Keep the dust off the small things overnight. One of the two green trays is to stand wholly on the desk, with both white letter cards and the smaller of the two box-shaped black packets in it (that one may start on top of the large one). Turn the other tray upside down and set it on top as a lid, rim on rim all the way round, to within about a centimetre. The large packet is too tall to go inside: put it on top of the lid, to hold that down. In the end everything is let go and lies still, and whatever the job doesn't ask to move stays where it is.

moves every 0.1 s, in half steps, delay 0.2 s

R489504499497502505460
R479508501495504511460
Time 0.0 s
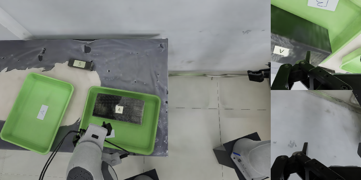C575 R605711323484587546407501464088e642669178 L434710263481587545406497466088e501667127

R453516502490508524460
R429524504487510536460
R396534508479516552460
R373542510472520562460
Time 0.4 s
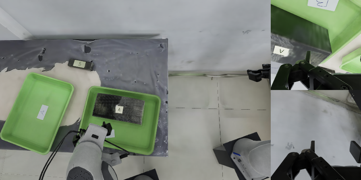C575 R602712323480588544406495466060e643668179 L434710263481587545406497466088e501667127

R352546508463526571460
R339548507455528574467
R335546502449534573477 L496500505496494498460
R336544499442536570487 L493498510493486497460
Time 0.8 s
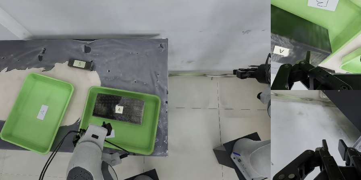C575 R580718322453581534412457479016e649662188 L434710263481587545406497466088e501667128

R340540491436538563500 L482498524482468491460
R344534487431540556500 L471494537472454484460
R350526479426542547500 L456492559459438474460
R354518476421542540500 L447492579453428464460
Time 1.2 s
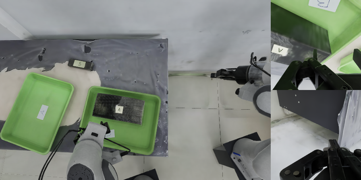C575 R556725319431569521432428511003e654654205 L433711263480589540410499457057e500662134

R359504474418542532497e446450598 L440500596452426448460
R362496473415542524497e430454584 L437510607453428435464
R373490472418542514498 L439524608460434423473
R381488465421540508500 L443532604468440415483
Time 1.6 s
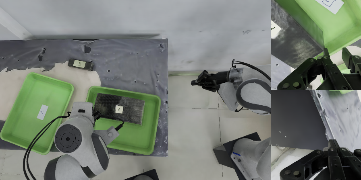C575 R536727312421561509452429552000e652648219 L428711271490598515430504429020e494648156

R391486459425536504500 L453538593479446410492
R400484454427534500500 L464540585487452407500
R411482450431534496500 L475534570493458412500
R418480449434534495500 L485530559498464421500
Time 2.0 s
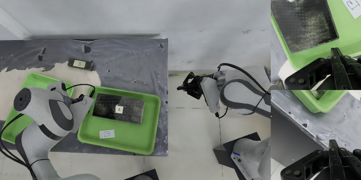C575 R521727305421561502466454582000e645644224 L422718283531595506458519411003e476641184

R424480446438534490500 L491518547500474440497
R431482445441532489500 L496508536501482456497
R437484443443532484500 L499494526501492474497
R443486444444532482500 L500484518502496487500
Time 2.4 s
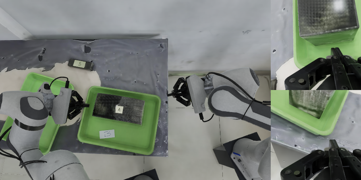C575 R510725296423564496480482596000e640643225 L420725289560579513482529406000e464643199

R448490442448532479500 L501480512501500494500
R450492443449532477500 L501478507
R455494445451532477500 L501480507
R457494446454532476500 L499484506
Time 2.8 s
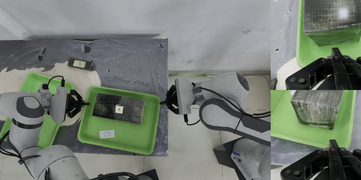C575 R503723286428569491496508600000e637643224 L420725290564576514484530406000e461644202

R465494458463528480500 L499488506
R470494470470522483500 L498494504
R480494486479514488500
R487496498486508493500
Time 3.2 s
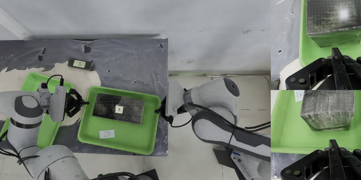C575 R498723278433574488511525596000e634642223 L421723291564575514484531406000e461644202

R493494505491504496500
R495494506493502497500
R494494504495500497500
R495492502
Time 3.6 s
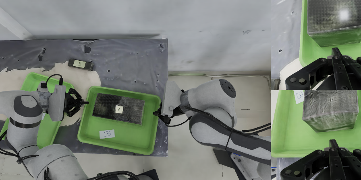C575 R497724277435575487514529595000e633642223 L420723291565575514485531406000e461645202

R495494502
R495496502
hold
hold
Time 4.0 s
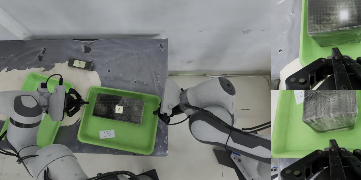C575 R497723278435575486515531594000e632642223 L420723291565575514485530406000e461645202

hold
hold
hold
hold
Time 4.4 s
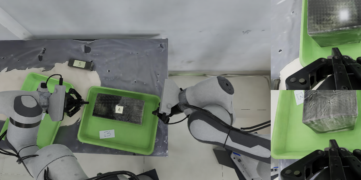C575 R496723277436575485515531594000e631642224 L420723291565575514485530406000e461645202

R491508500 L511508496
R478516500 L520518490
R460526501 L534526485
R445530504 L546532482502498501500
R440526509 L548528483
R441518512 L546520487505498504500
R447510512 L544512488505498504500
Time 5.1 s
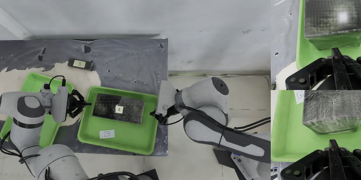C575 R492726277437576484514531594000e627641226 L424726289566574513485529406000e462644201

R450502511 L542508491505498504500
R463498509502502505500 L531506495505498504500
R475498506502502505500 L523506498503498504500
R482498505502502505500 L519506498
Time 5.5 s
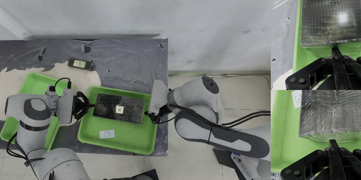C575 R487728278437576484514531594000e622641230 L428727288566574513485530406000e464643199

R485498504503502504500 L521508499
R485486504503502504500 L521494499
R485472504503502504500 L521482499
R485444504503502504500 L519452498
R488416503503502504500 L519426498
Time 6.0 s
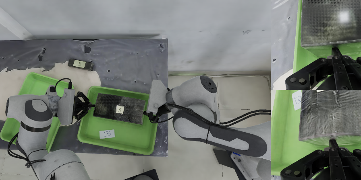C575 R486728278437576484514532594000e621641230 L428726288565574514486531406000e465643197

R488392501 L521404497
R492376498 L523392493
R495388496 L525406490
R495408496 L525426490
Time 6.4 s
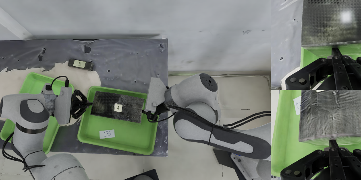C575 R485720279438577485515530594000e622641229 L428718289564575517487532406000e467642195

R495438496 L525456490495504496500
R493460497 L524480492495504496500
R492472498 L523492493495504496500
R492478498 L523496493495504496500
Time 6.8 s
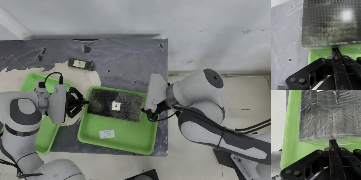C575 R485709279437576485515530594000e625641226 L428707289563576518487532406000e468642193

R492478498 L523496493495504496500
R492478498 L523496493495504496500
R492478498 L521496493497504496500
R494480499 L520496494497504496500
R493480501 L520496494497504496500
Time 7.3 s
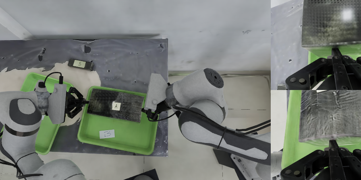C575 R485709278437576485515531594000e625641227 L428707288563575517487532406000e468642193

R493480501 L520496494497504496500
R493480501 L520496494497504496500
R493480501 L520496494497504496500
R491480500 L520496494497504496500
R491480500 L520496494497504496500
R493480501 L520496494497504496500
R493480501 L520496494497504496500
R495480511 L522498506497504496500
R497480521 L522498515497504496500
R501480549 L525498541
R502480574 L526498566
R504482606501496503500 L528500598498502495500
R503488628501492503500 L528504622498500495500
R500492642501492503500 L526506639
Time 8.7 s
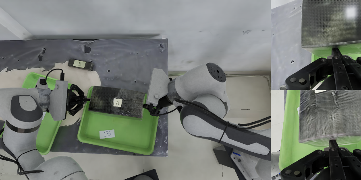C575 R488707286437576485516531594000e624641229 L430706294564575517488532406000e467642197

R495494649501490503500 L523508646497498496500
R493494648502490501500 L521506650
R490494644502490501500 L518506651499498497500
R489492643502490501500 L517504653499498497500
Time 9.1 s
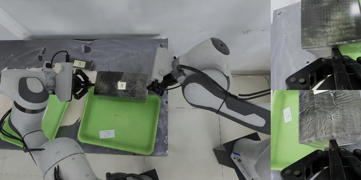C575 R492707307438577484515531594000e619641237 L434707312565574518490531405000e462646207

R488492641500488500500 L515502654500498496500
R488502636500488500500 L515510649500498496500
R486510631499488502500 L514520647499498497500
R485536615501488503500 L512544632501498498500
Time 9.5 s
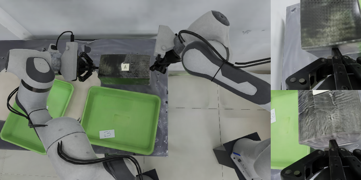C575 R494706326439578483514531594000e612642247 L437707329565573518492531405000e458651218

R481556600501488503500 L511562621
R479566576501490503500 L507574601501498498500
R477568558501490503500 L506576585
R475554534500492504500 L504562564
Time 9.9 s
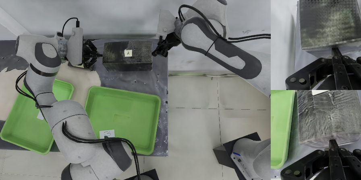C575 R497714346441578482512531594000e605646259 L439715347566573518494530405000e453660230

R473540518500492504500 L505548549
R473530505501494507500 L504536538
R474524499501494507500 L504530529506498501500
R474522494502496510500 L504528524507500499500
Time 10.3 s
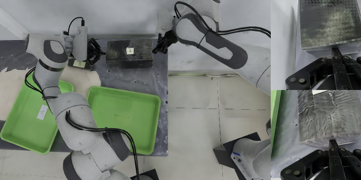C575 R497723351443580480511531594000e601649266 L439725352566573518494528404000e452665236

R474520494502496510500 L505530522507500499500
R476514495502498510500 L507526519507500499500
R476506495503498508500 L508520515507502499500
R477500493503498508500 L507520512506502501500
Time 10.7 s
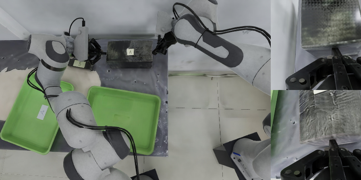C575 R497727351443579479509532594000e600650267 L438727354566573519496528404000e451666237

R477498493505498509500 L507518512506502501500
R477498493505498509500 L507518512506502501500
R477498493503500508500 L507518512506502501500
R478500491503500508500 L509518509
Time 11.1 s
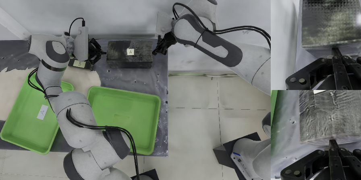C575 R496727351443579479509532594000e599650267 L438727354566573519496529404000e451666237

R480500490 L511514505
R482500491 L510512503
R483500490 L510510503
R483500490 L510510503
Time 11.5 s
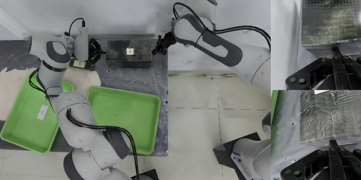C575 R496727352441578479508531595000e599650268 L438728355566573521496531405000e451666237

R483500490 L510510503
R483500490 L510508503
R483500490 L508508502
R483500490 L508508502
R483500490 L508508502
R483500490 L508508502
R483500490 L508508502
R483500490 L508508502
R483500490 L508508502
R483500490 L508508502
R492498494 L496506500
R501498498 L484506501
R521496499 L463502498499502502540
R541492498503498504500 L444500495497502505540
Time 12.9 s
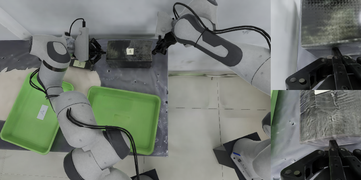C575 R496727352441578479508531595000e600650268 L438729355566573521496531405000e451667237

R553484488506486505538 L425492481494502522540
R563474475512474508538 L407486468490502539540
R568460455518452513535 L385480453485502559540
R572448439524436518526 L374474448481502571540
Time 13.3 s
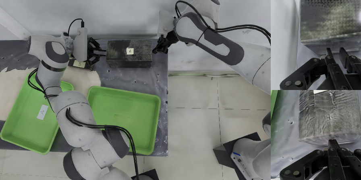C575 R498726353440577480503527596012e601650267 L433729354562576519494529405029e451667237

R561442429529420523517 L365470453478500578533
R547442425533412525508 L359468461477498580524
R525450425534408525500 L364474474478496574515
R507456430536406526500 L368480483481494566506
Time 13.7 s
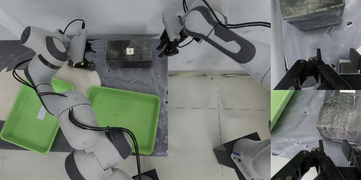C575 R503720348440575472472514595039e603648265 L420728348538592511483519403059e453665237

R488468437537404525500 L388486493486494553500
R478478440537402525500 L403492498488494543500
R467492449538402523500 L426494502492492530500
R459504456536402522500 L441494503495492520500
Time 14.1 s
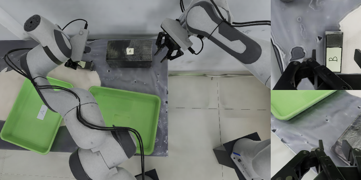C575 R501711336445572458428486568039e603648265 L407726345509600502477504403069e457665238

R453514459536402522500 L450490502498492514500
R448520461535402524500 L453488500498492514500
R444526464535400524500 L456486499498492513500
R443530466536400522500 L457486497498492513500
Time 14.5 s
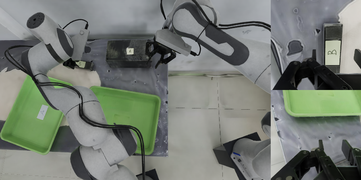C575 R493710328455574450411466530039e598652269 L405727346506600501477502403069e457667240

R444534469536402522500 L465488499497494510500
R441536469538402523500 L479494499499496506500
R441540469538402523500 L491498500
R442542472538402523500
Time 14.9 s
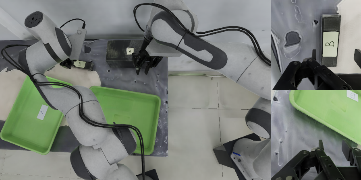C575 R480714320471578445418450472039e587659275 L399725346500600501480501402069e456667240

R444542473538404523500 L502502496
R443544475539404521500 L503500495
R453540482533416518500 L503500495
R460536487531426515500 L504500495
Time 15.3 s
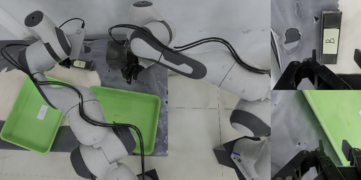C575 R469720312483585450450449430039e577667276 L399726346500600501480501402069e456668241

R475528497524444510500 L504500495
R488520506520458505500 L504500495
R503510512513474500500 L504500495
R514504518508484497500 L504498497
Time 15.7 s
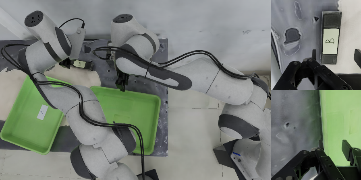C575 R461725308489589456477455414039e570673276 L399726346500600500480500402069e456668241

R518500518507490495500 L502498496
R521500517505494494500
R522502515505496494500
R522502515505496494500
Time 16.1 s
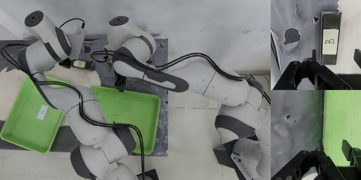C575 R460725308490590458485457411039e568676276 L399726346500600500480500402069e456668241

R517502510503496493500
R512502508
R505502504e501504507
R499502502e504500506
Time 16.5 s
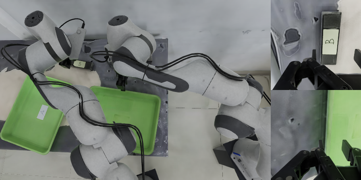C575 R462725309494591459486459410039e568676276 L399726346500600500480500402069e456668241

hold
hold
hold
hold
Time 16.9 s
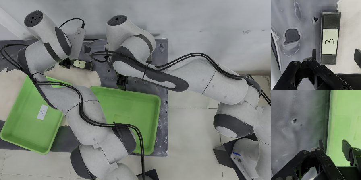C575 R462726310495591460487459410039e568678277 L399725345500600500480500402069e456668241

hold
hold
hold
hold
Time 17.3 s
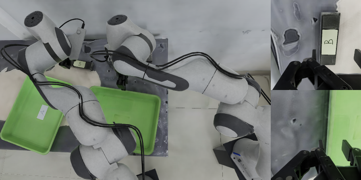C575 R462726310494591459486459410039e568678277 L399725345500600500481500402069e456668240

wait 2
L502514501
L504526500
L504542500500502500500
L506552501
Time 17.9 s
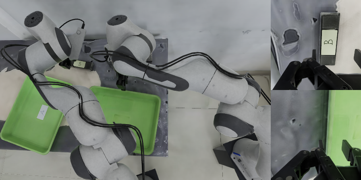C575 R462726310494591459485459410039e568678277 L399726345500600500481500402069e456667240

L505552503
L505548503
L503542504
L501538503
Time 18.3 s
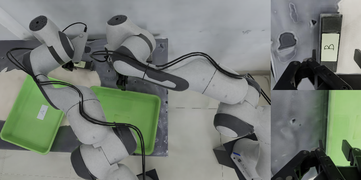C575 R462726310494591459485459410039e568678277 L400734345501600499481499402069e457667240

L501536503
L501538503
L502534505
L502532505
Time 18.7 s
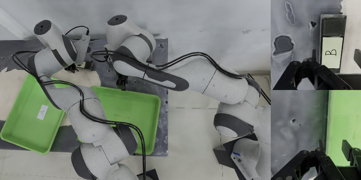C575 R462726310494591459485459410039e568678277 L400740344501600499481499402069e457667240

L502520505
L501512507
L501504507
L501500507
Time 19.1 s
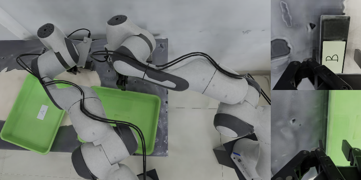C575 R462726310494591459485459410039e568678277 L400744344501600498481499402069e458667240

L501500507504504502460
L501500507504504502460
L501500507502502501460
L500502504502502501460
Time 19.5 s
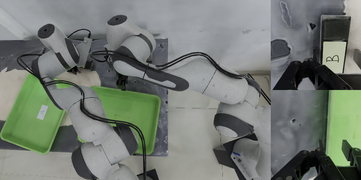C575 R462726310494591459485459410039e568678277 L400744344500600499480500402058e458667240

L499490502500500500460
L497478501500500500460
L498450499500500500460
L498424499500500500460
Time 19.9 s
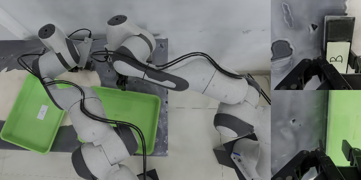C575 R462726309494591459485459410039e568678277 L400744345500600500479500402042e458666240

L498406499
L496396498
L493412497
L490434497
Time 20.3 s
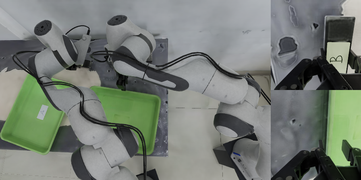C575 R462726309494591459485459410039e568678277 L401733345500600502478502402042e458665239

L487464498
L488486501496498500490
L488498501496498500490
L490502502496498500490
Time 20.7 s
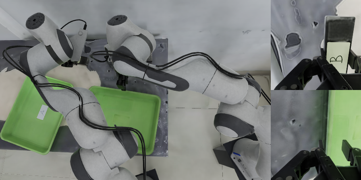C575 R462726309495591459485459410039e568677277 L401724345500600502478502402042e458664238

L490502502496498500490
L490502502496498500490
L488500506
L491496509
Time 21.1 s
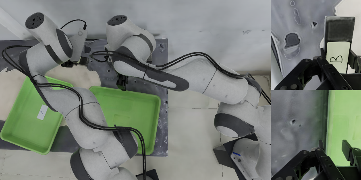C575 R462726309495591459485459410039e568677277 L401725344501600501478501402042e458665238

L493492510
L498490508
L500492504
L502494501
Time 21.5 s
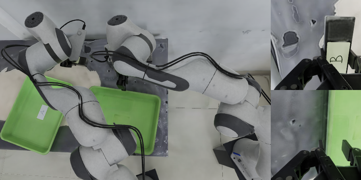C575 R462726309495591459485459410039e568677277 L400725345500600500478500402042e457667240

hold
hold
L504502497
L504502497
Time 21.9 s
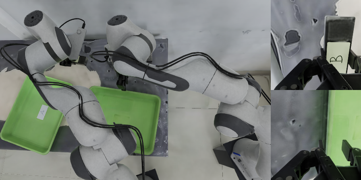C575 R462726309495591459485459410039e568677277 L400724345500600500479500402042e456667240

L504502497
L502502496
hold
hold
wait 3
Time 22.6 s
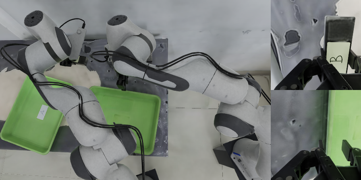C575 R463726309495591459485459410039e568677277 L400725345500600500479500402042e456667240

hold
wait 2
L493496488
L483496476
L457494446500502500490
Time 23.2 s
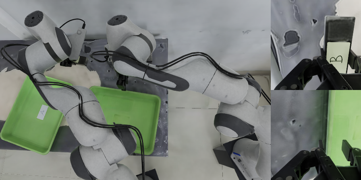C575 R463726309495591459485459410039e568677277 L400725345500600500479500402042e456667239

L435492422500506500490
L412490393502508501490
L398488371502510501490
L392486357503512499490
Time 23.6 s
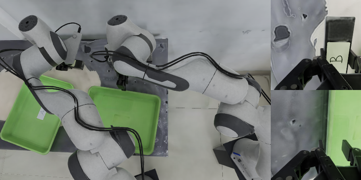C575 R462726309495591459485459410039e568677277 L394724338500600499480499402042e456664236

L392486350503512499490
L402500364503512499490
L412514378503512499490
L434544406502510501490
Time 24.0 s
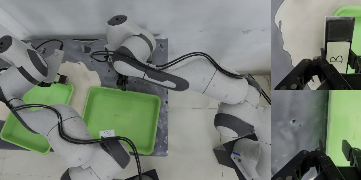C575 R462726310494591459485459410039e568677277 L375722315500600499477499403042e453657226

L448570428502510501490
L464586451502508501490
L469590463502508501490
L478574476502506501490
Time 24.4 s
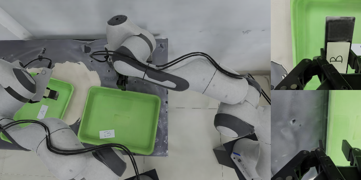C575 R462726310494591459485459410039e568677277 L365729302501600499474499403042e452654220

L483558485502506501490
L486542493
L487536500
L486524502
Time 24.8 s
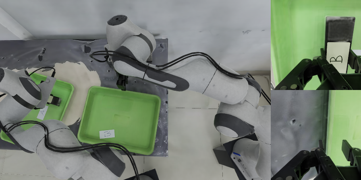C575 R462726310494591459485459410039e568677277 L364739298501600499473499404042e452654220

L487514505
L486506506
L486502506
L486502506
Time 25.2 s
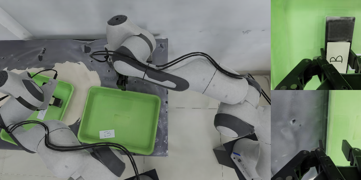C575 R462726310494591459485459410039e568677277 L365743297501600498472499404042e452654220

L488502507
L490502506
L493502505
L495502506
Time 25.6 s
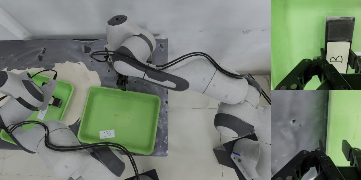C575 R462726310494591459485459410039e568677277 L363743298500600499471500404042e451654220

L497500507
L499498506
L500498504
hold
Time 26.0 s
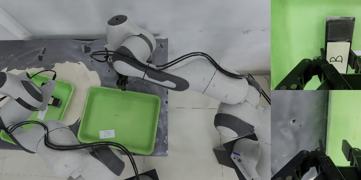C575 R462726310494591459485459410039e568677277 L363743298500600500471500404042e451654220

hold
hold
hold
hold
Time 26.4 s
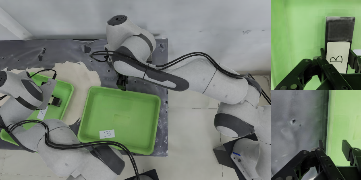C575 R462726310494591459485459410039e568677277 L362743299500600500471500404042e451655221

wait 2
L503498499500500500517
L503498499500500500517
L503482499500500500517
L503466499500500500512
L506432496
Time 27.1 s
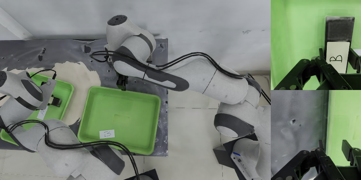C575 R462726310494591459485459410039e568677277 L362743299500600500471500404056e451654220

L511402492500502500500
L542392473502518496529
L573394455503534495529
L611416431503554493527
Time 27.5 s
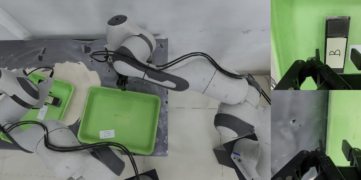C575 R462726310494591459485459410039e568677277 L364733299501600500469501405061e453653218

L642438413505566494517
L664464399504572495509
L678482388504576495500
L683498384504576500500
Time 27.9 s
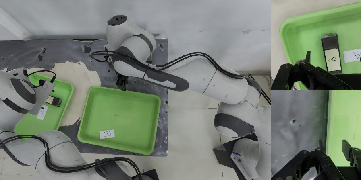C575 R462726310494591459485459410039e568677277 L378721292506600502445505417087e460647207

L682508381505574503500
L679518382505572507500
L676524383506570512500
L670528387506566516500
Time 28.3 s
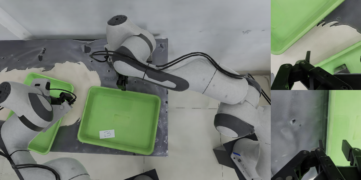C575 R462726310494591459485459410039e568677277 L403719278511599501419509442087e472641186

L664532390505564518500
L644532403507558519500
L625530412507552519500
L589526430507538519500
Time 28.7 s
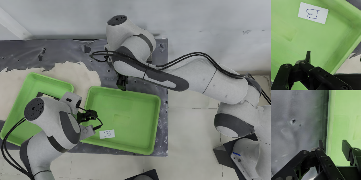C575 R462726310494591459485459410039e568677277 L428721265509600498405508470087e483643165

L562524445506530516500
L533518465505518513500
L512516479503512512500
L499514488502508510500
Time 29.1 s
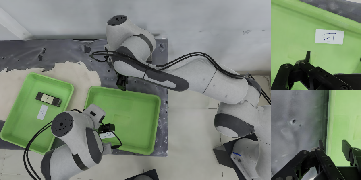C575 R462726310494591459485459410039e568677277 L440723257505600500401505485087e489648150

L495512493500506509500
L493512497500504509500
L493510497500504509500
L495508497500504509500
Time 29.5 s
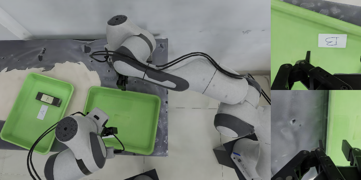C575 R462726310494591459485459410039e568677277 L441724255504600500401504487087e490650147

L498504499501502507500
hold
hold
hold
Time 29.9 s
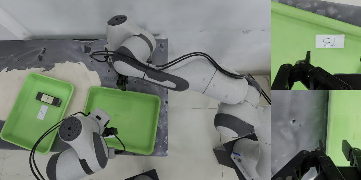C575 R462726310494591459485459410039e568677277 L440725255500600500401500489087e490650147

hold
hold
hold
hold
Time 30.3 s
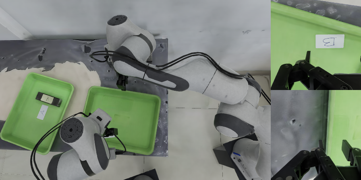C575 R462726309494591459485459410039e568677277 L440725255500600500401500489087e490651146

L497516501
L497530501
L496560500
L493584501
L493586501
L492580498
L492564498
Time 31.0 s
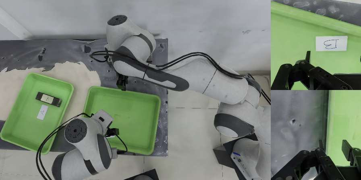C575 R462726309494591459485459410039e568677277 L440734255499600501401499489087e490650146

L492552498
L491542500
L491538500
L489526499
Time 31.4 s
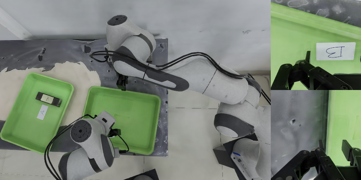C575 R462726309494591459485459410039e568677277 L441742255499600501401500489087e489649148

L490516497
L489508499
L489504499
L489504499498498499460
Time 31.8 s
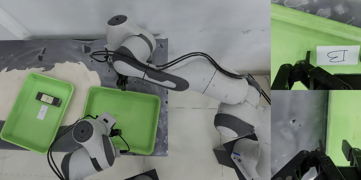C575 R462726309494591459485459410039e568677277 L441746255500600501401500489087e489649149

L489506499499498497460
L491506500498498499460
L494506499498498499460
L495494496498498499460
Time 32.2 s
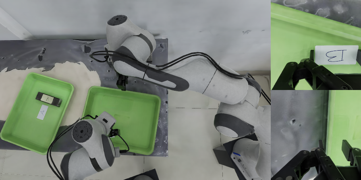C575 R462726309494591459485459410039e568677277 L440745256500600501401500489072e489649149

L495482496498498499460
L495454496498500499460
L497426496
L498402495
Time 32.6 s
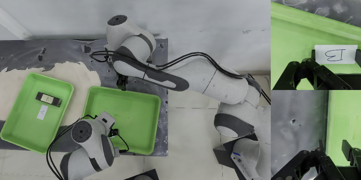C575 R462726309494591459485459410039e568677277 L440745256500600501401500489072e489649149

L501390494
L505404494
L509424495
L512452494
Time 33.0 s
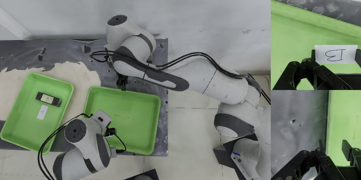C575 R462726309494591459485459410039e568677277 L438732256499600502401499488072e489650147

L513472495
L513484495
L513488495
L513488495
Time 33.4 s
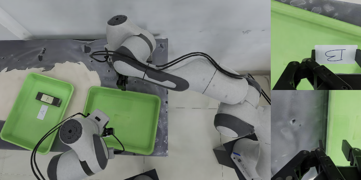C575 R462726309494591459485459410039e568677277 L438727256499600502401499488072e490650146

L512490499
L511492501
L508496502
L507498503
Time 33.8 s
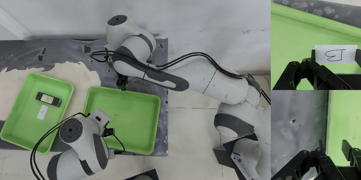C575 R462726309494591459485459410039e568677277 L439726255499600500401499488072e490650146

L505500503
hold
hold
hold
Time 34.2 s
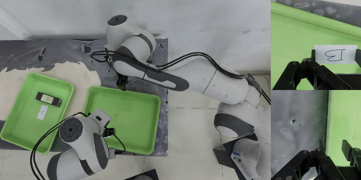C575 R462726309494591459485459410039e568677277 L440726255500600500401500489072e490650146

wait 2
R498512495 L484500501
R498522490 L468500502
R497538483 L427498505500504500490
R499550475 L388496506500508500490
R503550470 L343496508497510501490
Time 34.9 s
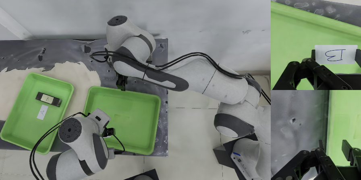C575 R461728309493591459485459410039e568677277 L438725255501600501401501489072e489650148

R509548469 L310496512496512503490
R512536470 L293498515496512505490
R516528472 L287498517495514506490
R517514479 L285500518495514506490
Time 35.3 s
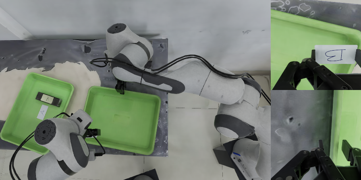C575 R459737307493591459485458410039e568676276 L418723256503600503400503495072e483646156

R517504484 L286498516494514508490
R518496486 L286498516492514507490
R517494488 L287496517493514505490
R514494489502498501461 L306512520496514505490
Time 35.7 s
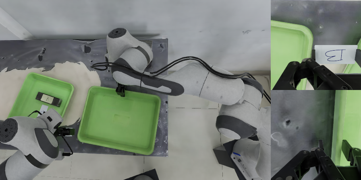C575 R459739305494591459484459410039e569675275 L390722257502600502400502502072e474642172

R513498491502500501461 L322528519494512504490
R512500494500500500464 L349554514495510502490
R510502498500500500475 L366574511495508502490
R507490499498500499484 L386586505496506505490
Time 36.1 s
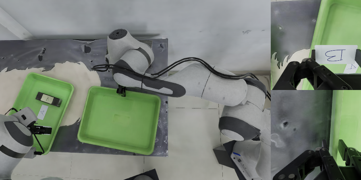C575 R460738304493591460485460410021e570673275 L369723259502600502400501508072e465642188

R504478500498500499490 L400588500496506505490
R506454501498500499490 L426576497498504504490
R509432500498500499490 L445560494
R519408498 L461546492
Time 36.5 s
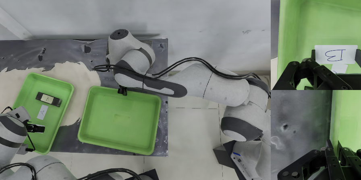C575 R461737304493592460485460410010e571671274 L354737261502600500401502512072e457646203

R529394496 L471538491
R529404496 L476526490
R526420497 L479518488
R515448496 L482512487
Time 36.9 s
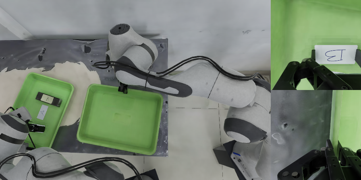C575 R464727304493592461486461409010e573668273 L352742261502600500401502512072e455648208

R506470496495502497490 L484508488
R500486496495502497490 L484506488
R500490496495502496490 L484506488
R500490496495502496490 L487508489
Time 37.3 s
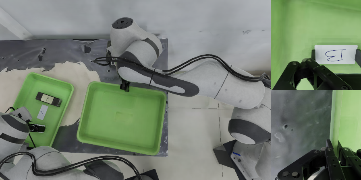C575 R466720304492592462487461409010e575666272 L351743261501600500401501512072e454648208

R500490496495502496490 L493508492
R496490498495502497490 L499506497
R491490500 L504504502
R488492503 L503500504
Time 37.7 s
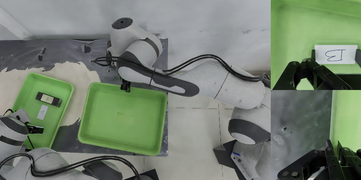C575 R467720304494592461486460409010e575666272 L349744260500600500401500512072e454648208

R488494503 L503498504
R492496503
R496498503
hold
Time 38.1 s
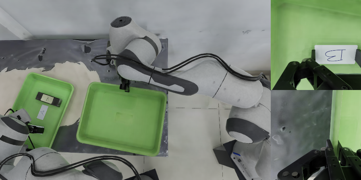C575 R466719304494591459485459410010e574668273 L350744260500600500401500512072e454648208

hold
hold
hold
hold
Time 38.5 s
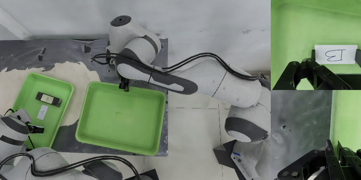C575 R466719304494591459485459410010e573668274 L349744260500600500401500512072e454648208

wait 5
R518498500501504498490 L501498498500500500515
R532496502501508498490 L501498498500500500515
R569490504500518496490 L501498498498500499515
R601484507500526496490 L501498498498500499510
R638480509502536496490 L501484498
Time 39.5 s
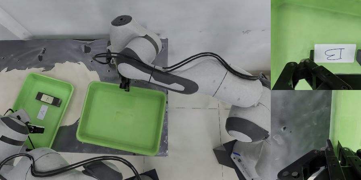C575 R467719304494591459484458411010e575667273 L349744260500600501401500512081e454648208

R667478509503542495490 L501470498
R688482506504548497490 L504432497
R699486501504552497490 L506402496500500500500
R704490496504554500490 L537388498508506506460
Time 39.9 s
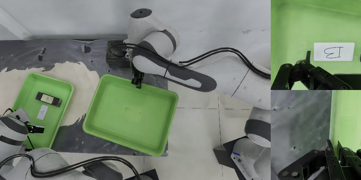C575 R486714308490590457467457416010e590654266 L349741261500600501401500512087e455647206

R705494495505554503490 L567388499516512512460
R701496493506556505490 L611414505523516522460
R698498491505556507490 L648440511526520528463
R693500491506556510490 L671476523521520539472
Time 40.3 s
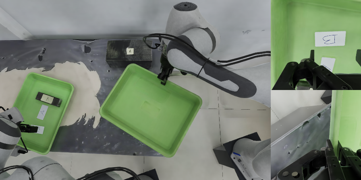C575 R514711309482590460447457427010e609643250 L353724262495600507402494516066e461644196

R689500491506556512490 L684502529514518545482
R686500492507556512490 L670522533503512544491
R682498495509558513490 L650534535496508540500
R680498496511558514490 L606534524493504532500
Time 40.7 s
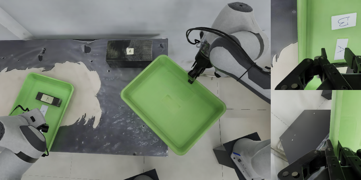C575 R539709310472589465432456441010e623641233 L371719266478597514406475523038e473641177

R678498495511558514490 L568530515493502523500
R665500495511554514490 L530522503495500515500
R650502497511548510490 L507516495498498508500
R614506498510538507490 L495510491
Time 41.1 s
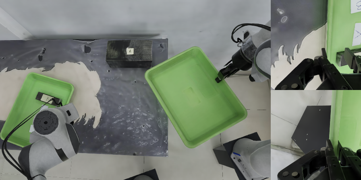C575 R569707310457587477421451463010e633645212 L390722272464592512412462527038e481642168

R585506499510528503490 L493508492
R548508501506518501490 L494508495
R526510506505510498490 L497508496
R514510509505506498490 L499508497
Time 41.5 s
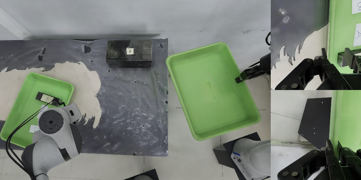C575 R584707309451586486418449475010e636650201 L389723271462592512412461526038e482642167

R510510511506504496490 L501506498
R512508512506504496490
R512508512506504496490
R509506509505504498490
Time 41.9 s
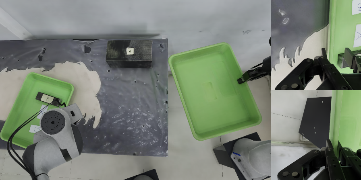C575 R584707308451586487417449476010e636651199 L389724271462592512412460526038e482642167

R506504505
hold
hold
hold
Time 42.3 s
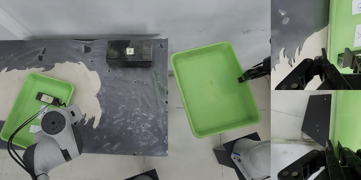C575 R586708310451587489417450476010e636651198 L389724271461591512412460526038e482642167

hold
hold
hold
hold
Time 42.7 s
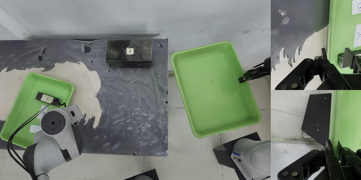C575 R586708309451587490417450476010e637651198 L389724271461591512412460526038e483642167

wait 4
L492514503
L487526505
L479544507
L472558511
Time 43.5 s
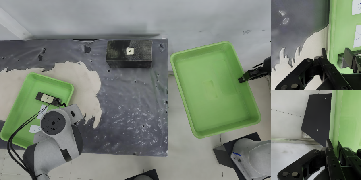C575 R586708309451587490417450476010e637651198 L389724270461591512412460526038e482642168

L472562513
L472562513
L473554514
L476546513
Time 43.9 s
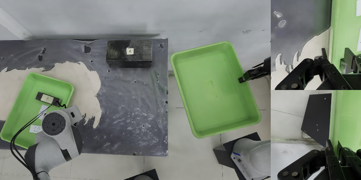C575 R586708309451587490417450476010e637651198 L386732271462592512412460526038e480641171

L481530511
L487518509
L492508507
L493502505
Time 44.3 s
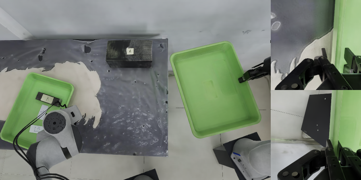C575 R586708309451587490417450476010e637651198 L384738272462592512412460526038e478641175

L494502504499500502462
L494502504499500502462
L496502505499500502464
L496500503500500500473
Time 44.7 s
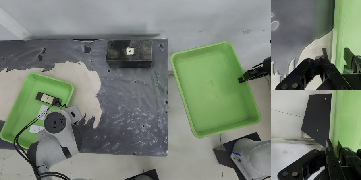C575 R586708310451587490417450476010e637651198 L383738272461591512412460526031e477641176

L498484504500500500483
L501468503498500499490
L512440503498500499490
L522414504498500499490
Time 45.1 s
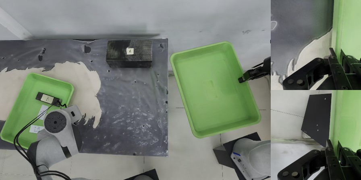C575 R586708310451587490417450476010e637651198 L383738272461591512413459526010e477641176

L534408508
L543412507
L540436504
L533460500503502495490
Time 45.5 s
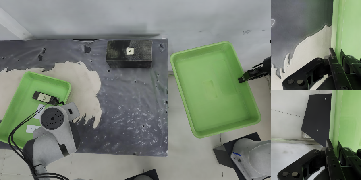C575 R586708310451587490417450476010e637651198 L383729273459591510413458526010e478641175

L528476498503502495490
L522484500503502495490
L522486500
L522486500
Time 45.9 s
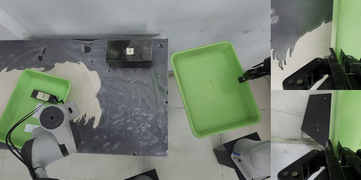C575 R586708310451587490417450476010e637651198 L385725273459591510413458526010e480641172

L520486501
L514486498
L508492497
L504496497
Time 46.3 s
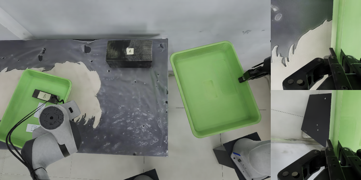C575 R586708310451587490417450476010e637651198 L387724273461591511412459525010e480641171

L498502499
L498506499
L497506501
L497506501
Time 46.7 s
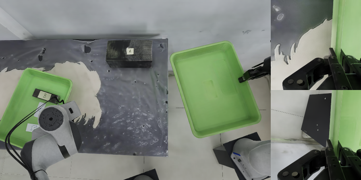C575 R586708310451587490417450476010e637651198 L388723273461591512412460527010e481642170

L497506501
L497504501
L496502503
L498502504
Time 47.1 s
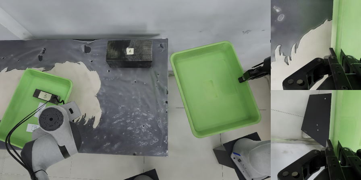C575 R586708310451587490417450476010e637651198 L388723273462592512412460527010e481642170

L498500504
L498500504
L511500505
L525500508500498500490
L559502511500494500490
L590502512500490500490
L630500512500484500490
L656498509500480500490
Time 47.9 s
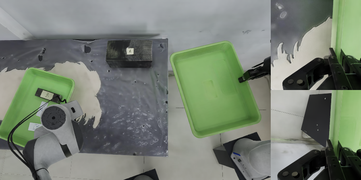C575 R586708310451587490417450476010e637651198 L391724275462592512412460527010e481642169

L671494505503478499490
L674494499502478501490
L671494496502478501490
L665496495502476501490
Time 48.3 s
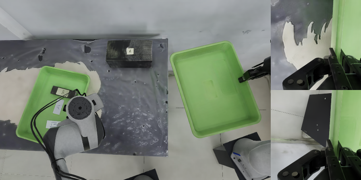C575 R586708310451587490417450476010e637651198 L416725280463592509410462521010e486643166

L662498496500476500490
L658500499499476502490
L647504500499476502490
L635506501499478502490
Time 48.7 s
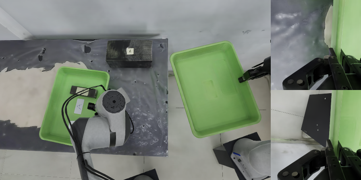C575 R586708310451587490417450476010e637651198 L442726282464593506408463514010e490644162

L608520501499480502490
L588534502499480502490
L557544501499484502490
L538550500496486503490
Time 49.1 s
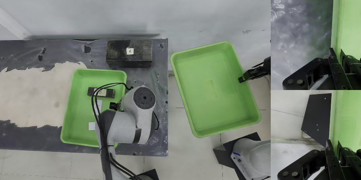C575 R586708310451587490417450476010e637651198 L460728283464593505407463509010e491644162

L519550498499488502490
L507548499499490502490
L501534498501492503490
L497522496501494503490
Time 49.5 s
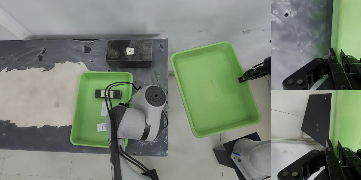C575 R586708310451587490417450476010e637651198 L467735283464593502407464505010e491643166

L495514496501494503490
L495512496501494503490
L495512496501494503490
L495512496501494503490
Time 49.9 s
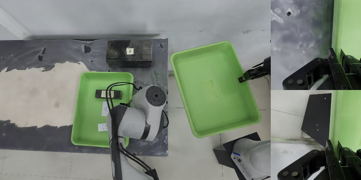C575 R586708310451587490417450476010e637651198 L467736284464593502407464505010e491643167

L495510496501494503490
L495508497501494503490
L494504499
L493500501
L493498501
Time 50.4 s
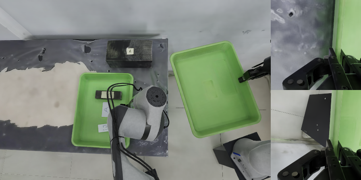C575 R586708310451587490417450476010e637651198 L467738283464593501407464502010e491643167

L495496502
L496496503
L499496502
L499496502
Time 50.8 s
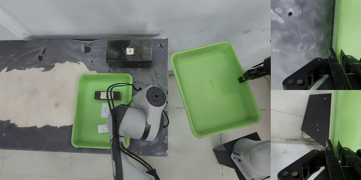C575 R586708310451587490417450476010e637651198 L467738283463593501407463501010e491643167

L499496502
L499496502
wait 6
L502494501500502500528
L502492501500502500528
L504488500500502500528
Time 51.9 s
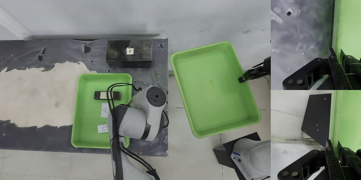C575 R586708310451587490417450476010e637651198 L466738283463593501407463502010e491643167

L506488496498502499519
L511480492497500501510
L516470490
R487500498500500504490 L521444488493500497540
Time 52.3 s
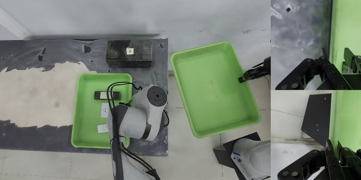C575 R586708310451587490417450476010e637651198 L467735285462593503407462502038e492643167

R475500497501500507490 L527422491493498492540
R441500494503502517490 L519394502486494478540
R413500491505504527490 L514376513481492462540
R382504487507506537490 L502358523476490448532
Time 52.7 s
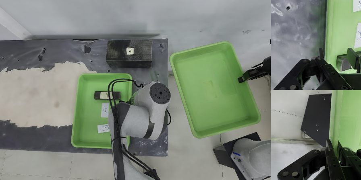C575 R584707309450586489418449476010e637651198 L468725285462592502408462501056e491643166

R366508484509510542490 L494350535474490439523
R357508475507512546490 L492348540477492433514
R357504469506514547490 L493348546478494430506
R363496463502516547490 L498344541483498425500
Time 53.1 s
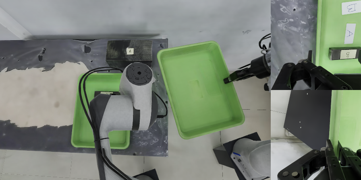C575 R567706308437577490427437476010e639651198 L467704286480598495402480497085e489642171

R369492459500516547490 L499340535488500423500
R373486454495518547490 L499334526497502423500
R379482451492518545490 L494328517504504422500
R386478447487520540490 L494330508510506425500
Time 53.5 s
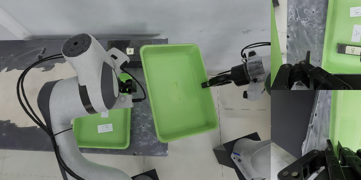C575 R541704302419557492445419480010e644653199 L465676289519598490402518492087e480641186

R391476445484522539490 L491336500514508429500
R405476448484522532490 L490360497516508439500
R417478451482522527490 L492382498516508448500
R444488469486520520490 L496416500512508461500
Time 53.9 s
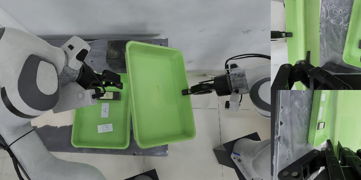C575 R521698292408538493463408490010e647653201 L464651287552585498415552493087e473641195

R464496483489518514490 L499440502508508470500
R488506501494516508490 L503466504502508481500
R503512512496514503490 L505480507499506488500
R511516519498512499490 L507490508497506492500
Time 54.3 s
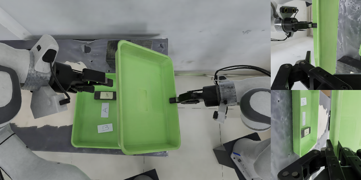C575 R512694285404529494471404498010e649653202 L462641286564576502424564499087e468643199

R513516520500512500490 L508492506497504492500
R513516520500510500490 L507494503497504492500
R513516520500510500490 L508494502497504492500
R514516513499508497490 L505496503498502495500
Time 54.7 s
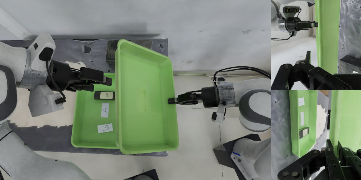C575 R511694286404528496472404499010e649653202 L462640287565576501424565500087e467643201

R510512507 L503498504
R506506501
R505500498
R504496497
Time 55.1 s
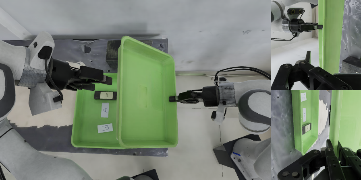C575 R513696288404529499471404500010e649653202 L462640287567574500426567500087e466643202

R504496497
R503494499
R503496499
R503496499
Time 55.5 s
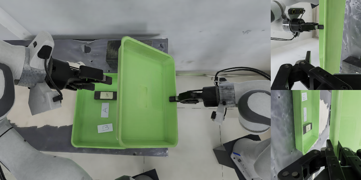C575 R513696287404529499471404500010e649653202 L463639287567574500426567500087e466644203

hold
hold
hold
hold
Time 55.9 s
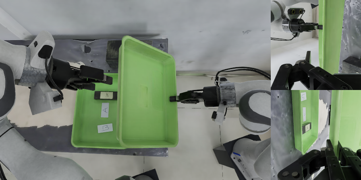C575 R513696287404529499471404499010e650653202 L463639287567574500426567500087e466644203

hold
L510512498
L519526498
L537546498
L547564498
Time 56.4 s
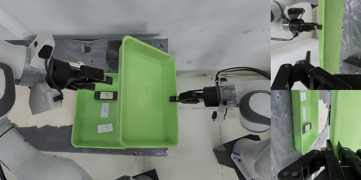C575 R513696287404529499471404500010e650653202 L463640287567574500426567500087e467643201

L555570496
L558572490
L550566489
L542560487
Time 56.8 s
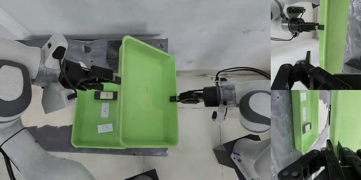C575 R513696287404529499471404500010e650653202 L470647289568573499427568498087e471642196

L526546488
L513534491505500503500
L505524494505500504500
L500520496506502505500
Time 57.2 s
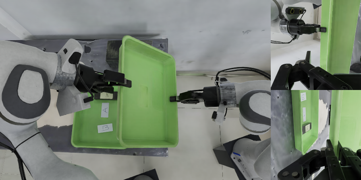C575 R513696287404529499471404500010e650653202 L475651288569573499427569498087e474641191

L499518497506502505460
L500518500506502505460
L500514500505502504460
L501510498503502504460
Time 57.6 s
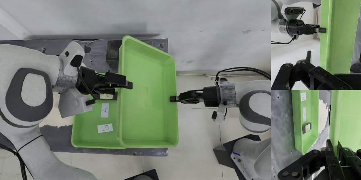C575 R513696287404529499471404500010e650653202 L475653287568573500427568498081e475641189

L501504498502502501460
L498500499500500500460
L500498500501500498460
L500498500498500499460
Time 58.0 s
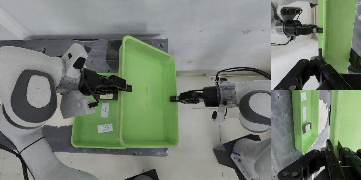C575 R513696287404529499471404500010e650653202 L475655287567574501426567500049e476640187

L500498500498500499460
R500500500500500500535
R501500498500500500535
R501500498500500500534
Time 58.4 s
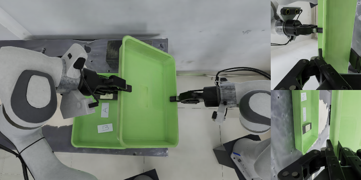C575 R513696287404529499471404500011e650653202 L475655287567574501426567500049e476640187

R502502501500500500525 L500496500
R515498501500500500515 L497496501
R530496501500500500506 L497494501
R570484503 L499494502
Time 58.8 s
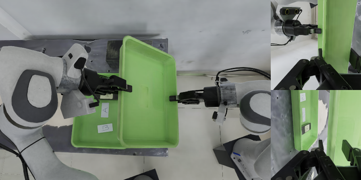C575 R513695287404529499471404500046e651654201 L475655287567574500426567500049e476640187

R606476500 L500494500
R638468500 L496494498498494504490
R656464495 L492494498495488506490
R623486499487502500535 L483492494488472516490
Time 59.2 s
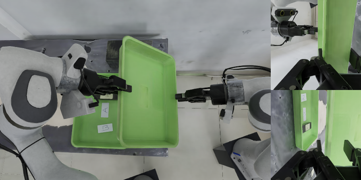C575 R521692289405530498470405500045e654657198 L475655287567574500426567499049e476640187

R581508506474502499535 L475490488482458527490
R525538521457502493533 L468488484477442538490
R484558537448502488523 L463486480476432544490
R460568550442502483514 L461486479475426548490
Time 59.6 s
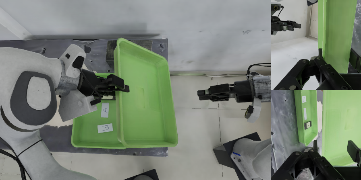C575 R539688289404528496471405510066e659666190 L472655286560580503422559482049e478640186

R447570559438502481500 L459488478475424548490
R438562563436504480500 L457492479471424546490
R434558564437506479500 L455496483470424543490
R431554560440510478500 L453500486467424540490
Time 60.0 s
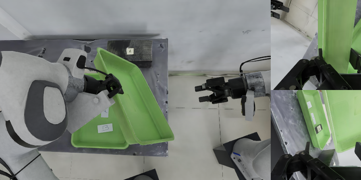C575 R535697293407534489464414537080e654658198 L467653281538592507423535447049e482640181

R431552556441512476500 L452502488467424537490
R431550547444516473500 L451506485462424533490
R432550540445518471500 L451506485459424529490
R435548533449522469500 L451510487455424525490
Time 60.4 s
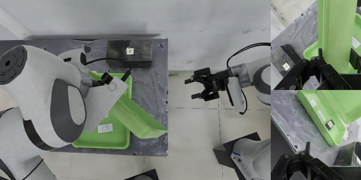C575 R529704299410540484459431560080e646649209 L462654278520598502441513420049e484640182

R440548531453526464500 L449512491453424519490
R446548529459530460500 L449518495451424514490
R450548525463534458500 L450520498451424510490
R457544519467538458500 L448526502449426504490
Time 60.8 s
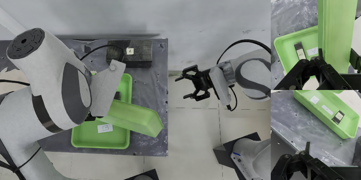C575 R520711301415550481458460581080e637644217 L455657274512598482480484403049e480641190

R462542515472540457500 L447528503448426502490
R466540510475544459500 L446534507449428495490
R471536506478546458500 L446540510449428491490
R475534501482546460500 L448548515451430483490
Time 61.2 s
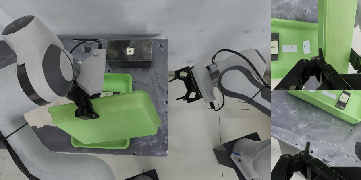C575 R515717301425564485467483593080e632643218 L449663272523590462515459410049e471643202

R478532496486546460500 L449554518451430477490
R477528493491546464500 L447560523452430470490
R474526490492544465500 L444566524453432468490
R448528479496534476500 L440572529456434463490
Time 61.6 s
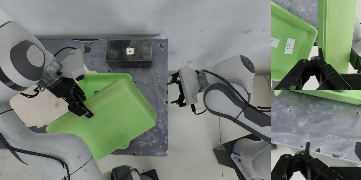C575 R512722298438578493486497599080e628643216 L441672273548575454537435434049e459649212

R421530471499524484500 L439574530457436461490
R387534463502514492500 L436582531458436458490
R363542458500508496500 L435588533457436455490
R353544460 L435598533461438452490
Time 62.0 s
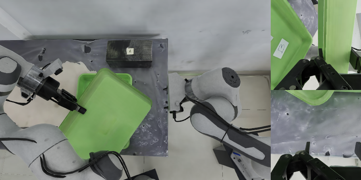C575 R504726292447585500500499600080e623643215 L430684277576553462540416463049e446656218

R351544464 L433608537464438454490
R375534478 L440604538472444462490
R397526488496500505500 L449598537478452472490
R429514499497500505500 L467570531485464481490
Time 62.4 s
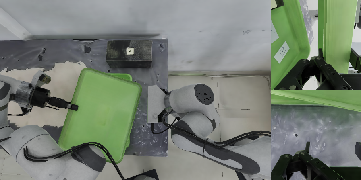C575 R487732283449586502502498600080e616642222 L418700281595527482526404489049e434665220

R454506507 L482546527488474488490
R470502508 L499518520492484494490
R479498507 L508504515494490499490
R480498504 L512496512496494500490
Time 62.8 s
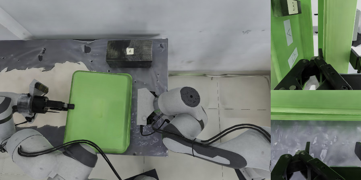C575 R481734282449586501501500600080e611641229 L412710283598518495517402497049e428670220

R482498505 L513494511495496502490
R485500504 L513494511495496502490
R489502504 L513494511495496502490
R495502502 L514496509
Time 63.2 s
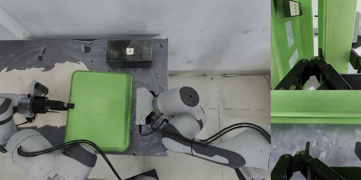C575 R479733283447585501502499600080e610642230 L411711284599517497517401498049e428670220

L513496506
L510498503
L507498499
hold
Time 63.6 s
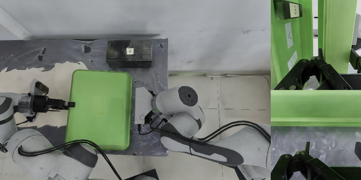C575 R478734283447585501502500600080e609642231 L413710285598518498518402500049e429669220

hold
hold
hold
hold
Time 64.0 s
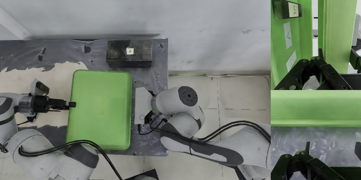C575 R478734283447585501502500600080e609642231 L413710285598518498518402501049e430668219

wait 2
R491502500 L496514503
R480506499 L496526505501502498490
R469510500 L495538506
R460514501 L494548508
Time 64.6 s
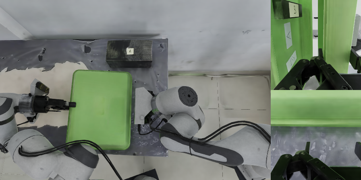C575 R478734283447585501501499600080e609642231 L413710285598518498518402501049e429668220

R459514502 L493540505
R461512503 L495530502504504497490
R469508505 L495518497503506499490
R478506505 L495512497503506499490
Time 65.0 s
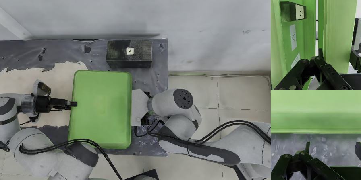C575 R473735283448585503501498600080e607642234 L413715286599516499516401502049e429669221

R485504504 L506508496504504511514
R490504502 L517508497505504522513
R493504501 L522514495502504537525
R494504499 L529516492502504546520
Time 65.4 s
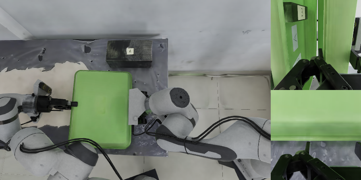C575 R472735283447585502501499600080e606642237 L413716287598518499518402501054e430668221

R494504499 L525520485502502552519
R496502500 L519524483502502552511
R497502501 L508528479502502550510
L497532479502502547500
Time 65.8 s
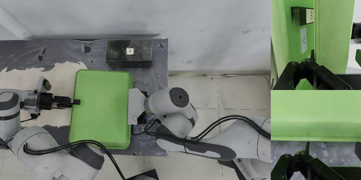C575 R471735283447585501502499600080e605642238 L416718288592539498539408500080e437662219

L484530479501502540500
L474526481501502534500
L464516483500502522500
L459508484500504513500
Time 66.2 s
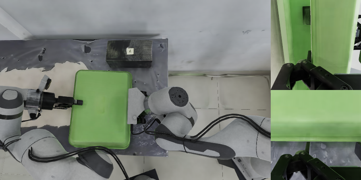C575 R471736283447585501502500600080e605642239 L415720288583555499555417500084e443656216

L451494487500504509500
L442482492498504508500
L436474494499506506500
L435472493496506505500
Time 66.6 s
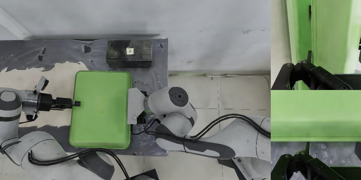C575 R471736283447585501502500600080e605642239 L410719287580560501560420500084e444655215

L444482493496506503500
L453492495495506502500
L466502497495506502500
L474506499496504500500
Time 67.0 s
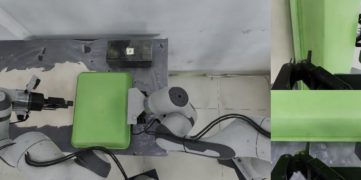C575 R471736283447585501502500600080e605642239 L405714286579561501561421498084e441657216

L479508497496504500500
L482508496496504500500
L483506494496504500500
L483506494
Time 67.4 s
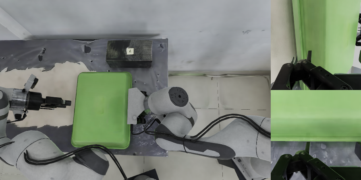C575 R471736283447585501502500600080e605642239 L404714287579561501561421498084e440658217

L485506495
L487506496
L493504497
hold
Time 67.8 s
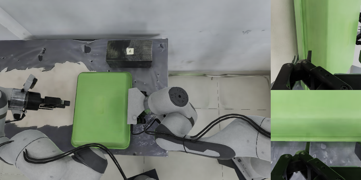C575 R471736283447585501502500600080e605642239 L402715286579561499561421498084e438660218

hold
L504498500
hold
hold
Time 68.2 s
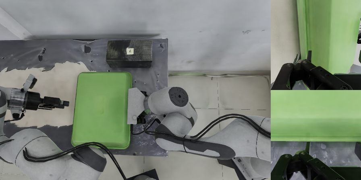C575 R471735283447585501502500600080e605642239 L401715286579561498561421498084e437661218

hold
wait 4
L506494512500498504460
L508488524501498507460
L515474556503498517460
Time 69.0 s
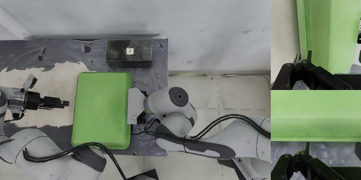C575 R471735283447585501502500600080e605642238 L401715286579561498561421498082e438661218

L521464586506496525460
L533458620506496534460
L543456641505494540462
L554468650506494543472
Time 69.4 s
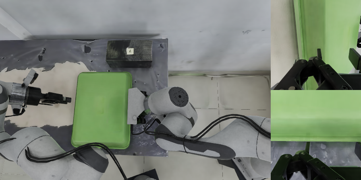C575 R471735283447585501502500600080e605642238 L404711295574568500568426496044e440660220

L558482650504496542481
L563504646502496541491
L565522640501496540500
L570550627497496539500
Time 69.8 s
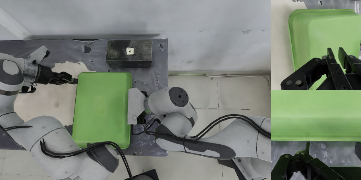C575 R471736283447585501502500600080e605642238 L413707317558581503581442494016e448658224

L572570613496496536500
L566592583493496532500
L560606556491496527500
L541604526493496519500
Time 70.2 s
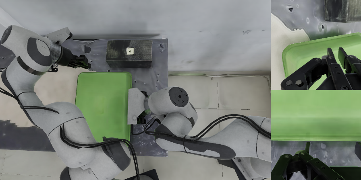C575 R471736283447585501502500600080e605642238 L425713334542591502591458495016e455659229

L524594505494494513500
L507582490497494507500
L498574481498494504500
L496552476500494504500
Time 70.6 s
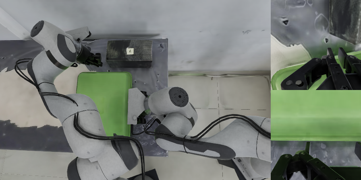C575 R471735283447585501502500600080e605642238 L431728338536593498593464496016e459658231

L499532475
L498514472
L498504472
L498500472
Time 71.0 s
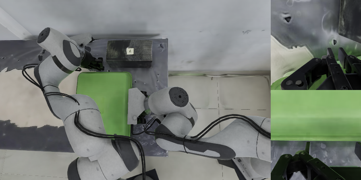C575 R471735283447585501502500600080e605642238 L431735336535594498594465498016e459658230

L497502474
L496504480e520486485
L496506485e518490491
L498506490
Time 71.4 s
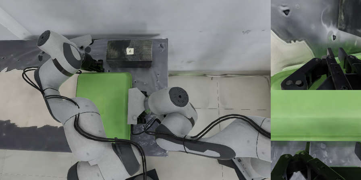C575 R471735283447585501502500600080e605642238 L431734333535594498594465499016e461656228

L503506495
L502506496
L502506496
L504504497
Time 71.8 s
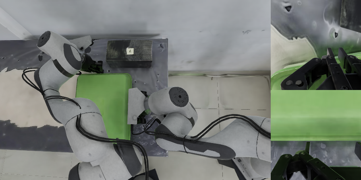C575 R471735283447585501502500600080e605642238 L430734332533594498594467499016e462655227

L504502497
hold
hold
hold
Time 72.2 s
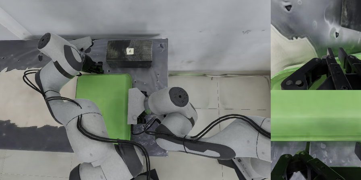C575 R471735283447585501502500600080e605642238 L431735331534594499594466498016e462654227

hold
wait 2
R511492496 L491494514
R522484495 L483486525
R549470499499500502460 L479480539510512498486
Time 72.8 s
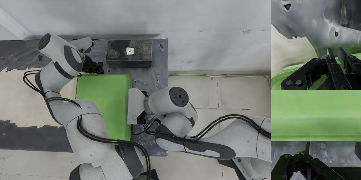C575 R471735283447585501502500600080e606642237 L431735331534594499594466498016e463654226

R571460505499500502460 L476476550517522497486
R591464542499500506460 L476474559530540497489
R606472575499500511460 L478476565542554496500
R614482604497498516460 L479476566551566496500
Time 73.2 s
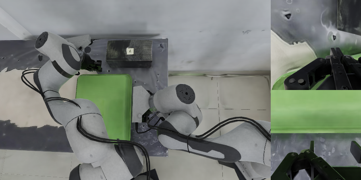C575 R478731285445584499501502600058e610642232 L430731335534594504593466487002e462655227

R618488619494498517460 L483478563555570496500
R609488628492496516466 L486480557556572498500
R598488632490496515475 L487482554556574498497
R580486638488494512485 L489486550556574498497
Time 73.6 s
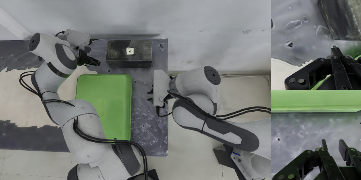C575 R495727303438578498501504600018e616641227 L429727342539591516581474448003e460655227

R566488648486494511495 L490488548558574499497
R535488661487496505500 L490490548557572501500
R512496677489498499500 L488492548559572502500
R485506668492502489500 L490494548561574503500
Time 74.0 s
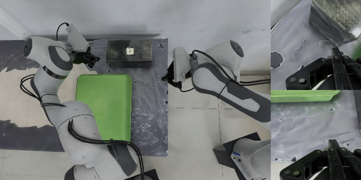C575 R509723323432573494500508600003e617641234 L429724346547585524555493417000e457656227

R468516658494502484497 L490494548561574503500
R462520624494504484497 L492496545556570503500
R462520597494504486498 L492496540553566501500
R473518565494504488500 L492496534542554500500
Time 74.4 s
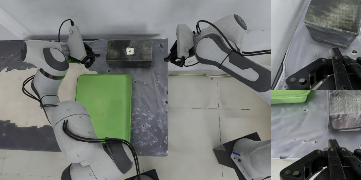C575 R509721344435575495501508600000e613642247 L430723351555578530522521405000e454658228

R483516540494504490500 L491494529532542498500
R490516526493502492500 L490494522520526496500
R494516517495502493500 L491492518512514494500
R495518515495502493500 L491492514507508495500
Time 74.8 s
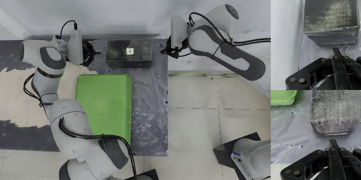C575 R506721350436577495502508600000e610643254 L430724353560574530500538407000e451661230

R497520516495502493500 L492492512504506495500
R496518513495502493500 L493494510503504495500
R495512511 L491494509503504495500
R495506506 L491496509
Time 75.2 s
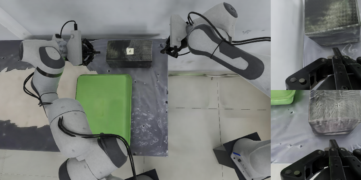C575 R506722350437578494502509600000e609644256 L430723354561574530497540408000e450662231

R496500503 L491496509
L495496506
R502496496 L500496504
R503496495 L504496502
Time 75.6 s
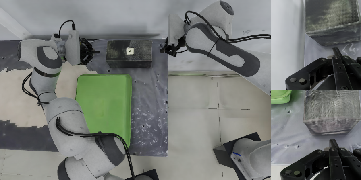C575 R505724352439579493503511599000e608645258 L428723355563572530497541409000e448664232

R504498495 L504498500
R504498495
R505498498
R506498496
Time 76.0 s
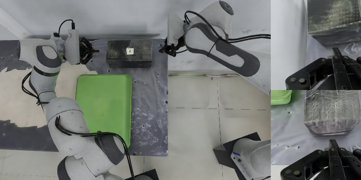C575 R505723352439579493503511599000e608645258 L429723355563572530497541409000e447665232

R504498495
R504498495
R503500495
R504500495
R504502497
R504504497
R504504497
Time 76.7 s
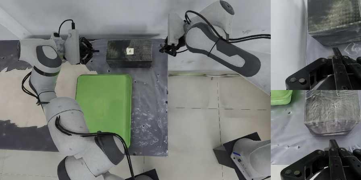C575 R505723352439579493503511599000e609645258 L429723355563572530497541409000e447665232

R503504499
hold
hold
hold
hold
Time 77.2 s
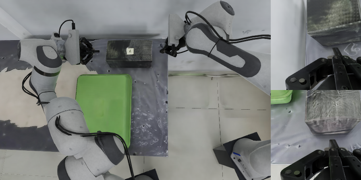C575 R506723351439579493503511599000e609644258 L429723355563572530497541409000e447665232

R488508501 L510506498
R477518502 L522516500
R461528503 L535526501
R447536508 L546532502
R442534514 L546526502
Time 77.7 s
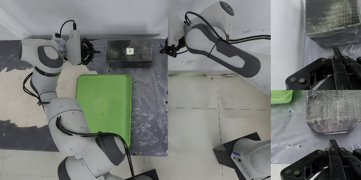C575 R505724350439579493502511599000e608645258 L431725355563572529497540408000e449663232

R441528516 L542516500
R443516521 L536506500
R444506524 L531500500
R455502525 L521498501
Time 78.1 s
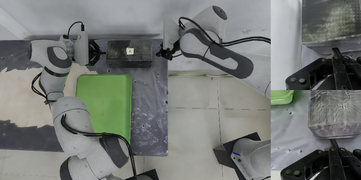C575 R500728349440579492502511599000e607645260 L438728355563572529497539408000e451661231

R462502524 L514498502
R469504523 L509498504
R471504524 L508498506
R471492524 L508488506
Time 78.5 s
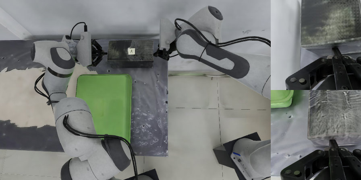C575 R498728349440579492502511599000e606646261 L439728354562573529497539408000e453660230

R472482522 L508478506
R473456520 L509452504
R472434516 L509428504
R475410510 L510406503
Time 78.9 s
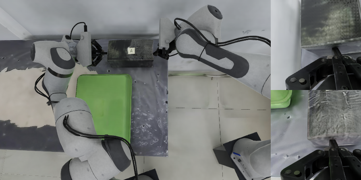C575 R498727351440580493503511599000e605646262 L439727355562573530497540408000e453659230

R477394502 L513392502
R481384498 L514386498495502496500
R480382495 L515386496494502495500
R481386493 L515394496492504494500
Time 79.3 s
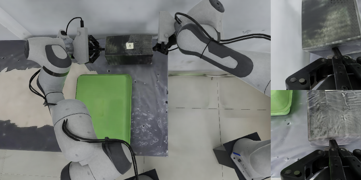C575 R497715353440580495504509599000e606646261 L438714355561572533497544410000e454658228

R480394495 L512402497491504496500
R478414494 L512422499491504496500
R478432496 L509442500492504498500
R478458496 L508468502492504498500
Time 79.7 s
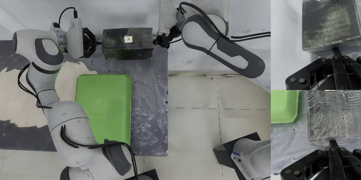C575 R497701353440580495504509600000e607645259 L439699355562571533498544410000e454657227

R478474496 L510486503492504498500
R478484496 L509498504491502496500
R478488496 L509502504491502496500
R478488496 L509502504491502496500
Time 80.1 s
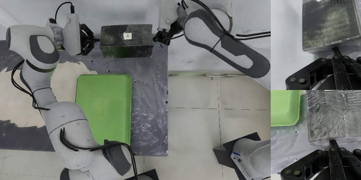C575 R497697353440580495504509599000e607645259 L439695355561572533497544410000e454658227

R478488496 L509500504493504497500
R477488498 L508496506494504499500
R478492500 L508492506
R482494500 L511488505
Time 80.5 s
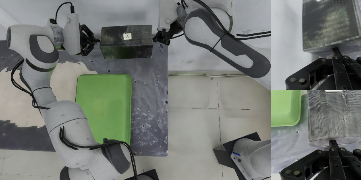C575 R497696352440580494504510599000e607645259 L439696354562572531498541409000e453658228

R484496501 L513486504
R485496499 L513484504
R485498499 L513486504
R485498499 L513486504
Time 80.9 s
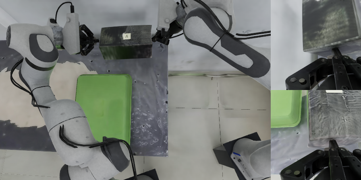C575 R496696352440580494504510599000e607645259 L438697355562572530497541409000e452660229

R485498499 L513486504
R487498500 L513486504
R487498500 L513486504
R487498500 L514486502
R487498500 L514486502
R487498500 L514486502
R487498500 L514486502
R480498490 L507486495
R473498482 L501486485
R457498459 L486484464
R444496442 L472484444
R427496416 L456482417
R418496398 L448482392
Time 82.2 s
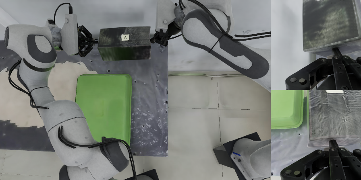C575 R493696349440580492503512599000e606645258 L435697352562572530498539408000e451659228

R414498388505504504500 L442480376
R415500381506504505500 L444480368
R421500379507506503500 L448482368
R424502381507506503500 L452484370505504498500
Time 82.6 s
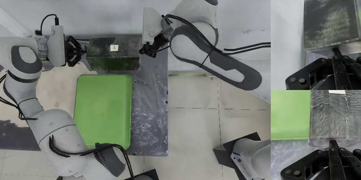C575 R480694333439579490501513599000e605645255 L422696338562573530498539408000e450656222

R428504387505506503500 L454484374505504498500
R428504392505504503500 L457486377505504498500
R444508404505504503500 L472488389504504500500
R459512416507504503500 L485490397
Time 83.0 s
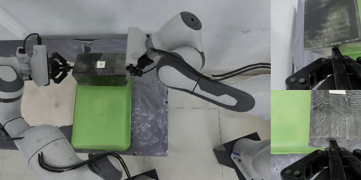C575 R468694315440579491502513599000e604644250 L410696320562573530499539408000e450652214

R478516427507504503500 L505494407503506499500
R491518431507504503500 L519496409503506499500
R500518445507504503500 L528496423503506499500
R507516454507506503500 L533496432504506500500
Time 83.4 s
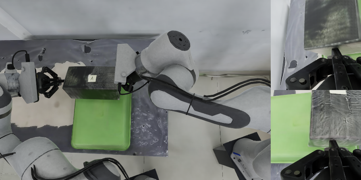C575 R462694303440579490502514599000e603643248 L404697309562572530499539408000e450650209

R508514475507506503500 L535492450504504500500
R507512490507506503500 L534490466
R504510502506504505500 L531488477
R503510508506504505500 L528486483
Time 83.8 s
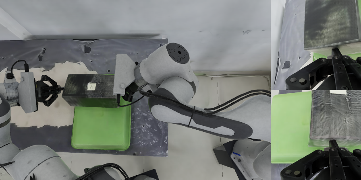C575 R462695295440580490502513599000e605643244 L404698301562572530499539408000e453648206

R500510509506504505500 L527486486
R499510511506504505500 L525486485
R499508511506504505500 L524486487
R499508511506504505500 L524486487
R499508511506504505500 L524486487
R499508511506504505500 L524486487
R499508511506504505500 L524486487
R499508511506504505500 L524486487
R499508511506504505500 L524486487
R499508511506504505500 L524486487
R499512506506504505500 L526488484
R501518503506504505500 L528492478
R504524497506504505500 L528496474504504502500
R503528493506504505500 L531498468504504502500
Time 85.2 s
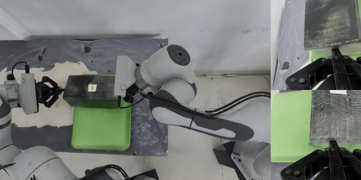C575 R462696295441580491502513599000e606642243 L405698300563572530499539408000e454647205

R503526488505504507500 L531498468504504502500
R503524488505504507500 L531496468504504502500
R502520486505504507500 L530494466504504502500
R501518485505504507500 L527494462505504503500
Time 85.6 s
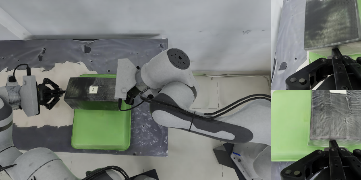C575 R463699293441580491502513599000e606642242 L405700298563572529499539408000e455647204

R500518482505504507500 L525496461505504503500
R498518481503504508500 L525498461504504502500
R498520481503504508500 L525500461
R498520481503504508500 L526502464
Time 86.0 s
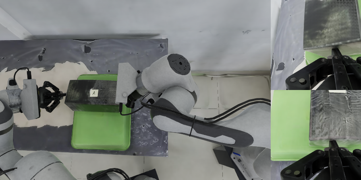C575 R463700290441580492502512599000e607642241 L406700295563572530499539408000e456646202

R499520484504504506500 L525502466504504500500
R498520486504504506500 L526502468504504500500
R499520488504504506500 L526500470505504503500
R498518490504504506500 L526500473505504503500
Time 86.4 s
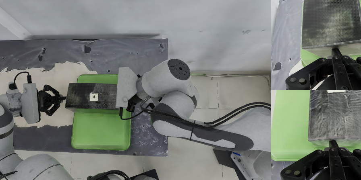C575 R463702287441580491502512599000e608642240 L405702292563572530499539408000e457645201

R500518496504504506500 L527498477504504502500
R499520497504504506500 L526500479504504502500
R500522500504504506500 L527502482504504502500
R500524500504504506500 L526502484504504502500
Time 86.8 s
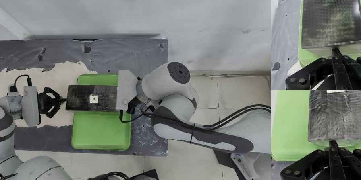C575 R463703286441580492502511599000e608642239 L405703291563572530499539408000e457645200

R500524500502504505500 L526502484504506502500
R500522500502504505500 L526500484504506502500
R500522500502504505500 L526500484504506502500
R500522500503504504500 L526500484504506502500
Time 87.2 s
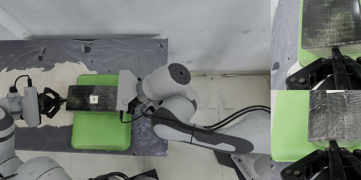C575 R463703285440580492502511599000e608642239 L405703290563572530499539408000e458645200

R500522500 L526500484504506502500
R500522500 L526500484504506502500
R500522500 L526500484504506502500
R500522500 L526500484504506502500
R500522500 L526500484
R500522500 L526500484
R500522500 L526500484
R499522502 L526500484
R499522502 L526500484
R502514501 L519500489
R504508500 L510498494
R523506502503502504540 L493498497
R540506504503502504540 L475496501
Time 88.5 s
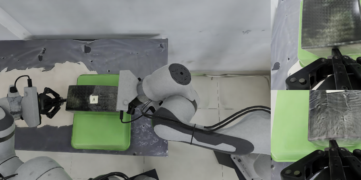C575 R463703285440580492503512599000e608642238 L405703290563572530499540408000e457645200

R557496530503502504540 L453484495502504501540
R570490558505500504540 L431470491502504501540
R583486587505500503540 L405446481503502504540
R590486599504500500540 L388428475503502504540
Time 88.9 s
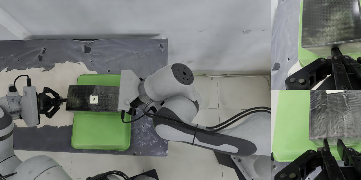C575 R465700287438578493504512599031e610641237 L404702290564571529498539408011e455646201

R583490587504498497540 L394430476503500504540
R568494566504498497539 L407438482503500504540
R549498537503496499529 L434460495503500504540
R534504517503496499520 L454478502504498502540
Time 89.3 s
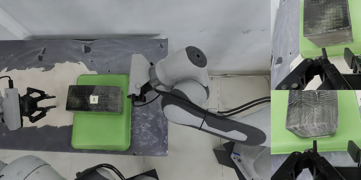C575 R473697299438578494505511599063e612641237 L394694286564572529497539408041e449649204

R528508507503496499511 L469488505504498502533
R527510504 L476490504502498501524
R527510504 L479488501502496501515
R527510504 L479488501504496502507
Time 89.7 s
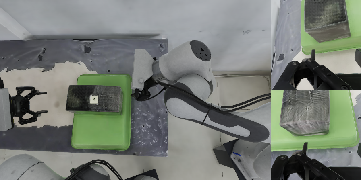C575 R474696302438578495505511599088e613641237 L389692286564572528496540408081e444651206

R526510506 L480490499
R522510504 L486494498
R515510501 L492498498
R508508497
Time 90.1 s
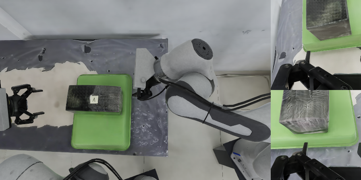C575 R477697303438578494503510599088e613641236 L387690286563572530497541409087e443652206

R502504496
hold
hold
R496498503
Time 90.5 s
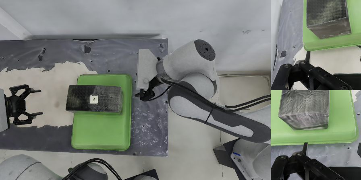C575 R478698302438579494503510599088e614641235 L386690286563572530497541409087e443652206

R496498503
R496498503
R496500503
R496500503
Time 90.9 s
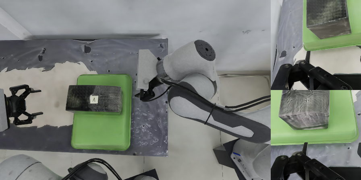C575 R478698302438579494503510599088e614641235 L386690286563572530497541409087e443652206

R496500503
R496500503
R496500503
R496500503
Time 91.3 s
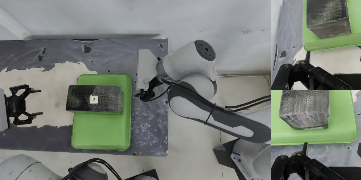C575 R478698302438579494503510599088e614641235 L386690286563572530497541409087e443652206

R496500503
R496500503
R496500503
hold
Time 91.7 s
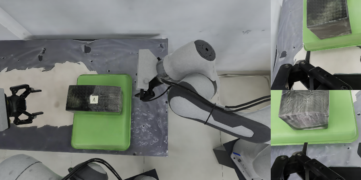C575 R478697302438578494503510599088e614641235 L387690286563572530497541409087e443652206

done
